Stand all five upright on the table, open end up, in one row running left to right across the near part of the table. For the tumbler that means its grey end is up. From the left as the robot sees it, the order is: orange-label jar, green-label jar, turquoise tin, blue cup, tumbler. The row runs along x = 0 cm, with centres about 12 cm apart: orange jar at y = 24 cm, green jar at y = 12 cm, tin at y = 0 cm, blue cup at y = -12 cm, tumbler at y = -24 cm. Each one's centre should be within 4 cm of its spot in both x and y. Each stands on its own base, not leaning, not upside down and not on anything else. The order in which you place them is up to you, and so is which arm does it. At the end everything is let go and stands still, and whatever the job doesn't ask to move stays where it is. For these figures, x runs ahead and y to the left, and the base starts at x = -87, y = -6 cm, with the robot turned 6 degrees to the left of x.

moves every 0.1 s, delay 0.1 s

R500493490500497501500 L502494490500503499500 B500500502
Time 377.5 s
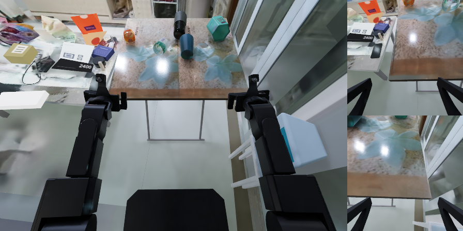C560 R572632348507553584599486500100e580610229 L436631346490552585599512504099e431610227

R500486481500495502500 L505488480499505498500
R505474468501493502500 L504479466499508498500
R509471459500491503500 L504474458499510497500
R510465457502490503500 L502468457501510498500
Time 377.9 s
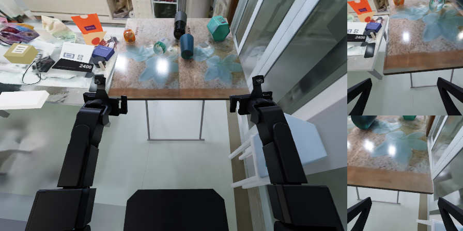C560 R570627340496555584599492510100e584609223 L440627338502554584599508493099e429610221

R509463459503491502500 L502467458501510498500
R507465459502491502500 L504468458500510497500
R505466458501490503500 L503468458500510498500
R507470465501492501500 L502473464501509499500
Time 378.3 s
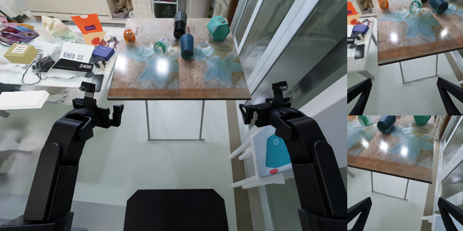C560 R571615323480554582597499525100e594604209 L444615322518554582598501478099e421606208

R508475472501494500500 L501477470501507500500
R503485485501496500500 L499488483
R504494494 L498495493
R502499499 L497499499
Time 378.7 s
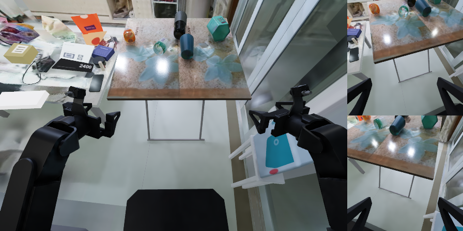C560 R573608314472553580595501532100e601599201 L446608313526552581595500470099e416603200

R502499499 L497500499
R502499499 L497500499
R502499499 L498500499
R502500499
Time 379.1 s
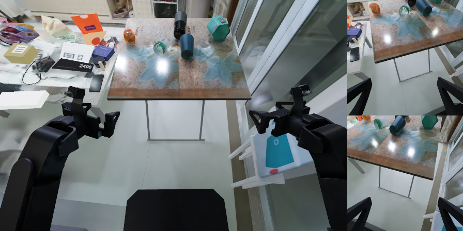C560 R573608314472553580595500532100e601599201 L445608313525553581595501470099e416603200

hold
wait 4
B505500500
B510500500
B515501500
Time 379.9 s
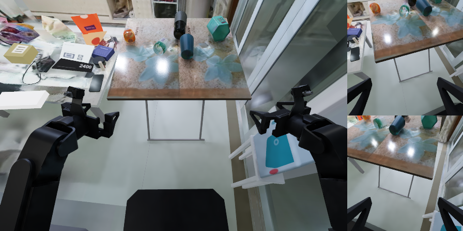C560 R573608314473553580595500532100e601599201 L445608313525553581595501470099e416603200

B519501500
B520501500
B521502500
B521502500
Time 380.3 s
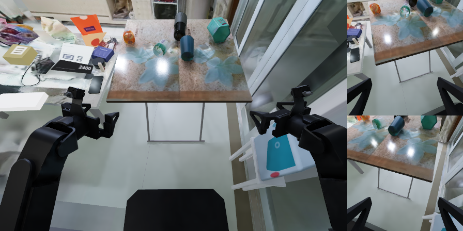C560 R577607323473553580595500532100e605598210 L448607322525553581595501470099e419601209

B521502500
B521502500
B521502500
B521502499
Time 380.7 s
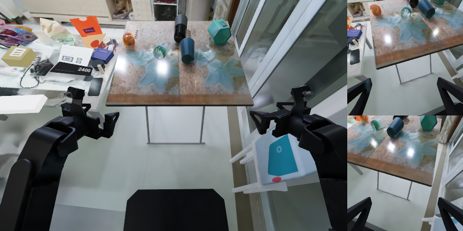C560 R575611318473553580595500532100e602602205 L446611317525553581595501470099e417605204

B521502499
B521502500
B521502500
B520502500
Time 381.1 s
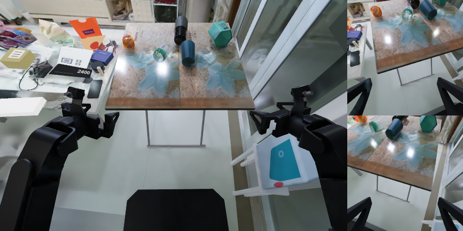C560 R571606319473553580595500532100e599598205 L443607317525553581595501470099e414601204

B520502500
B520502500
B521502500
B521502500
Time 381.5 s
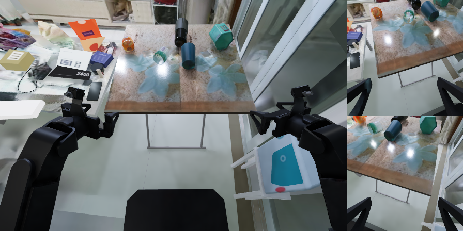C560 R572606323473553580595500532100e600597209 L443606321525553581595501470099e414600208

B521502500
B521502500
B521502500
B521502500
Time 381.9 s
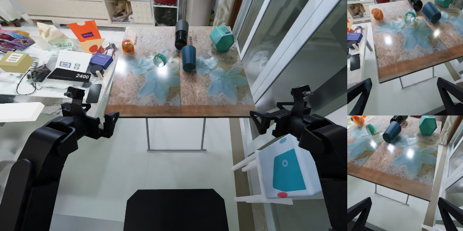C560 R570604318474553581595500531100e597595205 L442605319526553581595501469099e412599206

B521502500
B521502499
B521502500
B520502500
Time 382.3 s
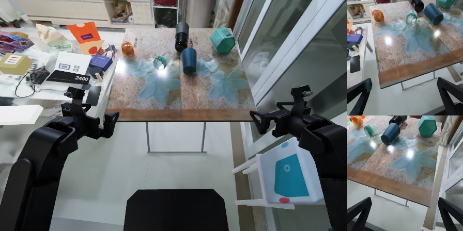C561 R574606318473553580595500532100e601597204 L445607317525553581595501470099e416601204

B520502500
B520502500
B520502500
B521502500
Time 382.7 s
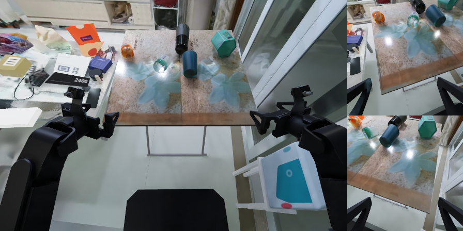C560 R574606318473553580595500532100e602597205 L445607317525553581595501470099e416601204

B521502499
B521502500
B521502500
B521502500
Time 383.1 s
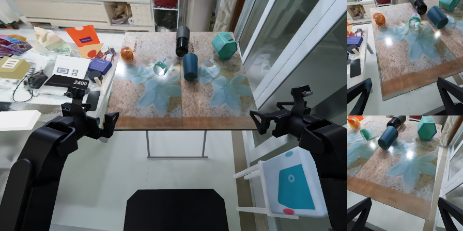C560 R576604314473553581595500531100e603595200 L447604313526553581595501469099e418598201

B521502500
B521502500
B521502500
B521502500
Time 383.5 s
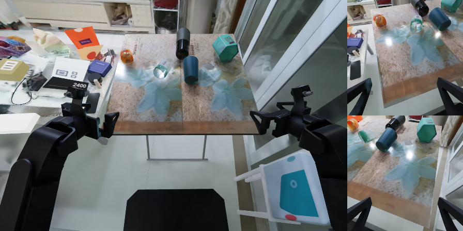C560 R576604320473553580595500532100e604595207 L448605319525553581595501470099e419599206

B521502500
B521502500
B520502499
B520502500
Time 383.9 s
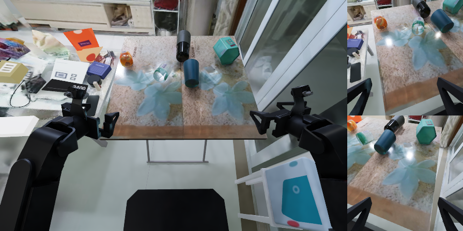C560 R575606323473553580595500532100e602597210 L446606322525553581595501470099e417600209

B520502500
B521502499
B521502499
B521502500
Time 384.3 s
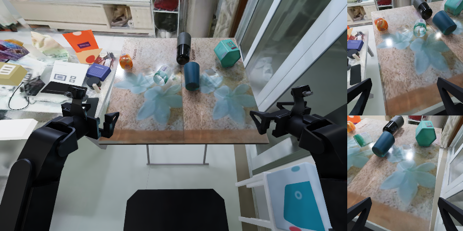C560 R577608318474553581595500531100e603599204 L448608319526553581595501469099e418602206

B521502500
B521502500
B521502500
B521502499
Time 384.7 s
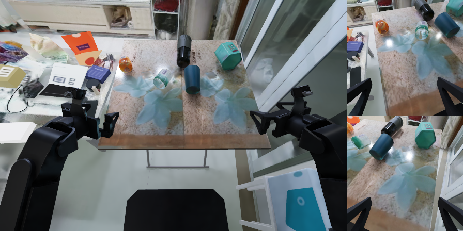C560 R575607316473553580595500532100e602598202 L446607314525553581595501470099e417601202

B521502499
B521502500
B521502500
B520502500
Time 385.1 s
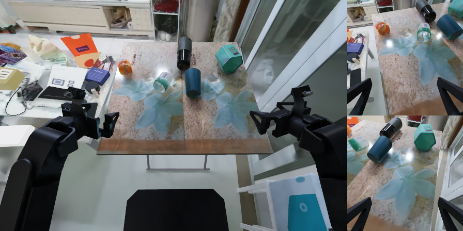C561 R574605318472553580595500532100e603596205 L446606316525553581596501470099e417600203

B520502499
B520502499
B520502500
B521502500
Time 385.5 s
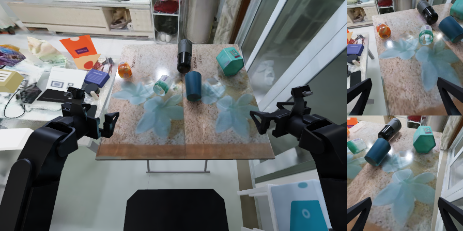C561 R574606318472553580595500533100e602598205 L445607316525553581596501471099e417601203

B521502499
B521502499
B521502500
B521502500
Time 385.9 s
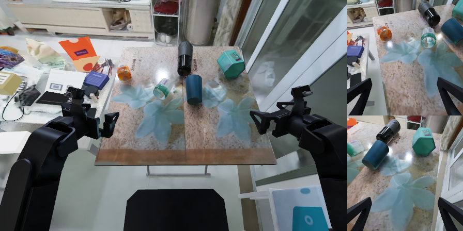C560 R573602316473553580595500532100e601593202 L445603315525553581595501470099e416597202

B521502500
B521502499
B521502499
B521502500
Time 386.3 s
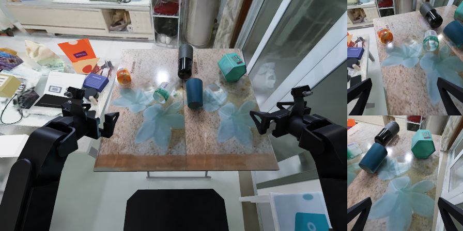C560 R575606319474553581595500531100e601597205 L446607319526553581595501469099e416601207

B521502500
B520502500
B520502499
B520502499
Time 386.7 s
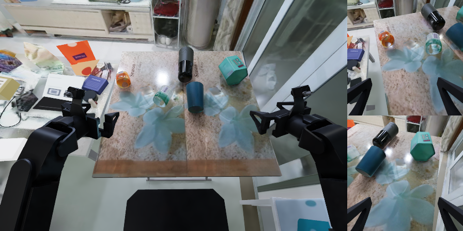C559 R572605320472553580594500534100e602596207 L444606317524553581596501471099e417600204

B521502500
B521502500
B521502500
B521502499
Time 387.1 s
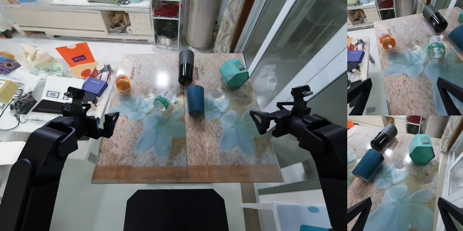C560 R575604318473553580595500532100e602595205 L446605318525553581595501470099e417599205

B521502499
B521502500
B521502500
B521502500
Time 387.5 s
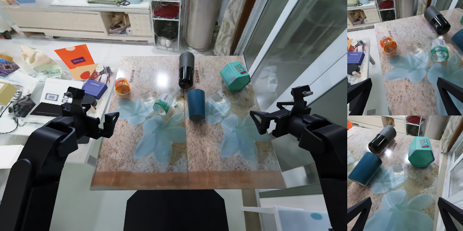C560 R575605317472553580594500533100e604596204 L447606314524553581596501471099e419600201

B521502500
B515501500
B510501500
B506501499
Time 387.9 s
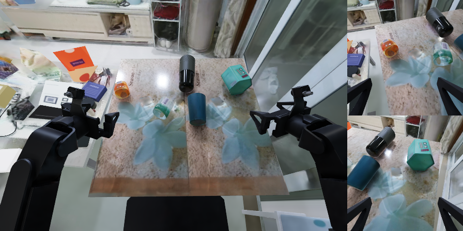C560 R576602320473553580595500532100e603593206 L447603320525553581595501470099e418597207

hold
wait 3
R498500502500500501500e500501502
R493502507498501503500e500503509
R485504514496502506500e500505520
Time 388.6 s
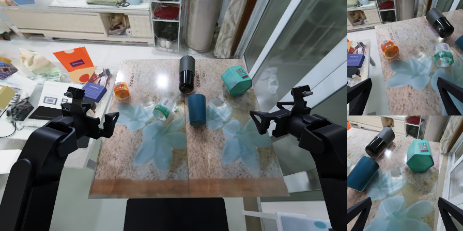C560 R572606317473553580595501531100e600597205 L444606316525553581595501470099e415600203

R474505522494501509500e500507532
R468506529492500510500e500507543
R462509530489500511500e499505550
R456512529486500510500e499503555
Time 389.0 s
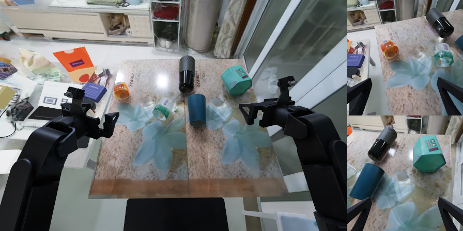C560 R564608325470558575595515527100e600598216 L444606316525553581595501470099e415600203

R452512526484499509500e498499559
R450512523482498507500e498495561
R453513518481498504500e497491562
R456512513481498502500e496487560
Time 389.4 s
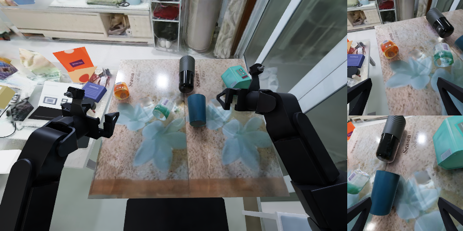C560 R544614335463573557593534518100e599597241 L444606316525553581595501470099e415600203

R462512508480499500500e496484557
R468511504481499498500e495481553
R475509503483499496500e495480548
R482508500485500495500e495481540
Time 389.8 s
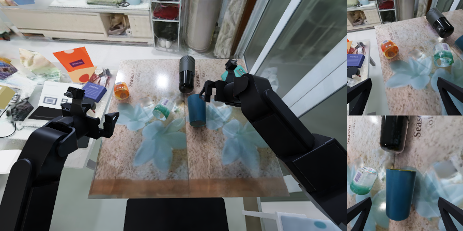C560 R532618336464587535593536507100e598591261 L444606316525553581595501470099e415600203

R488506500488501495500e496483533
R491504499492501496500e496486524
R494503500495500497500e497491515
R496501500e498496507
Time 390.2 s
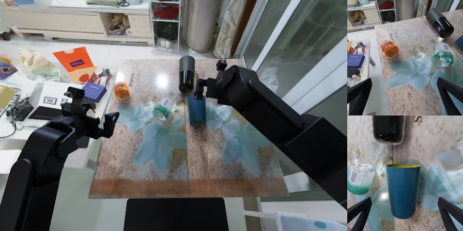C560 R530620335470592524595531501100e597585270 L444606316525553581595501470099e415600203

R498500501
R497500500
R497500501
R497500501
R497499501
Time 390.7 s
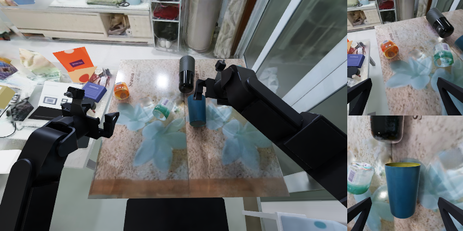C560 R530620335470593524595530501100e597585271 L444606316525553581595501470099e415600203

R498499500
hold
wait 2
R494510502
R490519503500501501500
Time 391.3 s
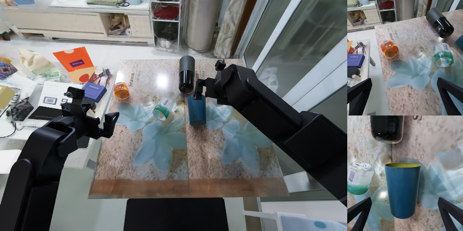C560 R530621336471592524595530501100e595585272 L444606316525553581595501470099e415600203

R487528502
R488528500
R493528498e492506499
R495525496e494505498
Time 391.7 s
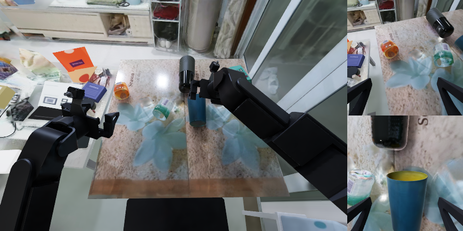C560 R526626339470592526595531501100e592587273 L444606316525553581595501470099e415600203

R496520497
R495514497
R495514496
R497514496
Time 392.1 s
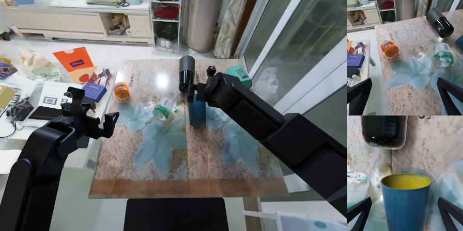C560 R524631340470592526595531501100e590587273 L444606316525553581595501470099e415600203

R496515495
R496514495
R495514494
R496512494
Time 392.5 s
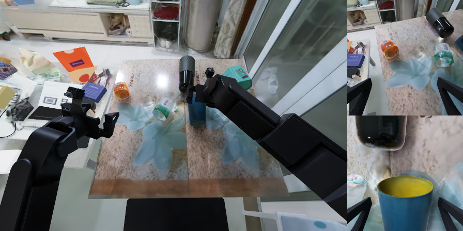C560 R524634341470592526595531501100e589588273 L444606316525553581595501470099e415600203

R497510493
R497507494
R497506494
R497506494
R497506494
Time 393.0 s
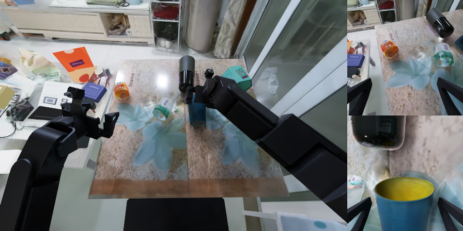C560 R524635341470592525595530500100e588588273 L444606316525553581595501470099e415600203

R498505495
R499503497
hold
hold
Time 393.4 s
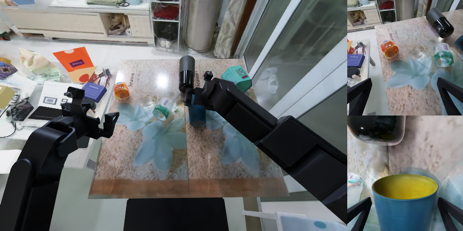C560 R523637339470592524595531500100e588589272 L444606316525553581595501470099e415600203

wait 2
R500500500500500500460
R500500500500500500460
R500500500500500500460
R500500500500500500460
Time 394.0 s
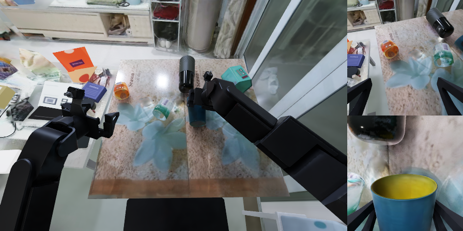C560 R523637339470592524595531500075e588589272 L444606316525553581595501470099e415600203

R500500500500500500460
R500500500500500500460
R502489499503501500490
R503479497505501500490
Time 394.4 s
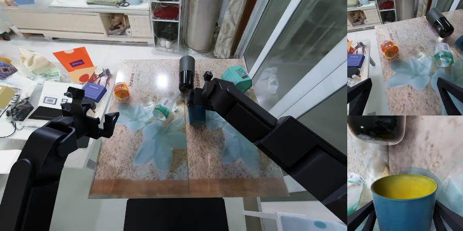C560 R523637339470592524595531499075e588589271 L444606316525553581595501470099e415600203

R506471492513501500490
R513467491519502499490
R518474484519502498490
R516477485519502498490
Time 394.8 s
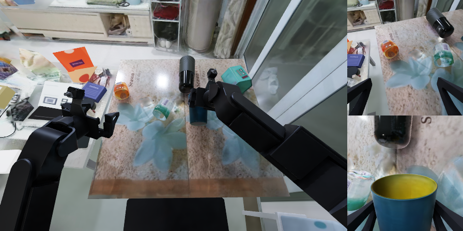C560 R524628336472587541595530502075e591591266 L444606316525553581595501470099e415600203

R510484491512501500490
R506491496504500500490
R507494504
R507494505
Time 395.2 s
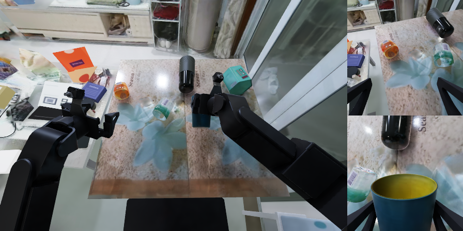C560 R526625332472581551595530505075e595593260 L444606316525553581595501470099e415600203

R507495504
R507495504
R506496503
R504497502
R502498501
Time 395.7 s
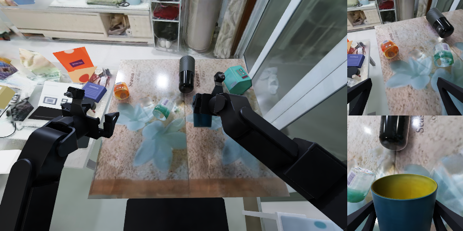C560 R527624332473581552596529504075e596593259 L444606316525553581595501470099e415600203

hold
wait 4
R503496497506501500490 L505502501501500499500
R506493494511502499490 L510505502503501498500
R508493486514502499490 L518509502504502498500
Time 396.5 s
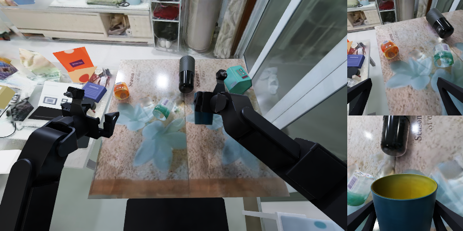C560 R529620334475575561596527505075e597593256 L444605317525550583595502470099e416600203

R508498479515502499490 L524513501503502497500
R508497478516502498490 L530517499502503495500
R508495480517502498490 L529517499501503496500
R507496481516502498490 L528518498501502497500
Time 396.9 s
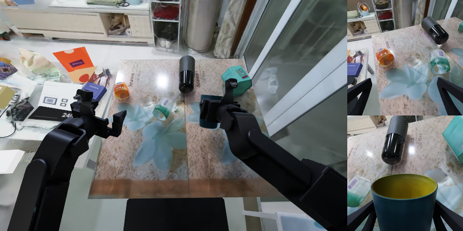C560 R533618329480560578597523507075e600595246 L450607318528544585594503467099e419602203

R508499480515502498490 L529517498501502496500
R509500481516502498490 L531518497501502496500
R510502481516503497490 L529518497501502497500
R510505481516503496490 L530518497501503496500
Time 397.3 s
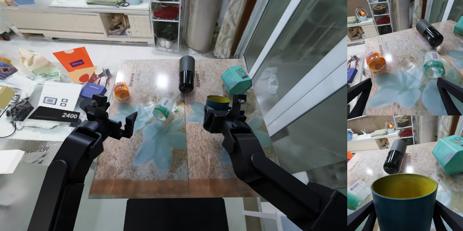C560 R537614323485537592598518509075e602597234 L458610320531539587594503466099e424604204

R510508482515503496490 L529518498501503496500
R512512482514504495490 L528518498501502496500
R512514482514504495490 L529517499501502497500
R510517482514503495490 L530517500501502496500
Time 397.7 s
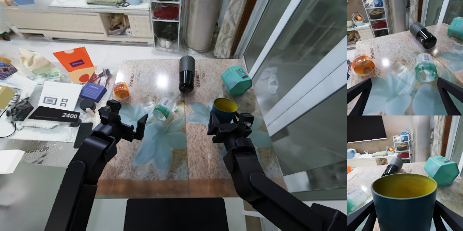C560 R542612317491507599599510508075e602598223 L468615320534533588593503463099e429606204

R510519483515504495490 L529516501502503496500
R508525485512504496490 L528516503502503497500
R504528487508503497490 L526515504502502497500
R501523491503502498490 L521509504502502497500
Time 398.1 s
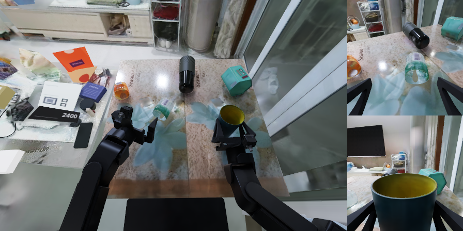C560 R546615312494486599600502506075e601598217 L474620320538529588592502460099e432607204

R500519494500502499490 L519506506502502497500
R498514496 L516505507503501498500
R497513496500501501490 L517506507502501498500
R497513496 L517504506502502497500
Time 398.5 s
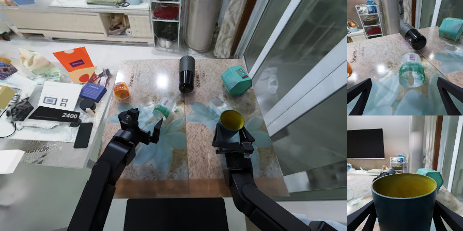C560 R547619311495481598600499505075e599599216 L479623322539525588591501459099e434608206

R497513496499501501490 L513503505502502498500
R496511496 L512503506502501498500
R496510497 L512503506502501498500
R496510497 L514504506502502498500
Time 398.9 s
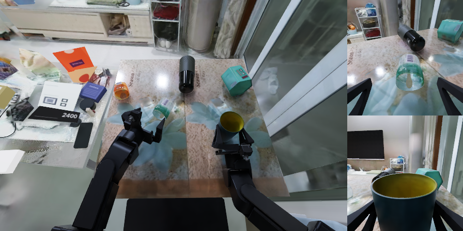C560 R547621310495481598600499505075e598599216 L480624323540522589591501458099e435608208

R496509497 L513503506502502498500
R496508497 L511501504
R496506497 L509500502
R495506497 L510498502
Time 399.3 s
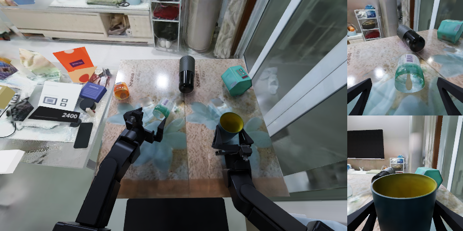C560 R547622310495481598600498504075e598599216 L481626324541521589591502458099e435608209

R495506497 L509498502
R497505498 L509498502
R499503499 L507498501
L504499501
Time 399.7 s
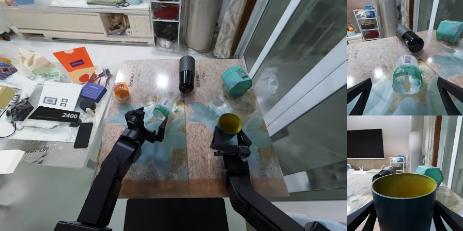C560 R547623310496482598600500504075e597600215 L482626325542520589590501457099e436608209

L502500500
hold
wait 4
R499500499500500500526 L503503504
R499501499500500500526 L505506508
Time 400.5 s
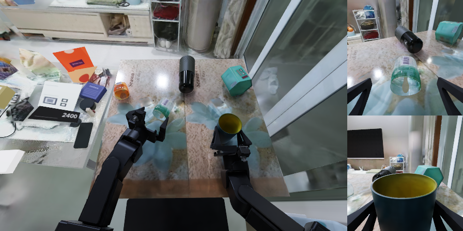C560 R546623310496482598600500504076e597600215 L483626325542520588590501457099e436609210

R500500500500500500524 L507509511
R500501500500500500505 L507510511
R501493490 L506513511
R501485479 L506513511
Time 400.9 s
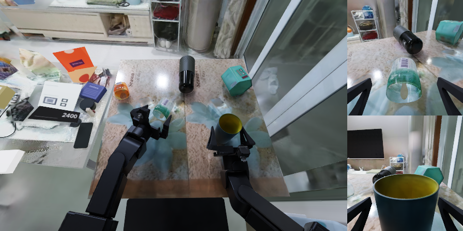C560 R547623309497482598600500503100e597600213 L487629329543519588590501456099e438610215

R501477470 L505512510
R502473469 L504511508
R503473471 L503510507
R508473477494496499500 L503511508
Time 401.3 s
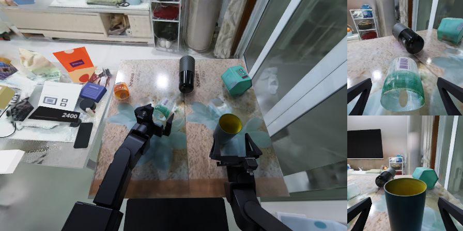C560 R547617299498483599600501502100e601596207 L488632333543519588590501456099e440610219

R514473482487493498500 L504512510
R524469492488492496500 L505512510
R524472500488492497500 L504511508
R516480504494495499500 L502507504
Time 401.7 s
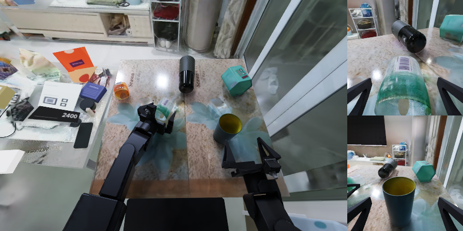C560 R553611293490504599600499510100e613586204 L490635337543519588590501456099e441610223

R515482506496496498500 L500506502e495499506
R515490505492496499500 L500504502e494499505
R518485506494496497500 L500504502
R516485507497496497500 L494504503
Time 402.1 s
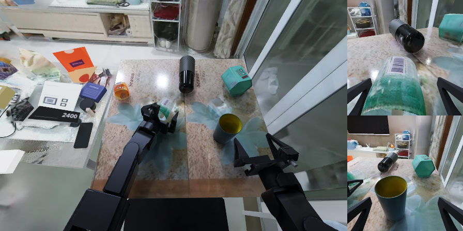C560 R559608294485516598599499515100e623578207 L493636338543519588590500456099e442610226

R508489504498497499500 L494504501
R508490504499498498500 L494503500
R507491504498498499500 L494502500
R509491504498498498500 L494502500
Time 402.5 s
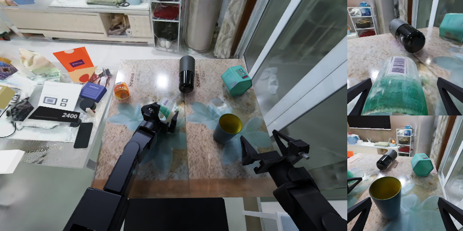C560 R562606295483521596598499518100e628572209 L493637338543519588590500456099e442610226

R510490505499498498500 L494502500
R508490505498498498500 L494502500
R507491504499498498500 L494502500
R504491503 L496502500
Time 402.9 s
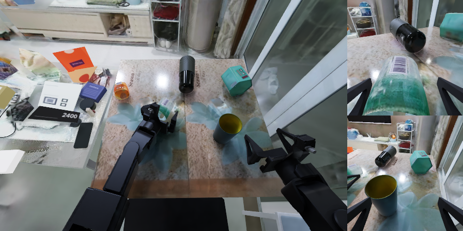C560 R565605296481527595598499520100e631567211 L492637338543519588590500456099e442610226

R503493503 L498501500
R502494502
R502494502
R502495502
R501495502
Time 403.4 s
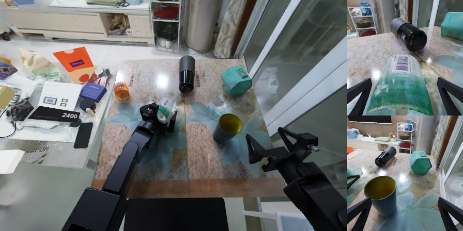C560 R565604296481526595598498520100e632566211 L491637338543520588590500456099e441610226

R501496502
R500497502
R501498501
hold
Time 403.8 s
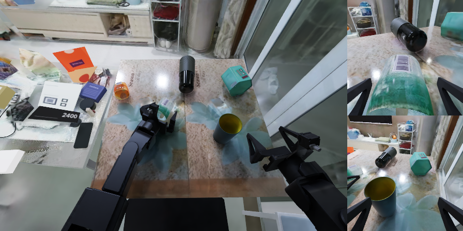C560 R565603296481526595598498521100e632565212 L491637338543520588590500456099e441610226

hold
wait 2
L500500500499501500460
L500500500499501500460
L499499501500500500460
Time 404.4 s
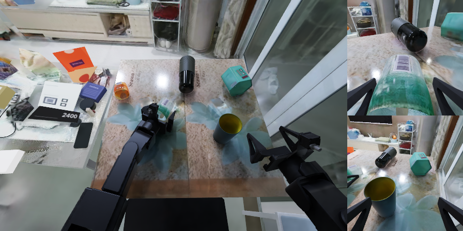C560 R565603296481526595598498521100e632565212 L491637338543520588590500456075e441610226

L501499501500500500460
L501499500500500500460
L502498500500500500460
L501498500500500500460
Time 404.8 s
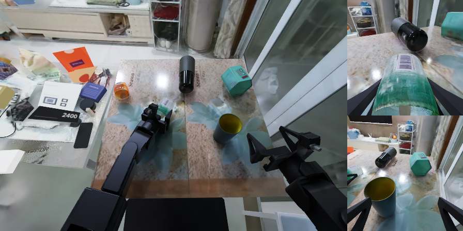C560 R565603296481526595598498521100e632565212 L491637338543520588590500456060e441610226

L501490499498501501490
L501482498496502502490
L500475493492504504490
L497472490489505507490
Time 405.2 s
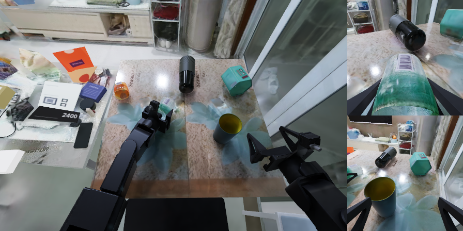C560 R565603296481526595598498521100e632565212 L492635338544528585589499454060e440610226

L495472490489506508490
L495478489488506508490
L495486495495503505490
L496487503
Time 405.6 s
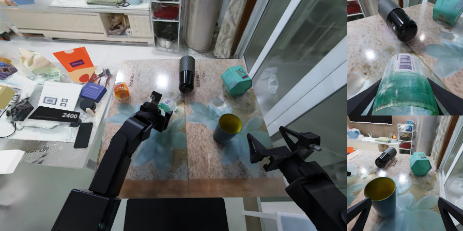C560 R565603296481526595598498521100e632565212 L492630332547550573585499447060e437610226

L497494503
L497497501
L497497501
L497498501
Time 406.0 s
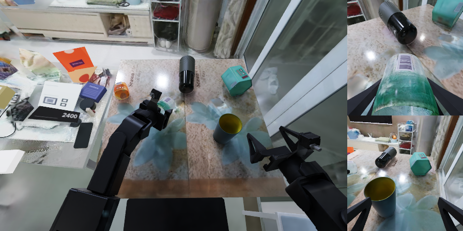C560 R565603296481526595598498521100e632565212 L491628333547549574585500447060e437610227

L498499501
hold
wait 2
R500501506497501498500 L499498497495501503490
R500502513494501497500 L498496494491503506490
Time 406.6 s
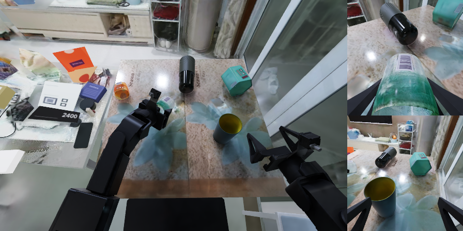C560 R566604296481528594598497520100e632565213 L491628333546551573585500447060e436609227

R498498524494501496500 L499490494491505506490
R497498529492502495500 L499488495489505508490
R496499533492502495500 L500490493488506510490
R495501535491502496500 L504490493489507509490
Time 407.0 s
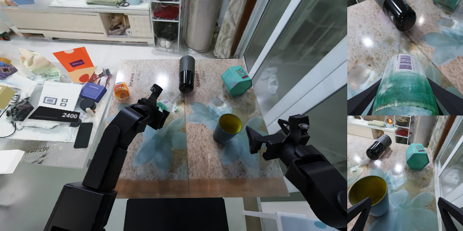C560 R567605304486542590598491519100e632567220 L488627329542568560582500443060e435609231

R495503537491503495500 L503493492489507509490
R497503540491503494500 L505496490489507509490
R496503528495502498500 L506498493494505506490
R497503529495502497500 L506498494494505506490
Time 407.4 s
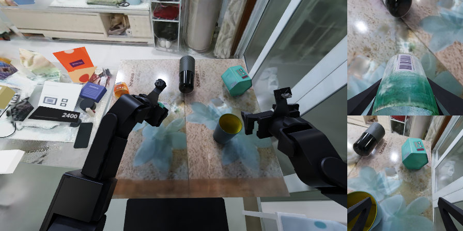C560 R567604320494554584598486516100e628571235 L487624326536582545578500437060e435608239

R497508530490502495500 L505501490490507508490
R495503533495501496500 L507499494493506506490
R497499535496502496500 L504500496494505507490e490493520
R497508533490502495500 L504504490491505508490e488492520
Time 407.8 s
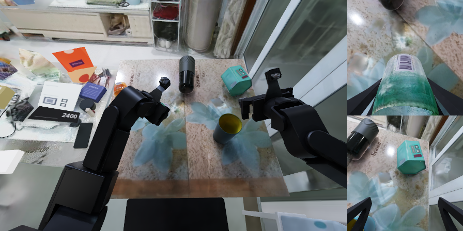C560 R567605328499563578597481516100e626572244 L488623324531588535574500433060e434607243

R494505533493502497500 L502504493493506508490
R496502535494503497500 L504503495494504506490
R496509533490502495500 L504506492493504506490
R495506532493501496500 L502506494494505506490
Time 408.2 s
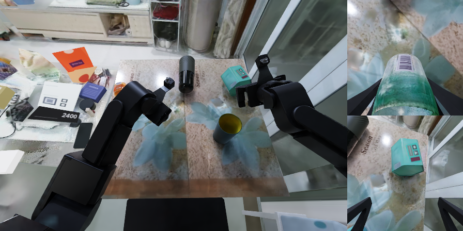C560 R568607339506572569596476516100e621572255 L488623322525594525571499430060e429603251

R496504534493502496500 L496506495494506510490e461465545
R497509533489503495500 L500508491491506510490
R494506531492502496500 L497508493495507511490
R495504533492502495500 L499509493493505510490e487464541
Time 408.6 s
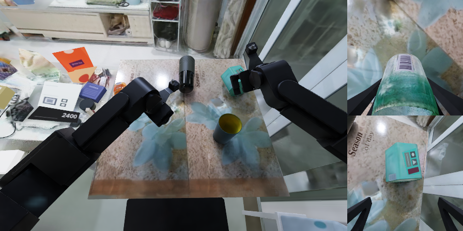C560 R568608351513578561594471516100e615570268 L488623320518597516567500426060e416590266

R497510533488502494500 L500513487489505512490e492456548
R494507528492502496500 L493509496496506513490
R496505527492503496500 L494509497495505511490
R497510524489502494500 L497517487490505512490e509472531
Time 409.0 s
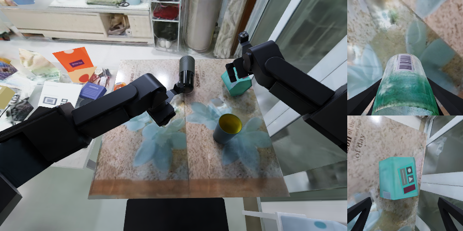C560 R568609362521584551593467517100e608567279 L488625318507600506563500422060e413577281

R495508524492502496500e479484530 L496515491492505511490e509472530
R495503521493502496500e481482528 L495510501497503510490
R499506517492502494500 L497515496495502508490
R495507516492502495500 L499519490494503508490e514491514
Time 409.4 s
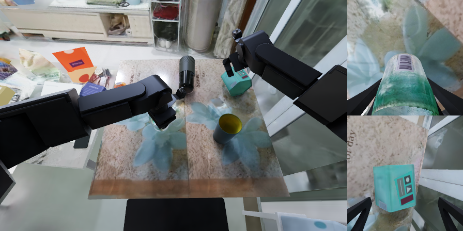C560 R569611369528587540591463519100e602562288 L486629315495600497560500420060e415569289

R492506511494501497500 L504512494496503505490e514487516
R494505509494501497500 L506506499499503503490
R496505508493501497500e484486517 L505508498499502503490
R494505509494501496500e482483519 L505511494497502503490e514491512
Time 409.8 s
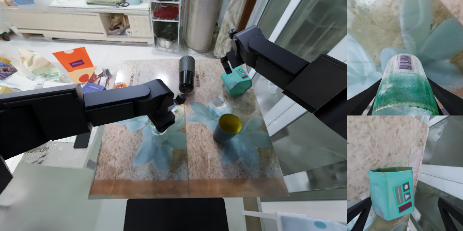C560 R569614372532590531590461521100e597559294 L485632314489599493558500419060e418565293

R495501511495501494500 L506511494497502503490e515487515
R494502507496501497500 L503505500500503504490
R493505505495501498500 L504505500
R495506504493501496500 L504509496e511490510
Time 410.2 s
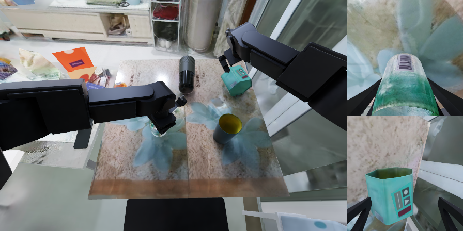C560 R569615375538590523588457522100e591554299 L485634314487599491557500418060e420561297

R494503504495500497500 L505509495e511490510
R492500504e490492508 L503503500501503503490
R495499502e496493505 L505502500
R498497503 L506502499
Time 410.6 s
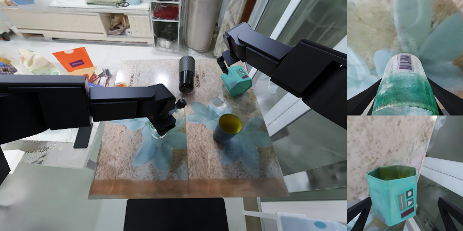C560 R568616375539590518587457524100e588553301 L485636312486599490557500418060e421559298

R498498503 L506502499
R497498503 L506502499
R497499502 L504502499
R496499502 L500502499
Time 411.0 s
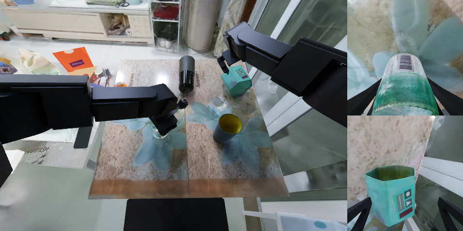C560 R569616375540590518587456524100e588552301 L486636312486599490557500418060e422559299

R495500501
R496500500
hold
hold
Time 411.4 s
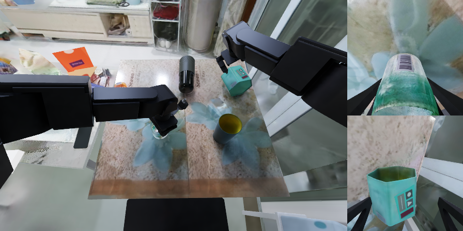C560 R568616376540590519587456524100e587552302 L486636312486598490556500417060e423559299

hold
R499509501 L500500501500500500540
R498518502501501500500 L500500500500500500540
R497523499 L501500500500500500536e505487508
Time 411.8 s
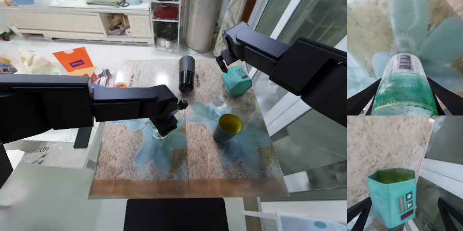C560 R567616377540589521587456523100e586552302 L486637312486598490557500417074e423558299

R498523497 L501500500500500499515e506483511
R501523495 L500483503
R503526493497502500500 L503472500
R503525492497501500500e492504501 L504464498
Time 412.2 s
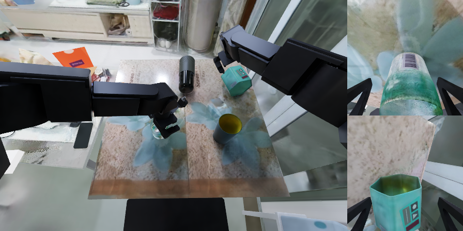C560 R566620379540589522587456521100e582553303 L486634313484598491556502417098e424553302

R502521493e492503502 L505459502e498461513
R505515496 L503459503501498497500e498456513
R505515498500501495500 L488466503509496496500
R507516499501501492500 L481477492511493491500
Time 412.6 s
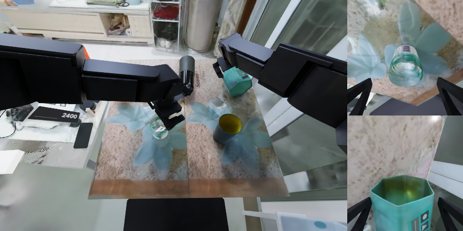C560 R567626379541589521587455522100e580554304 L489618316488599495558503418098e422542305

R505514496499501494500 L468487481510492489500
R505512493498501498500 L466490480510492489500e452490478
R503510493 L466493476509492488500e453494473
R502509493 L464495476510493490500
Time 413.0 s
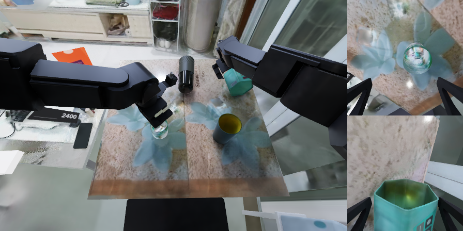C560 R568627380546586522584450520100e576554305 L480610315502599515568510427098e407538298

R502509493 L460497476510491490500
R502509493 L462503471507492490500
R503509494 L473505474502495494500
R503509494 L476504480502495495500
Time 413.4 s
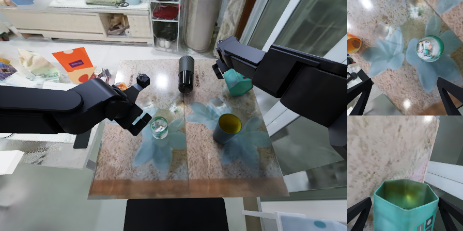C560 R568628380546586523584450520100e576555305 L466607311513594533576512436098e391538286

R501507495 L480501486505495494500
R500507495 L475504481502494495500
R500506496 L478504484501494495500e478503471
R500506496 L486504487500496497500e486503479
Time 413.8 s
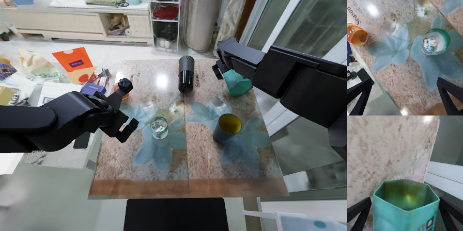C560 R568628380546586523584449520101e576555304 L460606308517589542580513441098e383538277

R501506496 L488503489500497497500
R501506496 L490501491501497497500
R501506496e499498501 L487501491500496497500
R501506496e499497501 L489502490500497497500
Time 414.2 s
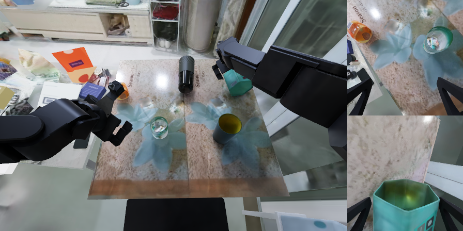C560 R568628380546586523584450519101e576555304 L456606306519587546582512444098e379538271

R501505495 L488501491500496497500
R502502498 L489502490500496497500
R500493505 L491503491499497498500
R501489508 L494504491498498499500
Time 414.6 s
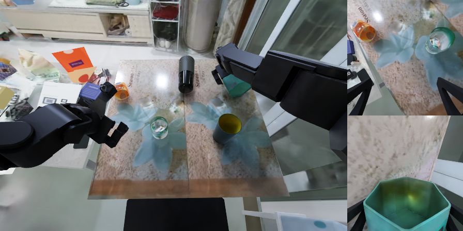C560 R568633376546587520584451522101e576556304 L454605305520585549583512446098e377538267

R500492506 L496503494
R501494504 L496503493
R500494504 L496503493
R500495504 L496503493
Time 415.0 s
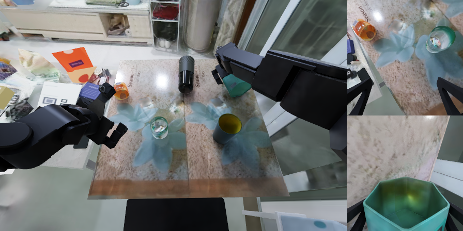C560 R568632377546587520584450522101e576556304 L454605305520585549583512446098e376538267

R501498502 L497504494
L498503496
L499502498
L499501499
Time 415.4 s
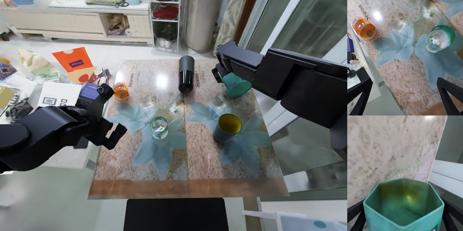C560 R568631377546586520584450522101e576555304 L453605304521585549584510446098e376537266

hold
hold
R500500500500500500460
R500500500500500500460
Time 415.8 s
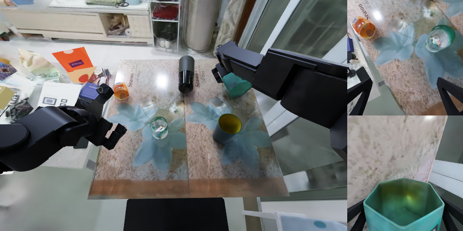C560 R568631377546586520584450522099e576555304 L453605304520585549584510447098e376537266

R500500500500500500460
R500500500500500500460
R500500500500500500460
R495490499502500500490
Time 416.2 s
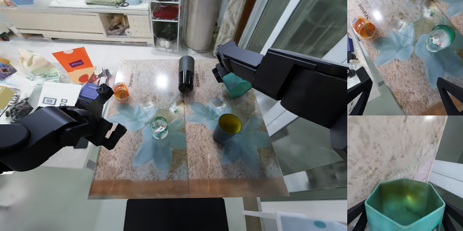C560 R568631377546586520584450522096e576555304 L453605304521585549584510447098e376537266

R490481498503499501490
R472471495510496503490
R460465494516496504490
R458477491513493505490
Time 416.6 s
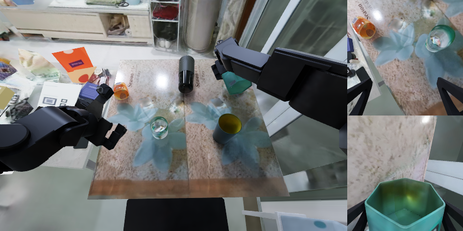C560 R564623376546584528585449515096e580554303 L453605304521585549584510447098e376537266

R467492490507493504490
R483498491505497502490
R492501491504499501490e503499499
R495505491502499500490e503498500
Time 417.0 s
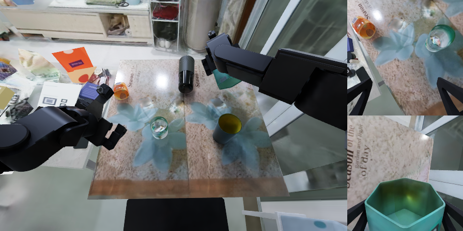C560 R552616375539582541587452513096e583554303 L453605304520585548584510447098e376537266

R494501494502498499490
R494498496503499501490
R493499496503499501490
R494499496503499501490
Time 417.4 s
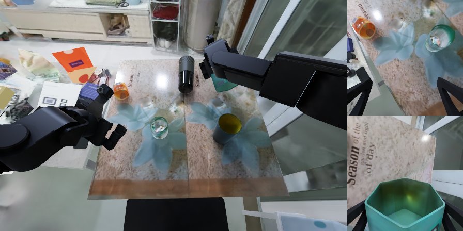C560 R550617373539581544587452512096e583554303 L453605304520585548584510447098e376537266

R496500496
R498501497
R501502498e501497501
R502502498e501497501
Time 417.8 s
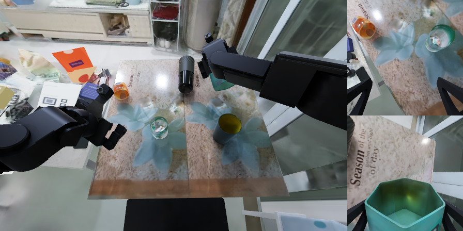C560 R548616372537581546588453511096e583554303 L453605304520585548584510447098e376537266

R502503497
R502498500
hold
hold
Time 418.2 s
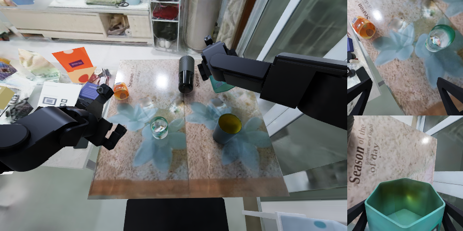C560 R548617371538581546587452512096e583554303 L453605304520585548584510447098e376537266

hold
hold
R489498495506499501490 L499501504501498499500
R479495489511497503490 L499503508502496499500
R466497480512494505490 L498504513504493499500
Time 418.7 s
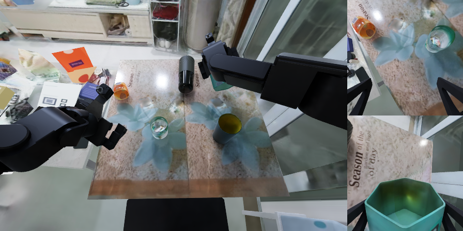C560 R546612372537576554588453506096e583555302 L452606304520585549585510449098e376538266

R463502473513494505490 L500504518505492498500
R473508476508495504490 L504502515504496498500
R471507475508495505490 L507501519504496498500
R470500476514496506490 L504502523505493497500
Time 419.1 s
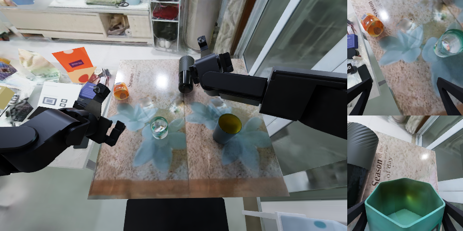C560 R537610366530566569590457501096e583560300 L449608308515582555590512458098e377541266

R472506477508495504490 L506502519504495497500
R471511472507495504490 L504502519504495498500
R468503472513495506490 L503502525506493498500
R470507474507494506490 L505502521505495498500
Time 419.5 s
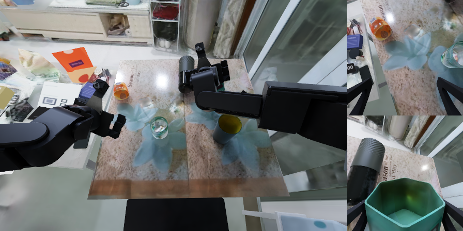C560 R531608359525552582593463496096e582567296 L448609315511579560594512467098e379544268

R471511469507494506490 L506503520504495497500e508515504
R474503469513496507490 L502503524505493497500
R476508472507496505490e493535474 L504502520504494498500
R475513468506494505490e494542464 L505502521504495498500
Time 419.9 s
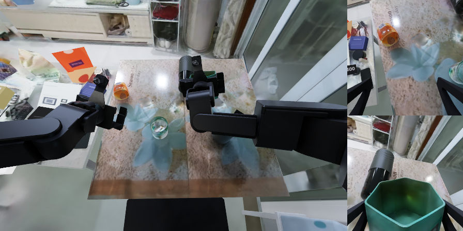C560 R525609351518541589595468496096e581575291 L447611320508576564596512474098e380548268

R482509466511497509490 L504502525505494497500
R485508471507498507490 L503502521504494497500
R483509470507497507490e493533461 L504503521504494497500
R483503468513496508490e493539448 L503503525505492497500
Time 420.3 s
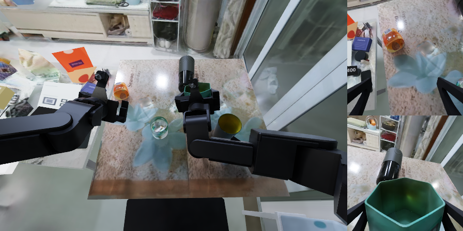C560 R521611340511529595597475496096e580588278 L446613327504573568598511482098e383551270

R488510471505499508490 L504502520504494498500
R489518468502498506490 L505503520504495498500
R489505473510497507490 L502504524505493497500
R490507467510497509490e493526444 L502506528505490497500
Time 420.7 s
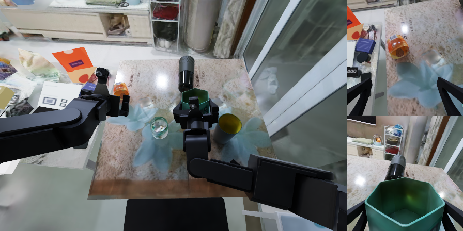C560 R519612331506514599598483496096e580598261 L445615334499570572599510491098e386555271

R490519459506497508490e492526436 L503506527505490497500
R496523460506499509490 L504506525506491496500e517525502
R496517469507499507490 L502506522505491497500e516524500
R498513480503501504490 L502506515503493498500
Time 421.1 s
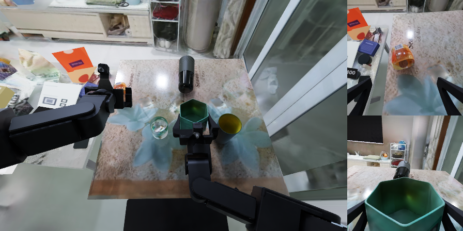C560 R517616317500499600600493500096e580605242 L444618342492565576600507505098e390562272

R496514486502500504490 L504503515504495498500
R495514487503499504490 L503500516505494497500
R497519484500500502490 L504503513503494497500
R496516487499500502490 L505502510502496498500
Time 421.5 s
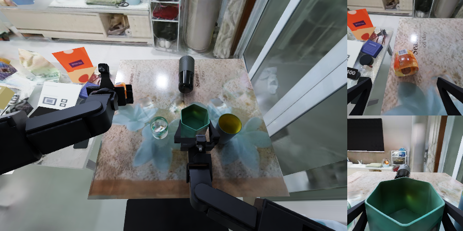C560 R518619312499491600600497500096e580607234 L443620346486562578599506513098e394567272

R495512492 L505502509503496498500
R495510494500500502490 L504502510503495497500
R495512493 L506505509502495497500
R496513492 L506504508503495497500
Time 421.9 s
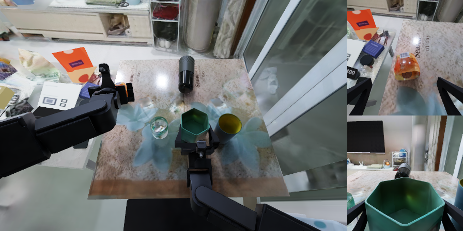C560 R518622310499489599600499501096e579607230 L442621349482559579598504519098e397571272

R495512494 L505503509503495497500
R494509496 L504505508503494497500
R494507497 L505502506502496498500
R494506496 L506501504501498498500
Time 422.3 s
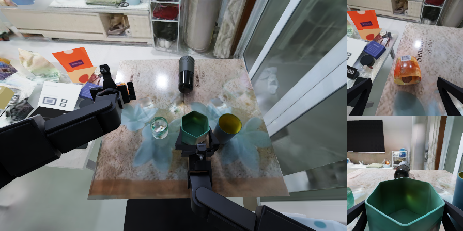C560 R519625310499490599600498501096e579608229 L442623351478557580597502525098e399574272

R493505496 L505498503
R493504496 L505498503
R494504496 L506498503
R494504496 L506498503
R495505496 L505499503
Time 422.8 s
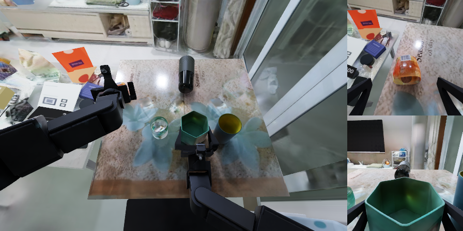C560 R518625309499490599600499501096e578608229 L442623351478557580597501525098e400575272

R497504497 L503500501
R499504498
R499504498
R499504498
R499504498
R500503498
R500503498
R500503499
R500503499
R500503499
R500503499
R500503499
R500503499
R500503499
R500503499500500500514 L498506504
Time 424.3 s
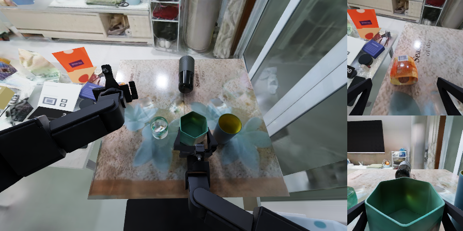C560 R517625309500490599600500500096e577608228 L443623352479557580597500526098e401575272

R500503499500500500505 L497512508
R500503499499500500505 L494519511
L494522511499498500500
R500484493 L493523512
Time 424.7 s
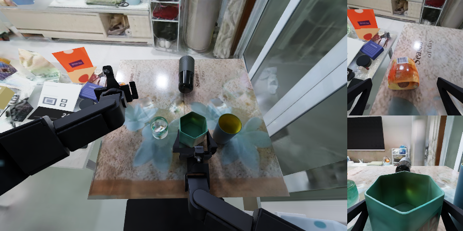C560 R517628308499493600600500501099e577608227 L442627355479556580597500526098e403577272

R500475482 L494523512
R498470473 L494518509
R501475472 L493513506
R503478478 L496508504
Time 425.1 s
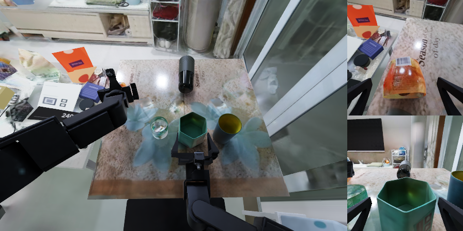C560 R516621301500492600600500500100e578608224 L441634359478556580596501527098e406579273

R503480483 L498506504
R503485488 L500504503
R503487492 L500503502
R504487494 L500503502
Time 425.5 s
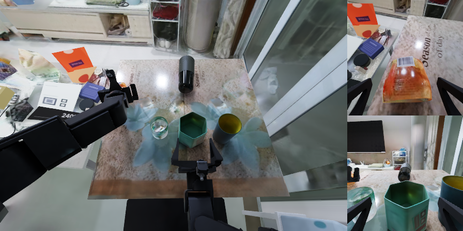C560 R516615295500492600600500500100e580608222 L440637360477556579596501527098e407580273

R504487495 L500502502
R504488496 L500503502
R503489496 L500502502
R503489496e504499493 L500502502
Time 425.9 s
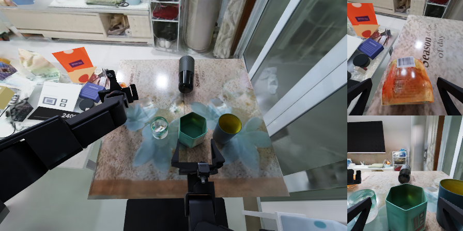C560 R516612293500492600600500500100e580607221 L440638361477556579596501527098e408580273

R504489496e504499492 L501501502
R506493497 L501501502
R505493500
R505494502
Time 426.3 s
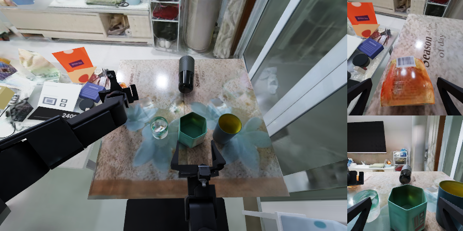C560 R515610291499493600600501501100e581607219 L440638361477556579596501527098e408580273

R505495502
R505495502 L501499501
R505495502
R504496502
R503497502 L500498501
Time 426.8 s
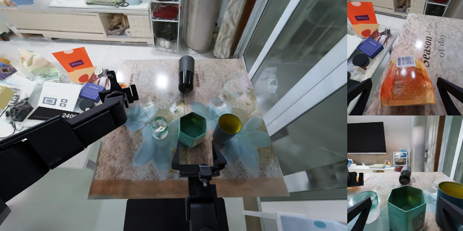C560 R516609291499492600600501501100e581607219 L440639361477556579596501527098e408580273

R502498501
L500498501
L500498501
hold
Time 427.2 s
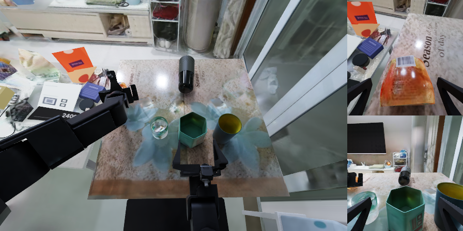C560 R517609291499491600600500501100e582607219 L440639361477557579596501527098e408580273

hold
L499500501500500500460
L499500500500500500460
L499500500500500500460
L499500500500500500460
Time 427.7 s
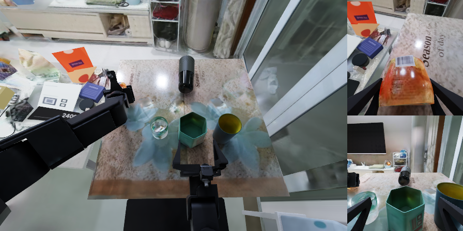C560 R517609291499491600600500501100e582607219 L440639361477557579596501527062e408580273

L499500501500500500460
L499500500500500500460
L499500500500500500460
L500490497497500500490
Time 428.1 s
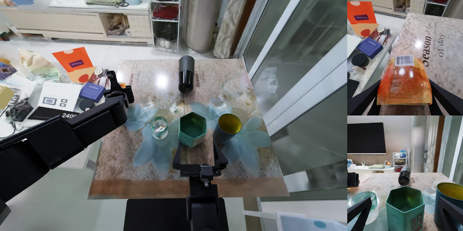C560 R517609291499491600600500501100e582607219 L440639361478557579596500527059e408580273

L501480495495499499490
L506472490491499497490
L506471486487499496490
L508476491490501497490
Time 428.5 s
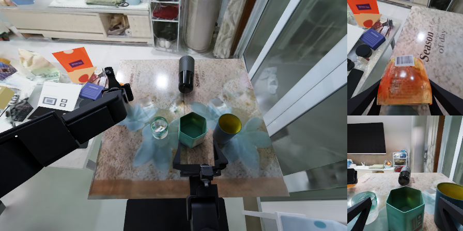C560 R517609291499491600600500501100e582607219 L441633356477570567595500532059e406576275

L506484495495502498490
L503493494495501499490
L499497491494500500490
L499494495495500500490
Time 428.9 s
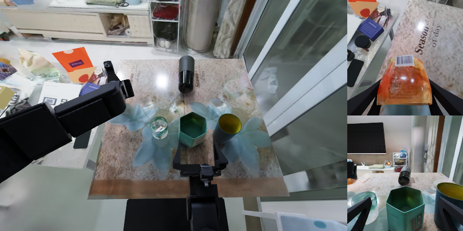C560 R517609291499491600600500501100e582607219 L443630353480577561595499532059e404572278

L500492496496500500490
L498493498
L498496499
L496498500
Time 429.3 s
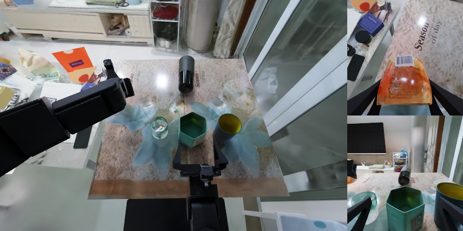C560 R517609291499491600600500501100e582607219 L444628352481579558594499533059e403570280

L496499500
L496499500
L496499500
L497498500
hold
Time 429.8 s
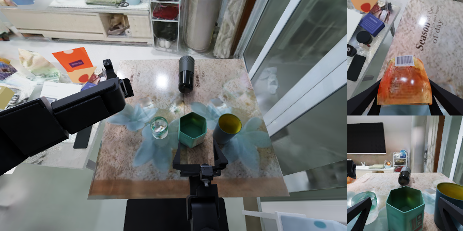C560 R517609291499491600600500501100e582607219 L444628352480579558595500532059e403569280

hold
hold
hold
R500497507497500501500 L502499494495499498490
R501494514494499501500 L504497488490499496490
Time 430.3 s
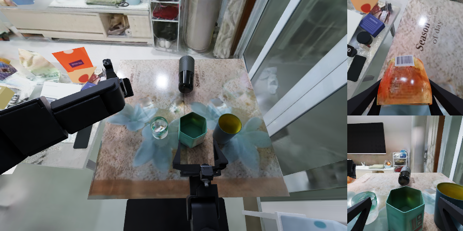C560 R517609291499493600600500501100e582607220 L444628351480580556594500533059e403568280

R501486525491498503500 L506492486487498495490
R501481535490498504500 L507491484485497495490
R500478538491498505500e501498532 L508493486487498495490
R500482537491498505500e500497530 L507496487488499495490
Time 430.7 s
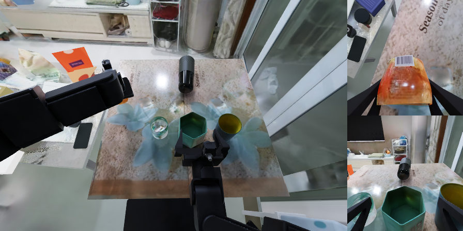C560 R518608301497511599600503502100e584606229 L446626344485592537593500536059e402564283

R504485533492500504500 L504499487490499496490
R501485536493499504500 L502499489491498497490
R501488538492499504500 L504500488489498496490
R502488540492499503500 L504499489490498496490
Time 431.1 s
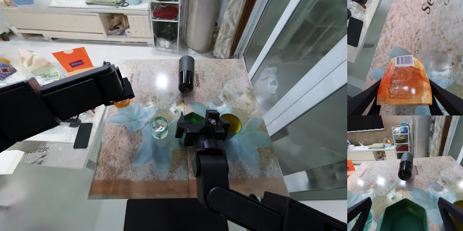C560 R519604315495528596600509503100e584604241 L449626337492598519592500538059e402560285

R501489526496500502500 L501499495495498498490e500500500
R501491525496500502500 L501501494494498497490
R499498529491499503500 L503504488490498496490
R501493540491499503500 L503504487489497495490
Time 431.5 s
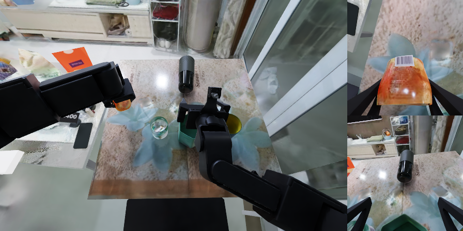C560 R519603324493537592599512503100e585602250 L451626334496599509592500539059e402559286

R502489531497500502500 L500501496494497498490
R501496527496500501500 L499501497494497498490
R498504529490499502500 L502502492491497496490
R502502540489500502500 L503504490490497495490
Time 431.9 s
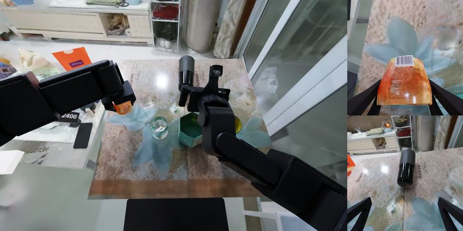C560 R520602335490547588599515503100e585598259 L452626329502600497591500542059e402558287

R501491532497501502500 L501504494494498497490
R498497528495500502500 L500504495494498498490
R493507529489498503500 L502505491491498496490
R498507539488500503500 L503507489489497495490
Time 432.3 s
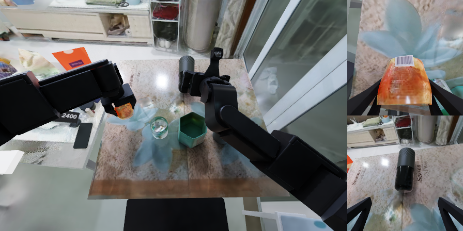C560 R522605347487560579598518502100e585593268 L454627324509598483590499544059e402558287

R499494531496501502500 L501505495494498498490
R498501527494500502500 L501508494494498497490
R494510529488498504500 L505510488490498495490
R498513535487500503500 L504512486488497495490
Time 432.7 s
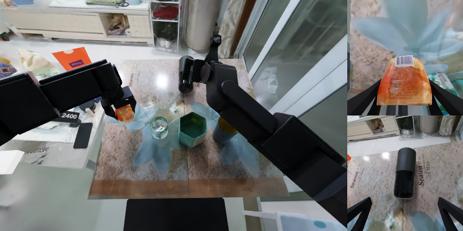C560 R522605357484566573598521502100e584589275 L455628322514596474589499546059e402558287

R499506540489500503500 L505517487489497495490
R496514534486499504500 L505522486490497495490
R497517526487500503500 L506522485491498496490e507506501
R497516521488500503500 L508519487493499497490e508504504
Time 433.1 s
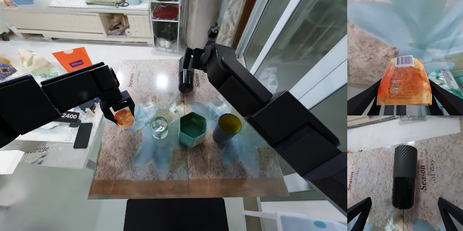C560 R523609370480577561597525499100e580583284 L455632317523590463587499550059e402559286

R494516516489499503500 L504514495497501501490
R494515514491500502500 L506508501498499499490
R493512511492500502500 L508508500
R492508508494499502500 L508507499
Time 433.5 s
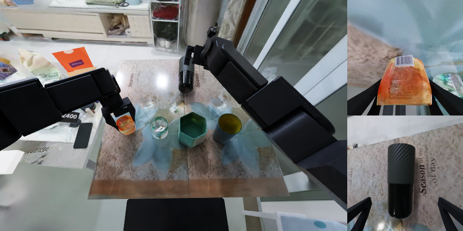C560 R524615376478584550596528496100e577579289 L455636315524588458586500551059e403560287

R491506506495499502500 L508506498
R491506503495499502500 L508506498e506499505
R490507503495499502500 L508506498e506499506
R489506503496499502500 L502505500
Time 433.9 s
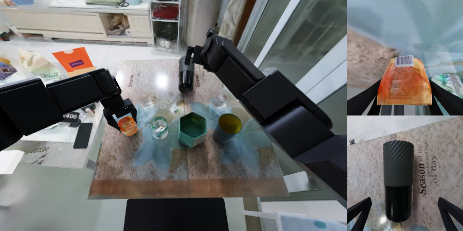C560 R524618377477587544596528494100e575577291 L456638314526586457586499551059e403560287

R489505503496499502500 L501502505
R489504503496499502500 L502502503
R490501502 L502502503
R490499501 L502502503
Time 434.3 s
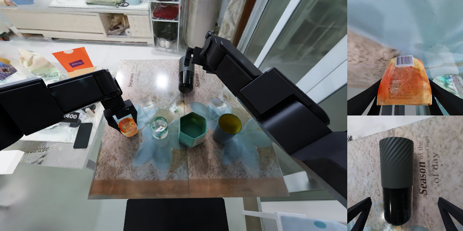C560 R524621378476589540595529493100e573576293 L456638314526586456586500551059e404559287

R489498501 L502502503
R489498501 L502502501
R489498501 L501502500
R489497501 L501502499
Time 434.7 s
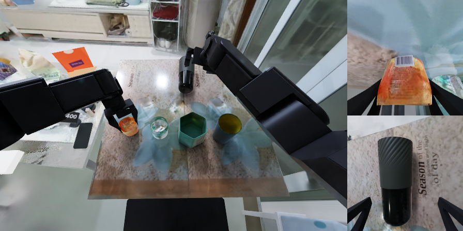C560 R524621378476589539595529493100e573575293 L457638314526587457586500551059e404559288

R491497500 L501502499
R496498500 L501502499
L500502499
hold
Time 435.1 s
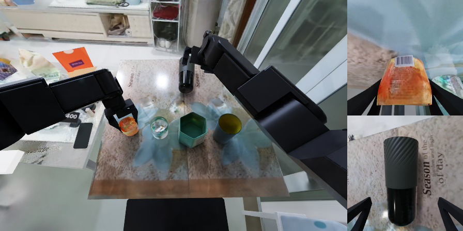C560 R522621378475588539595530494100e572575294 L457638314526587457586500551059e404559288

L500502499
L500502499
L500502499
R495507503 L500502499500501500540
R491514506 L500502499500501500540
R490523506 L500501499499500500537
R493528506499500500500 L501499499499499500516
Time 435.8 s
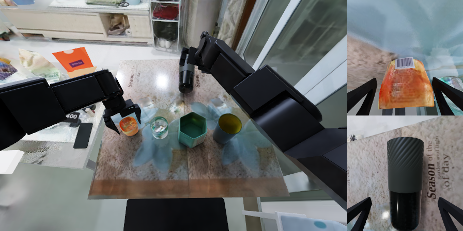C560 R517624380473588540595531496100e568575295 L457639315525587457587500550097e405559288

R497530506 L499486503
R499529505498502499500 L498472506
R500522503498502499500 L495461512
R500516501 L493460513
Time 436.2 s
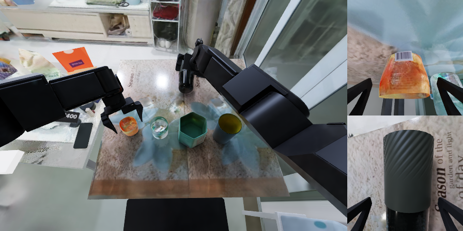C560 R515632383473588540595531496100e562573297 L457634316525586456586501550098e404557289

R502511502 L488468509
R503508502 L489476504e489475503
R502505501 L492483501e492480503
R501504500 L490484504
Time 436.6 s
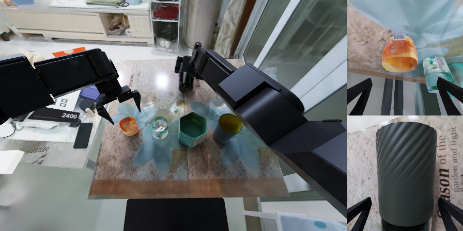C560 R515636383474588539595530495100e559572298 L457623318526586456586499550098e402549292

R501504500 L491486502
R500504501 L492487501
R501503501 L493487501
R501503500 L492488501
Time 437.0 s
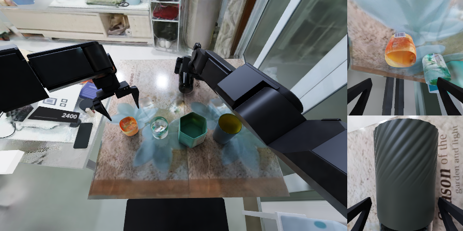C560 R514637384474588539595530495100e559572298 L456619320525587457587500550098e402545293

R501502500 L492489501
R501503500 L492489500
R501503501 L493489500
R501502500 L494492500
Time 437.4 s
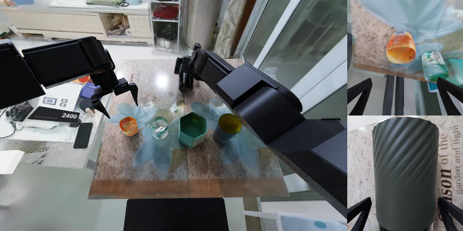C560 R514637384474588539595530495100e558571298 L456616320525587457587500550098e401543293

R502501500 L494495500
Re502497502 L494497499
L494497499
R506501501 L494497499
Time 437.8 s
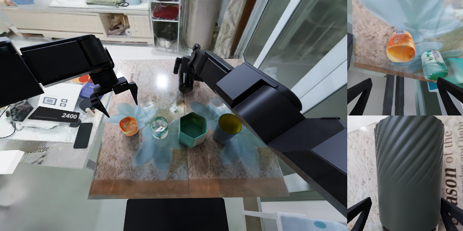C560 R513637384472588539594532494100e558571299 L456615320525587457587500550098e401542293

R505501501 L495497499
R503501500 L497498500
R503501500
R503501500
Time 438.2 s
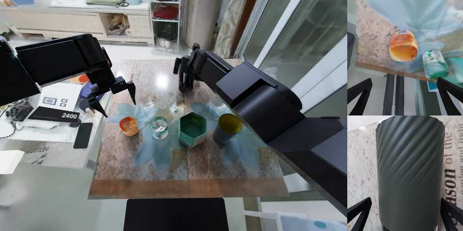C560 R513637384473588539595531495100e558571299 L454614320525587457586500550098e400542292

R504501500
R504501501
R503501501
hold
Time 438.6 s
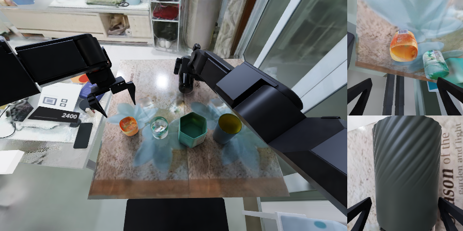C560 R514638384474588539595531495100e558571299 L454614320525587457586500551098e400542292

hold
hold
hold
hold
hold
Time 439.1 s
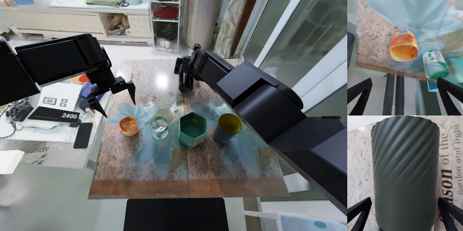C560 R514638384474588539595531494100e558570299 L454614320525587457586500551098e400542292

hold
R499499500500500500460
R499499500500500500460
R499500499500500501460
R498499500500500501460
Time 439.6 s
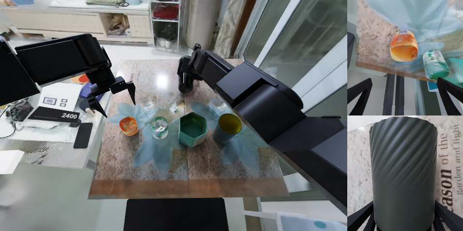C560 R514638384474588539595531494072e558570299 L454614320525587457586500551098e400542292

R499500499500500500460
R500501499500500500460
R502493498501499500490
R505487497502498500490
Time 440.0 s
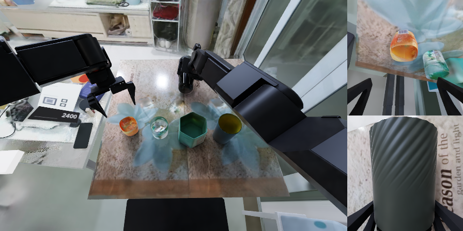C560 R514637384474588539595531494072e560571298 L454614320525587457586500551098e400542292

R514476494509495500490
R523472488513494500490
R520480485512494500490
R512487488509495500490
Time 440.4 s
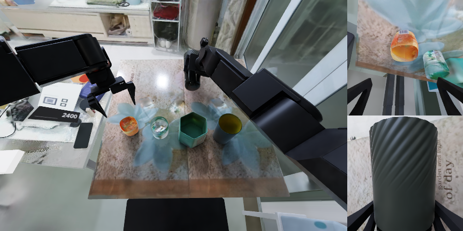C560 R522630381473584546595531501072e571576293 L454614320525587457586500551098e400542292

R503490491507495501490
R500487495507495501490
R505490496506497500490
R508495496504498500490
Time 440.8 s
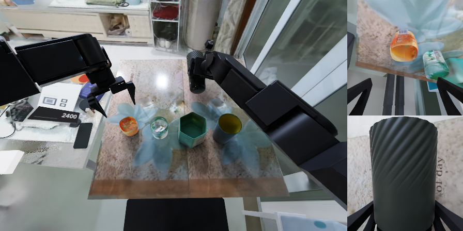C560 R525627378469580551595531508072e579580288 L454614320525587457586500551098e400542292

R506495495504498500490
R505498494503499500490
R505496494504499500490
R504495497503499500490
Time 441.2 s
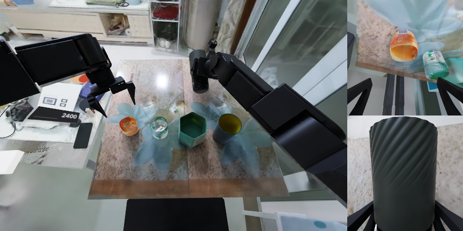C560 R527626377469578554595530511072e582580286 L454614320525587457586500551098e400542292

R502495499
R500497500
hold
R500498500
hold
R500498500
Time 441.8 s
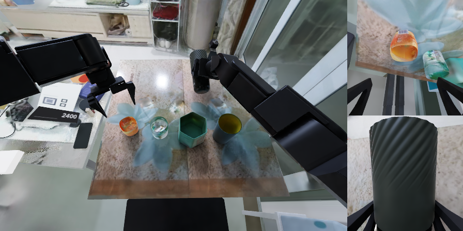C560 R528625376468577555595530513072e584581285 L454614320525587457586500551098e400542292

hold
hold
hold
hold
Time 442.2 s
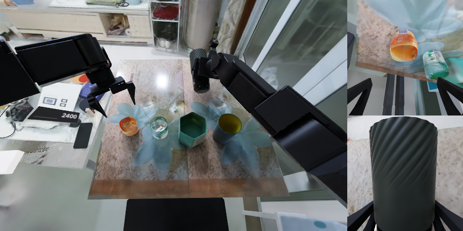C560 R528624376468577555595530513072e586581283 L454614320525587457586500551099e400542292

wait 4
R510496493505497500490
R520492486510495501490
R530492478513494501490
R530492476514493501490
R518491481510494501490
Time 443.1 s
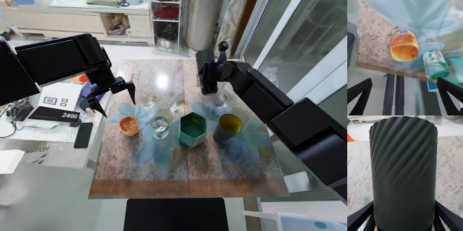C560 R536622371463568564593528524072e594583275 L454614320525587457586500551099e400542292

R516490481511494502490
R517489478514492504490
R519490482510495503490
R524496481509496502490
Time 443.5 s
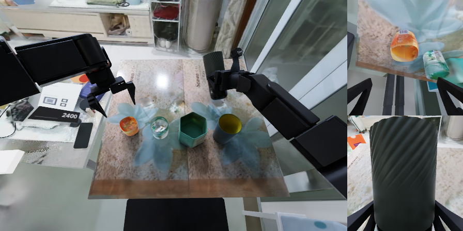C560 R546618362455554571589524538072e607582263 L454614320525587457586500551099e400542292

R518495476512493504490
R516497479508495503490
R522500479508496502490
R518495476513493505490
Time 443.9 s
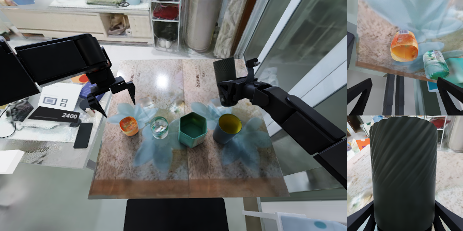C560 R551617354447542574585522548072e615580254 L454614320525587457586500551099e400542292

R518498481509496503490
R522501480508497502490
R517499474512494505490
R518504478507496503490
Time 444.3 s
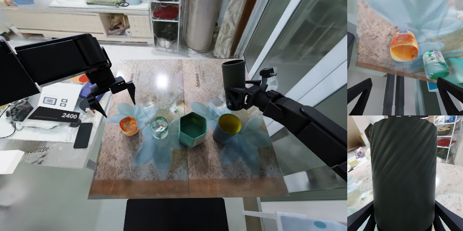C560 R556613346437523574578518560072e621577247 L454614320525587457586500551099e400542292

R522507478506497502490
R521502475511495505490
R518502480508496504490
R520510479506497503490
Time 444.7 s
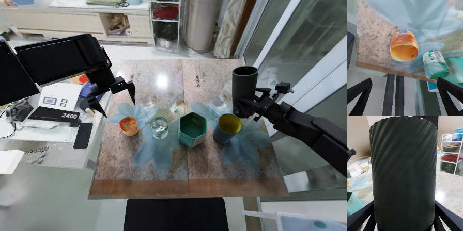C560 R562612335429507570570513570072e626573240 L454614320525587457586500551099e400542292

R519506473510495506490
R517507477506497504490
R519510478505498504490
R517506473510495506490
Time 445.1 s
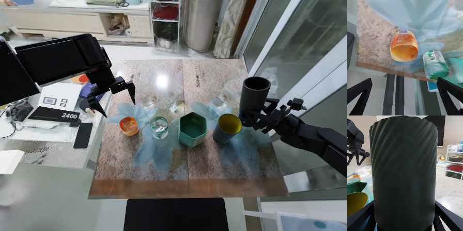C560 R566612326424493565564509576072e628572237 L454614320525587457586500551099e400542292

R515508479506497504490
R515513479504498504490
R513511475507496505490
R510514478504497504490
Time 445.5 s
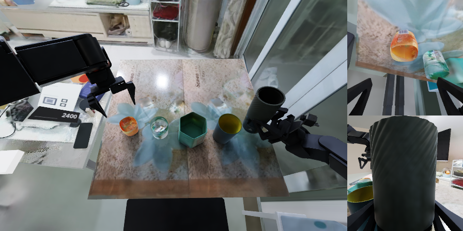C560 R571612316421477557558502581072e628572235 L454614320525587457586500551099e400542292

R508516482502498503490
R506515485502498503490
R504514488502498504490
R502513490501499503490
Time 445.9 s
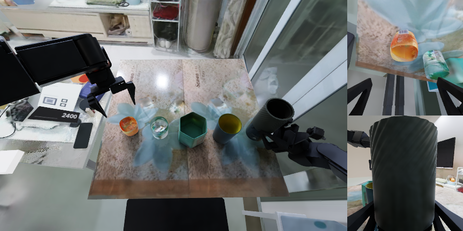C560 R575615309419470551554499584072e628572234 L454614320525587457586500551099e400542292

R498511495
R496510496500500502490
R497510497
R497513496499500502490
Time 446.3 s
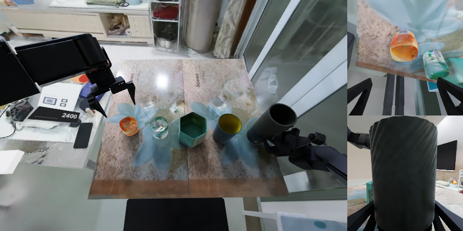C560 R576617306419467549552499585072e628573235 L454614320525587457586500551099e400542292

R498512495500499502490
R497511498
R496511501
R495507502
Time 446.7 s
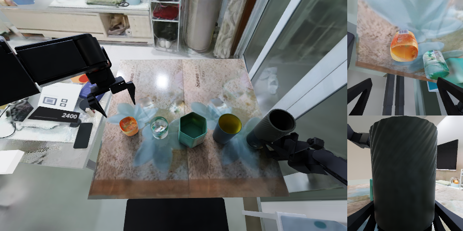C560 R576620304419466548551499586072e627574235 L454614320525587457586500551099e400542292

R495506503
R495506503
R495506503
R495505503
R495505503
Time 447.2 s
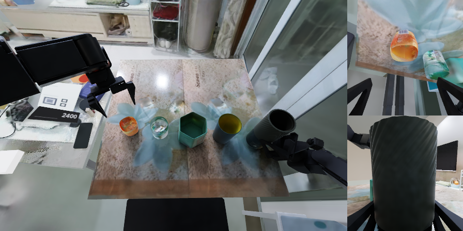C560 R576620304419466548551499586072e626574235 L454614320525587457586500551099e400542292

R496505501
R498505500
R499505499
R499504499
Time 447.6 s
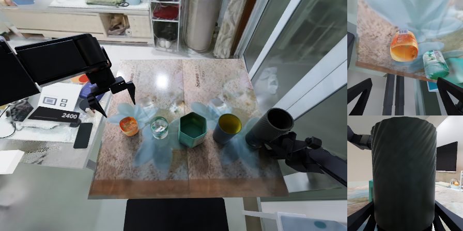C560 R575620305420465548552499586072e626575236 L454614320525587457586500551099e400542292

R499504499
R499505499
R499504499
R499504498
R500504498
R500505498
R499504498
R500504498498501500529
R499504498499501500529
R499503498499500500526
R501499499500500501507
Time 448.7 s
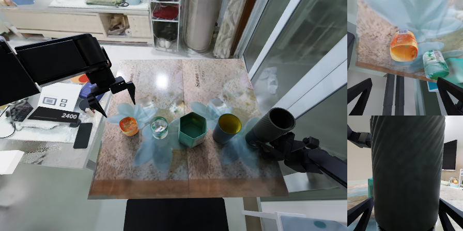C560 R575622305420466549552500585096e625576236 L454614320525587457586500551099e400542292

R502499499
hold
hold
R509493495
R517488491
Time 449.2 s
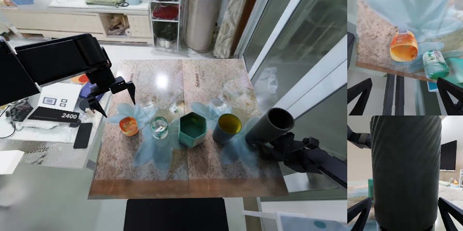C560 R575621305420465549552500585100e626575236 L454614320525587457586500551099e400542292

R528481483
R536477479
R531473479
R523471481
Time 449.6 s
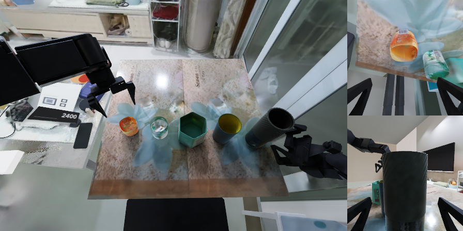C560 R585615299420465550553500585100e631568232 L454614320525587457586500551099e400542292

R507479489
R496489496
R492493502e499503493
R491494501e498505492
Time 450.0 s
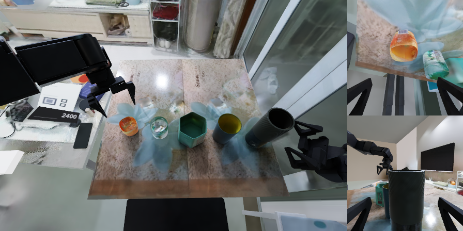C560 R588608297420466549553500585100e635561228 L454614320525587457586500551099e400542292

R491496500
R489497499
R491497499
R494498499
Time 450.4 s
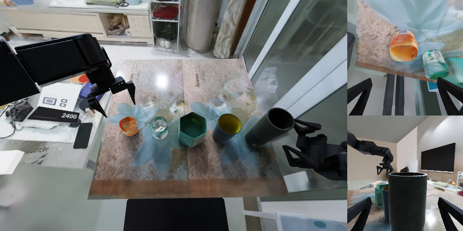C560 R586607297419467549552499585100e635562227 L454614320525587457586500551099e400542292

R496499498
R497500499
R497499499
R497499499
R497500498
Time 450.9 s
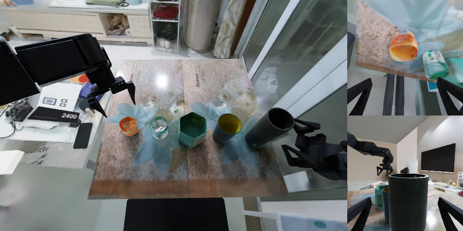C560 R585607297420466549552499585100e635562227 L454614320525587457586500551099e400542292

R498500499
hold
hold
hold
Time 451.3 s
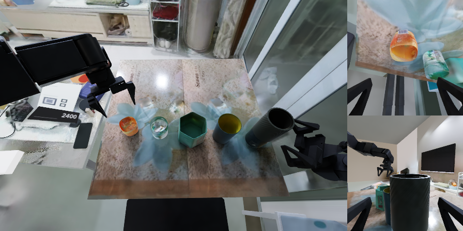C560 R584607297420466549552500585100e635562226 L454614320525587457586500551099e400542292

hold
hold
hold
hold
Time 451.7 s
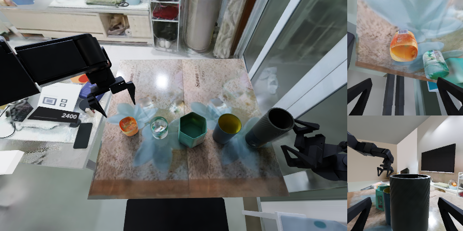C560 R584607297420466549552500585100e635562226 L454614320525587457586500551099e400542292

hold
hold
hold
hold
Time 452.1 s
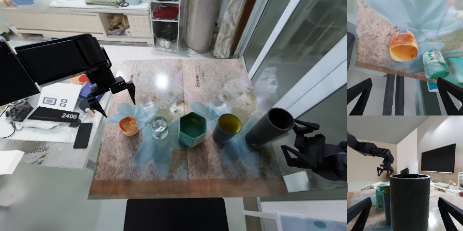C560 R584607297420466549552500585100e635562226 L454614320525587457586500551099e400542292

hold
hold
hold
hold
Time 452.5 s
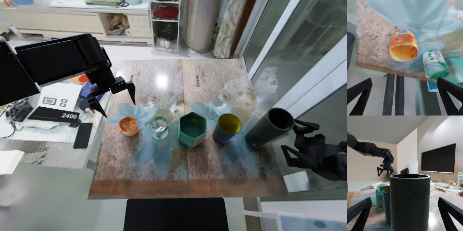C560 R584607297420466549552500585100e635562226 L454614320525587457586500551099e400542292

done
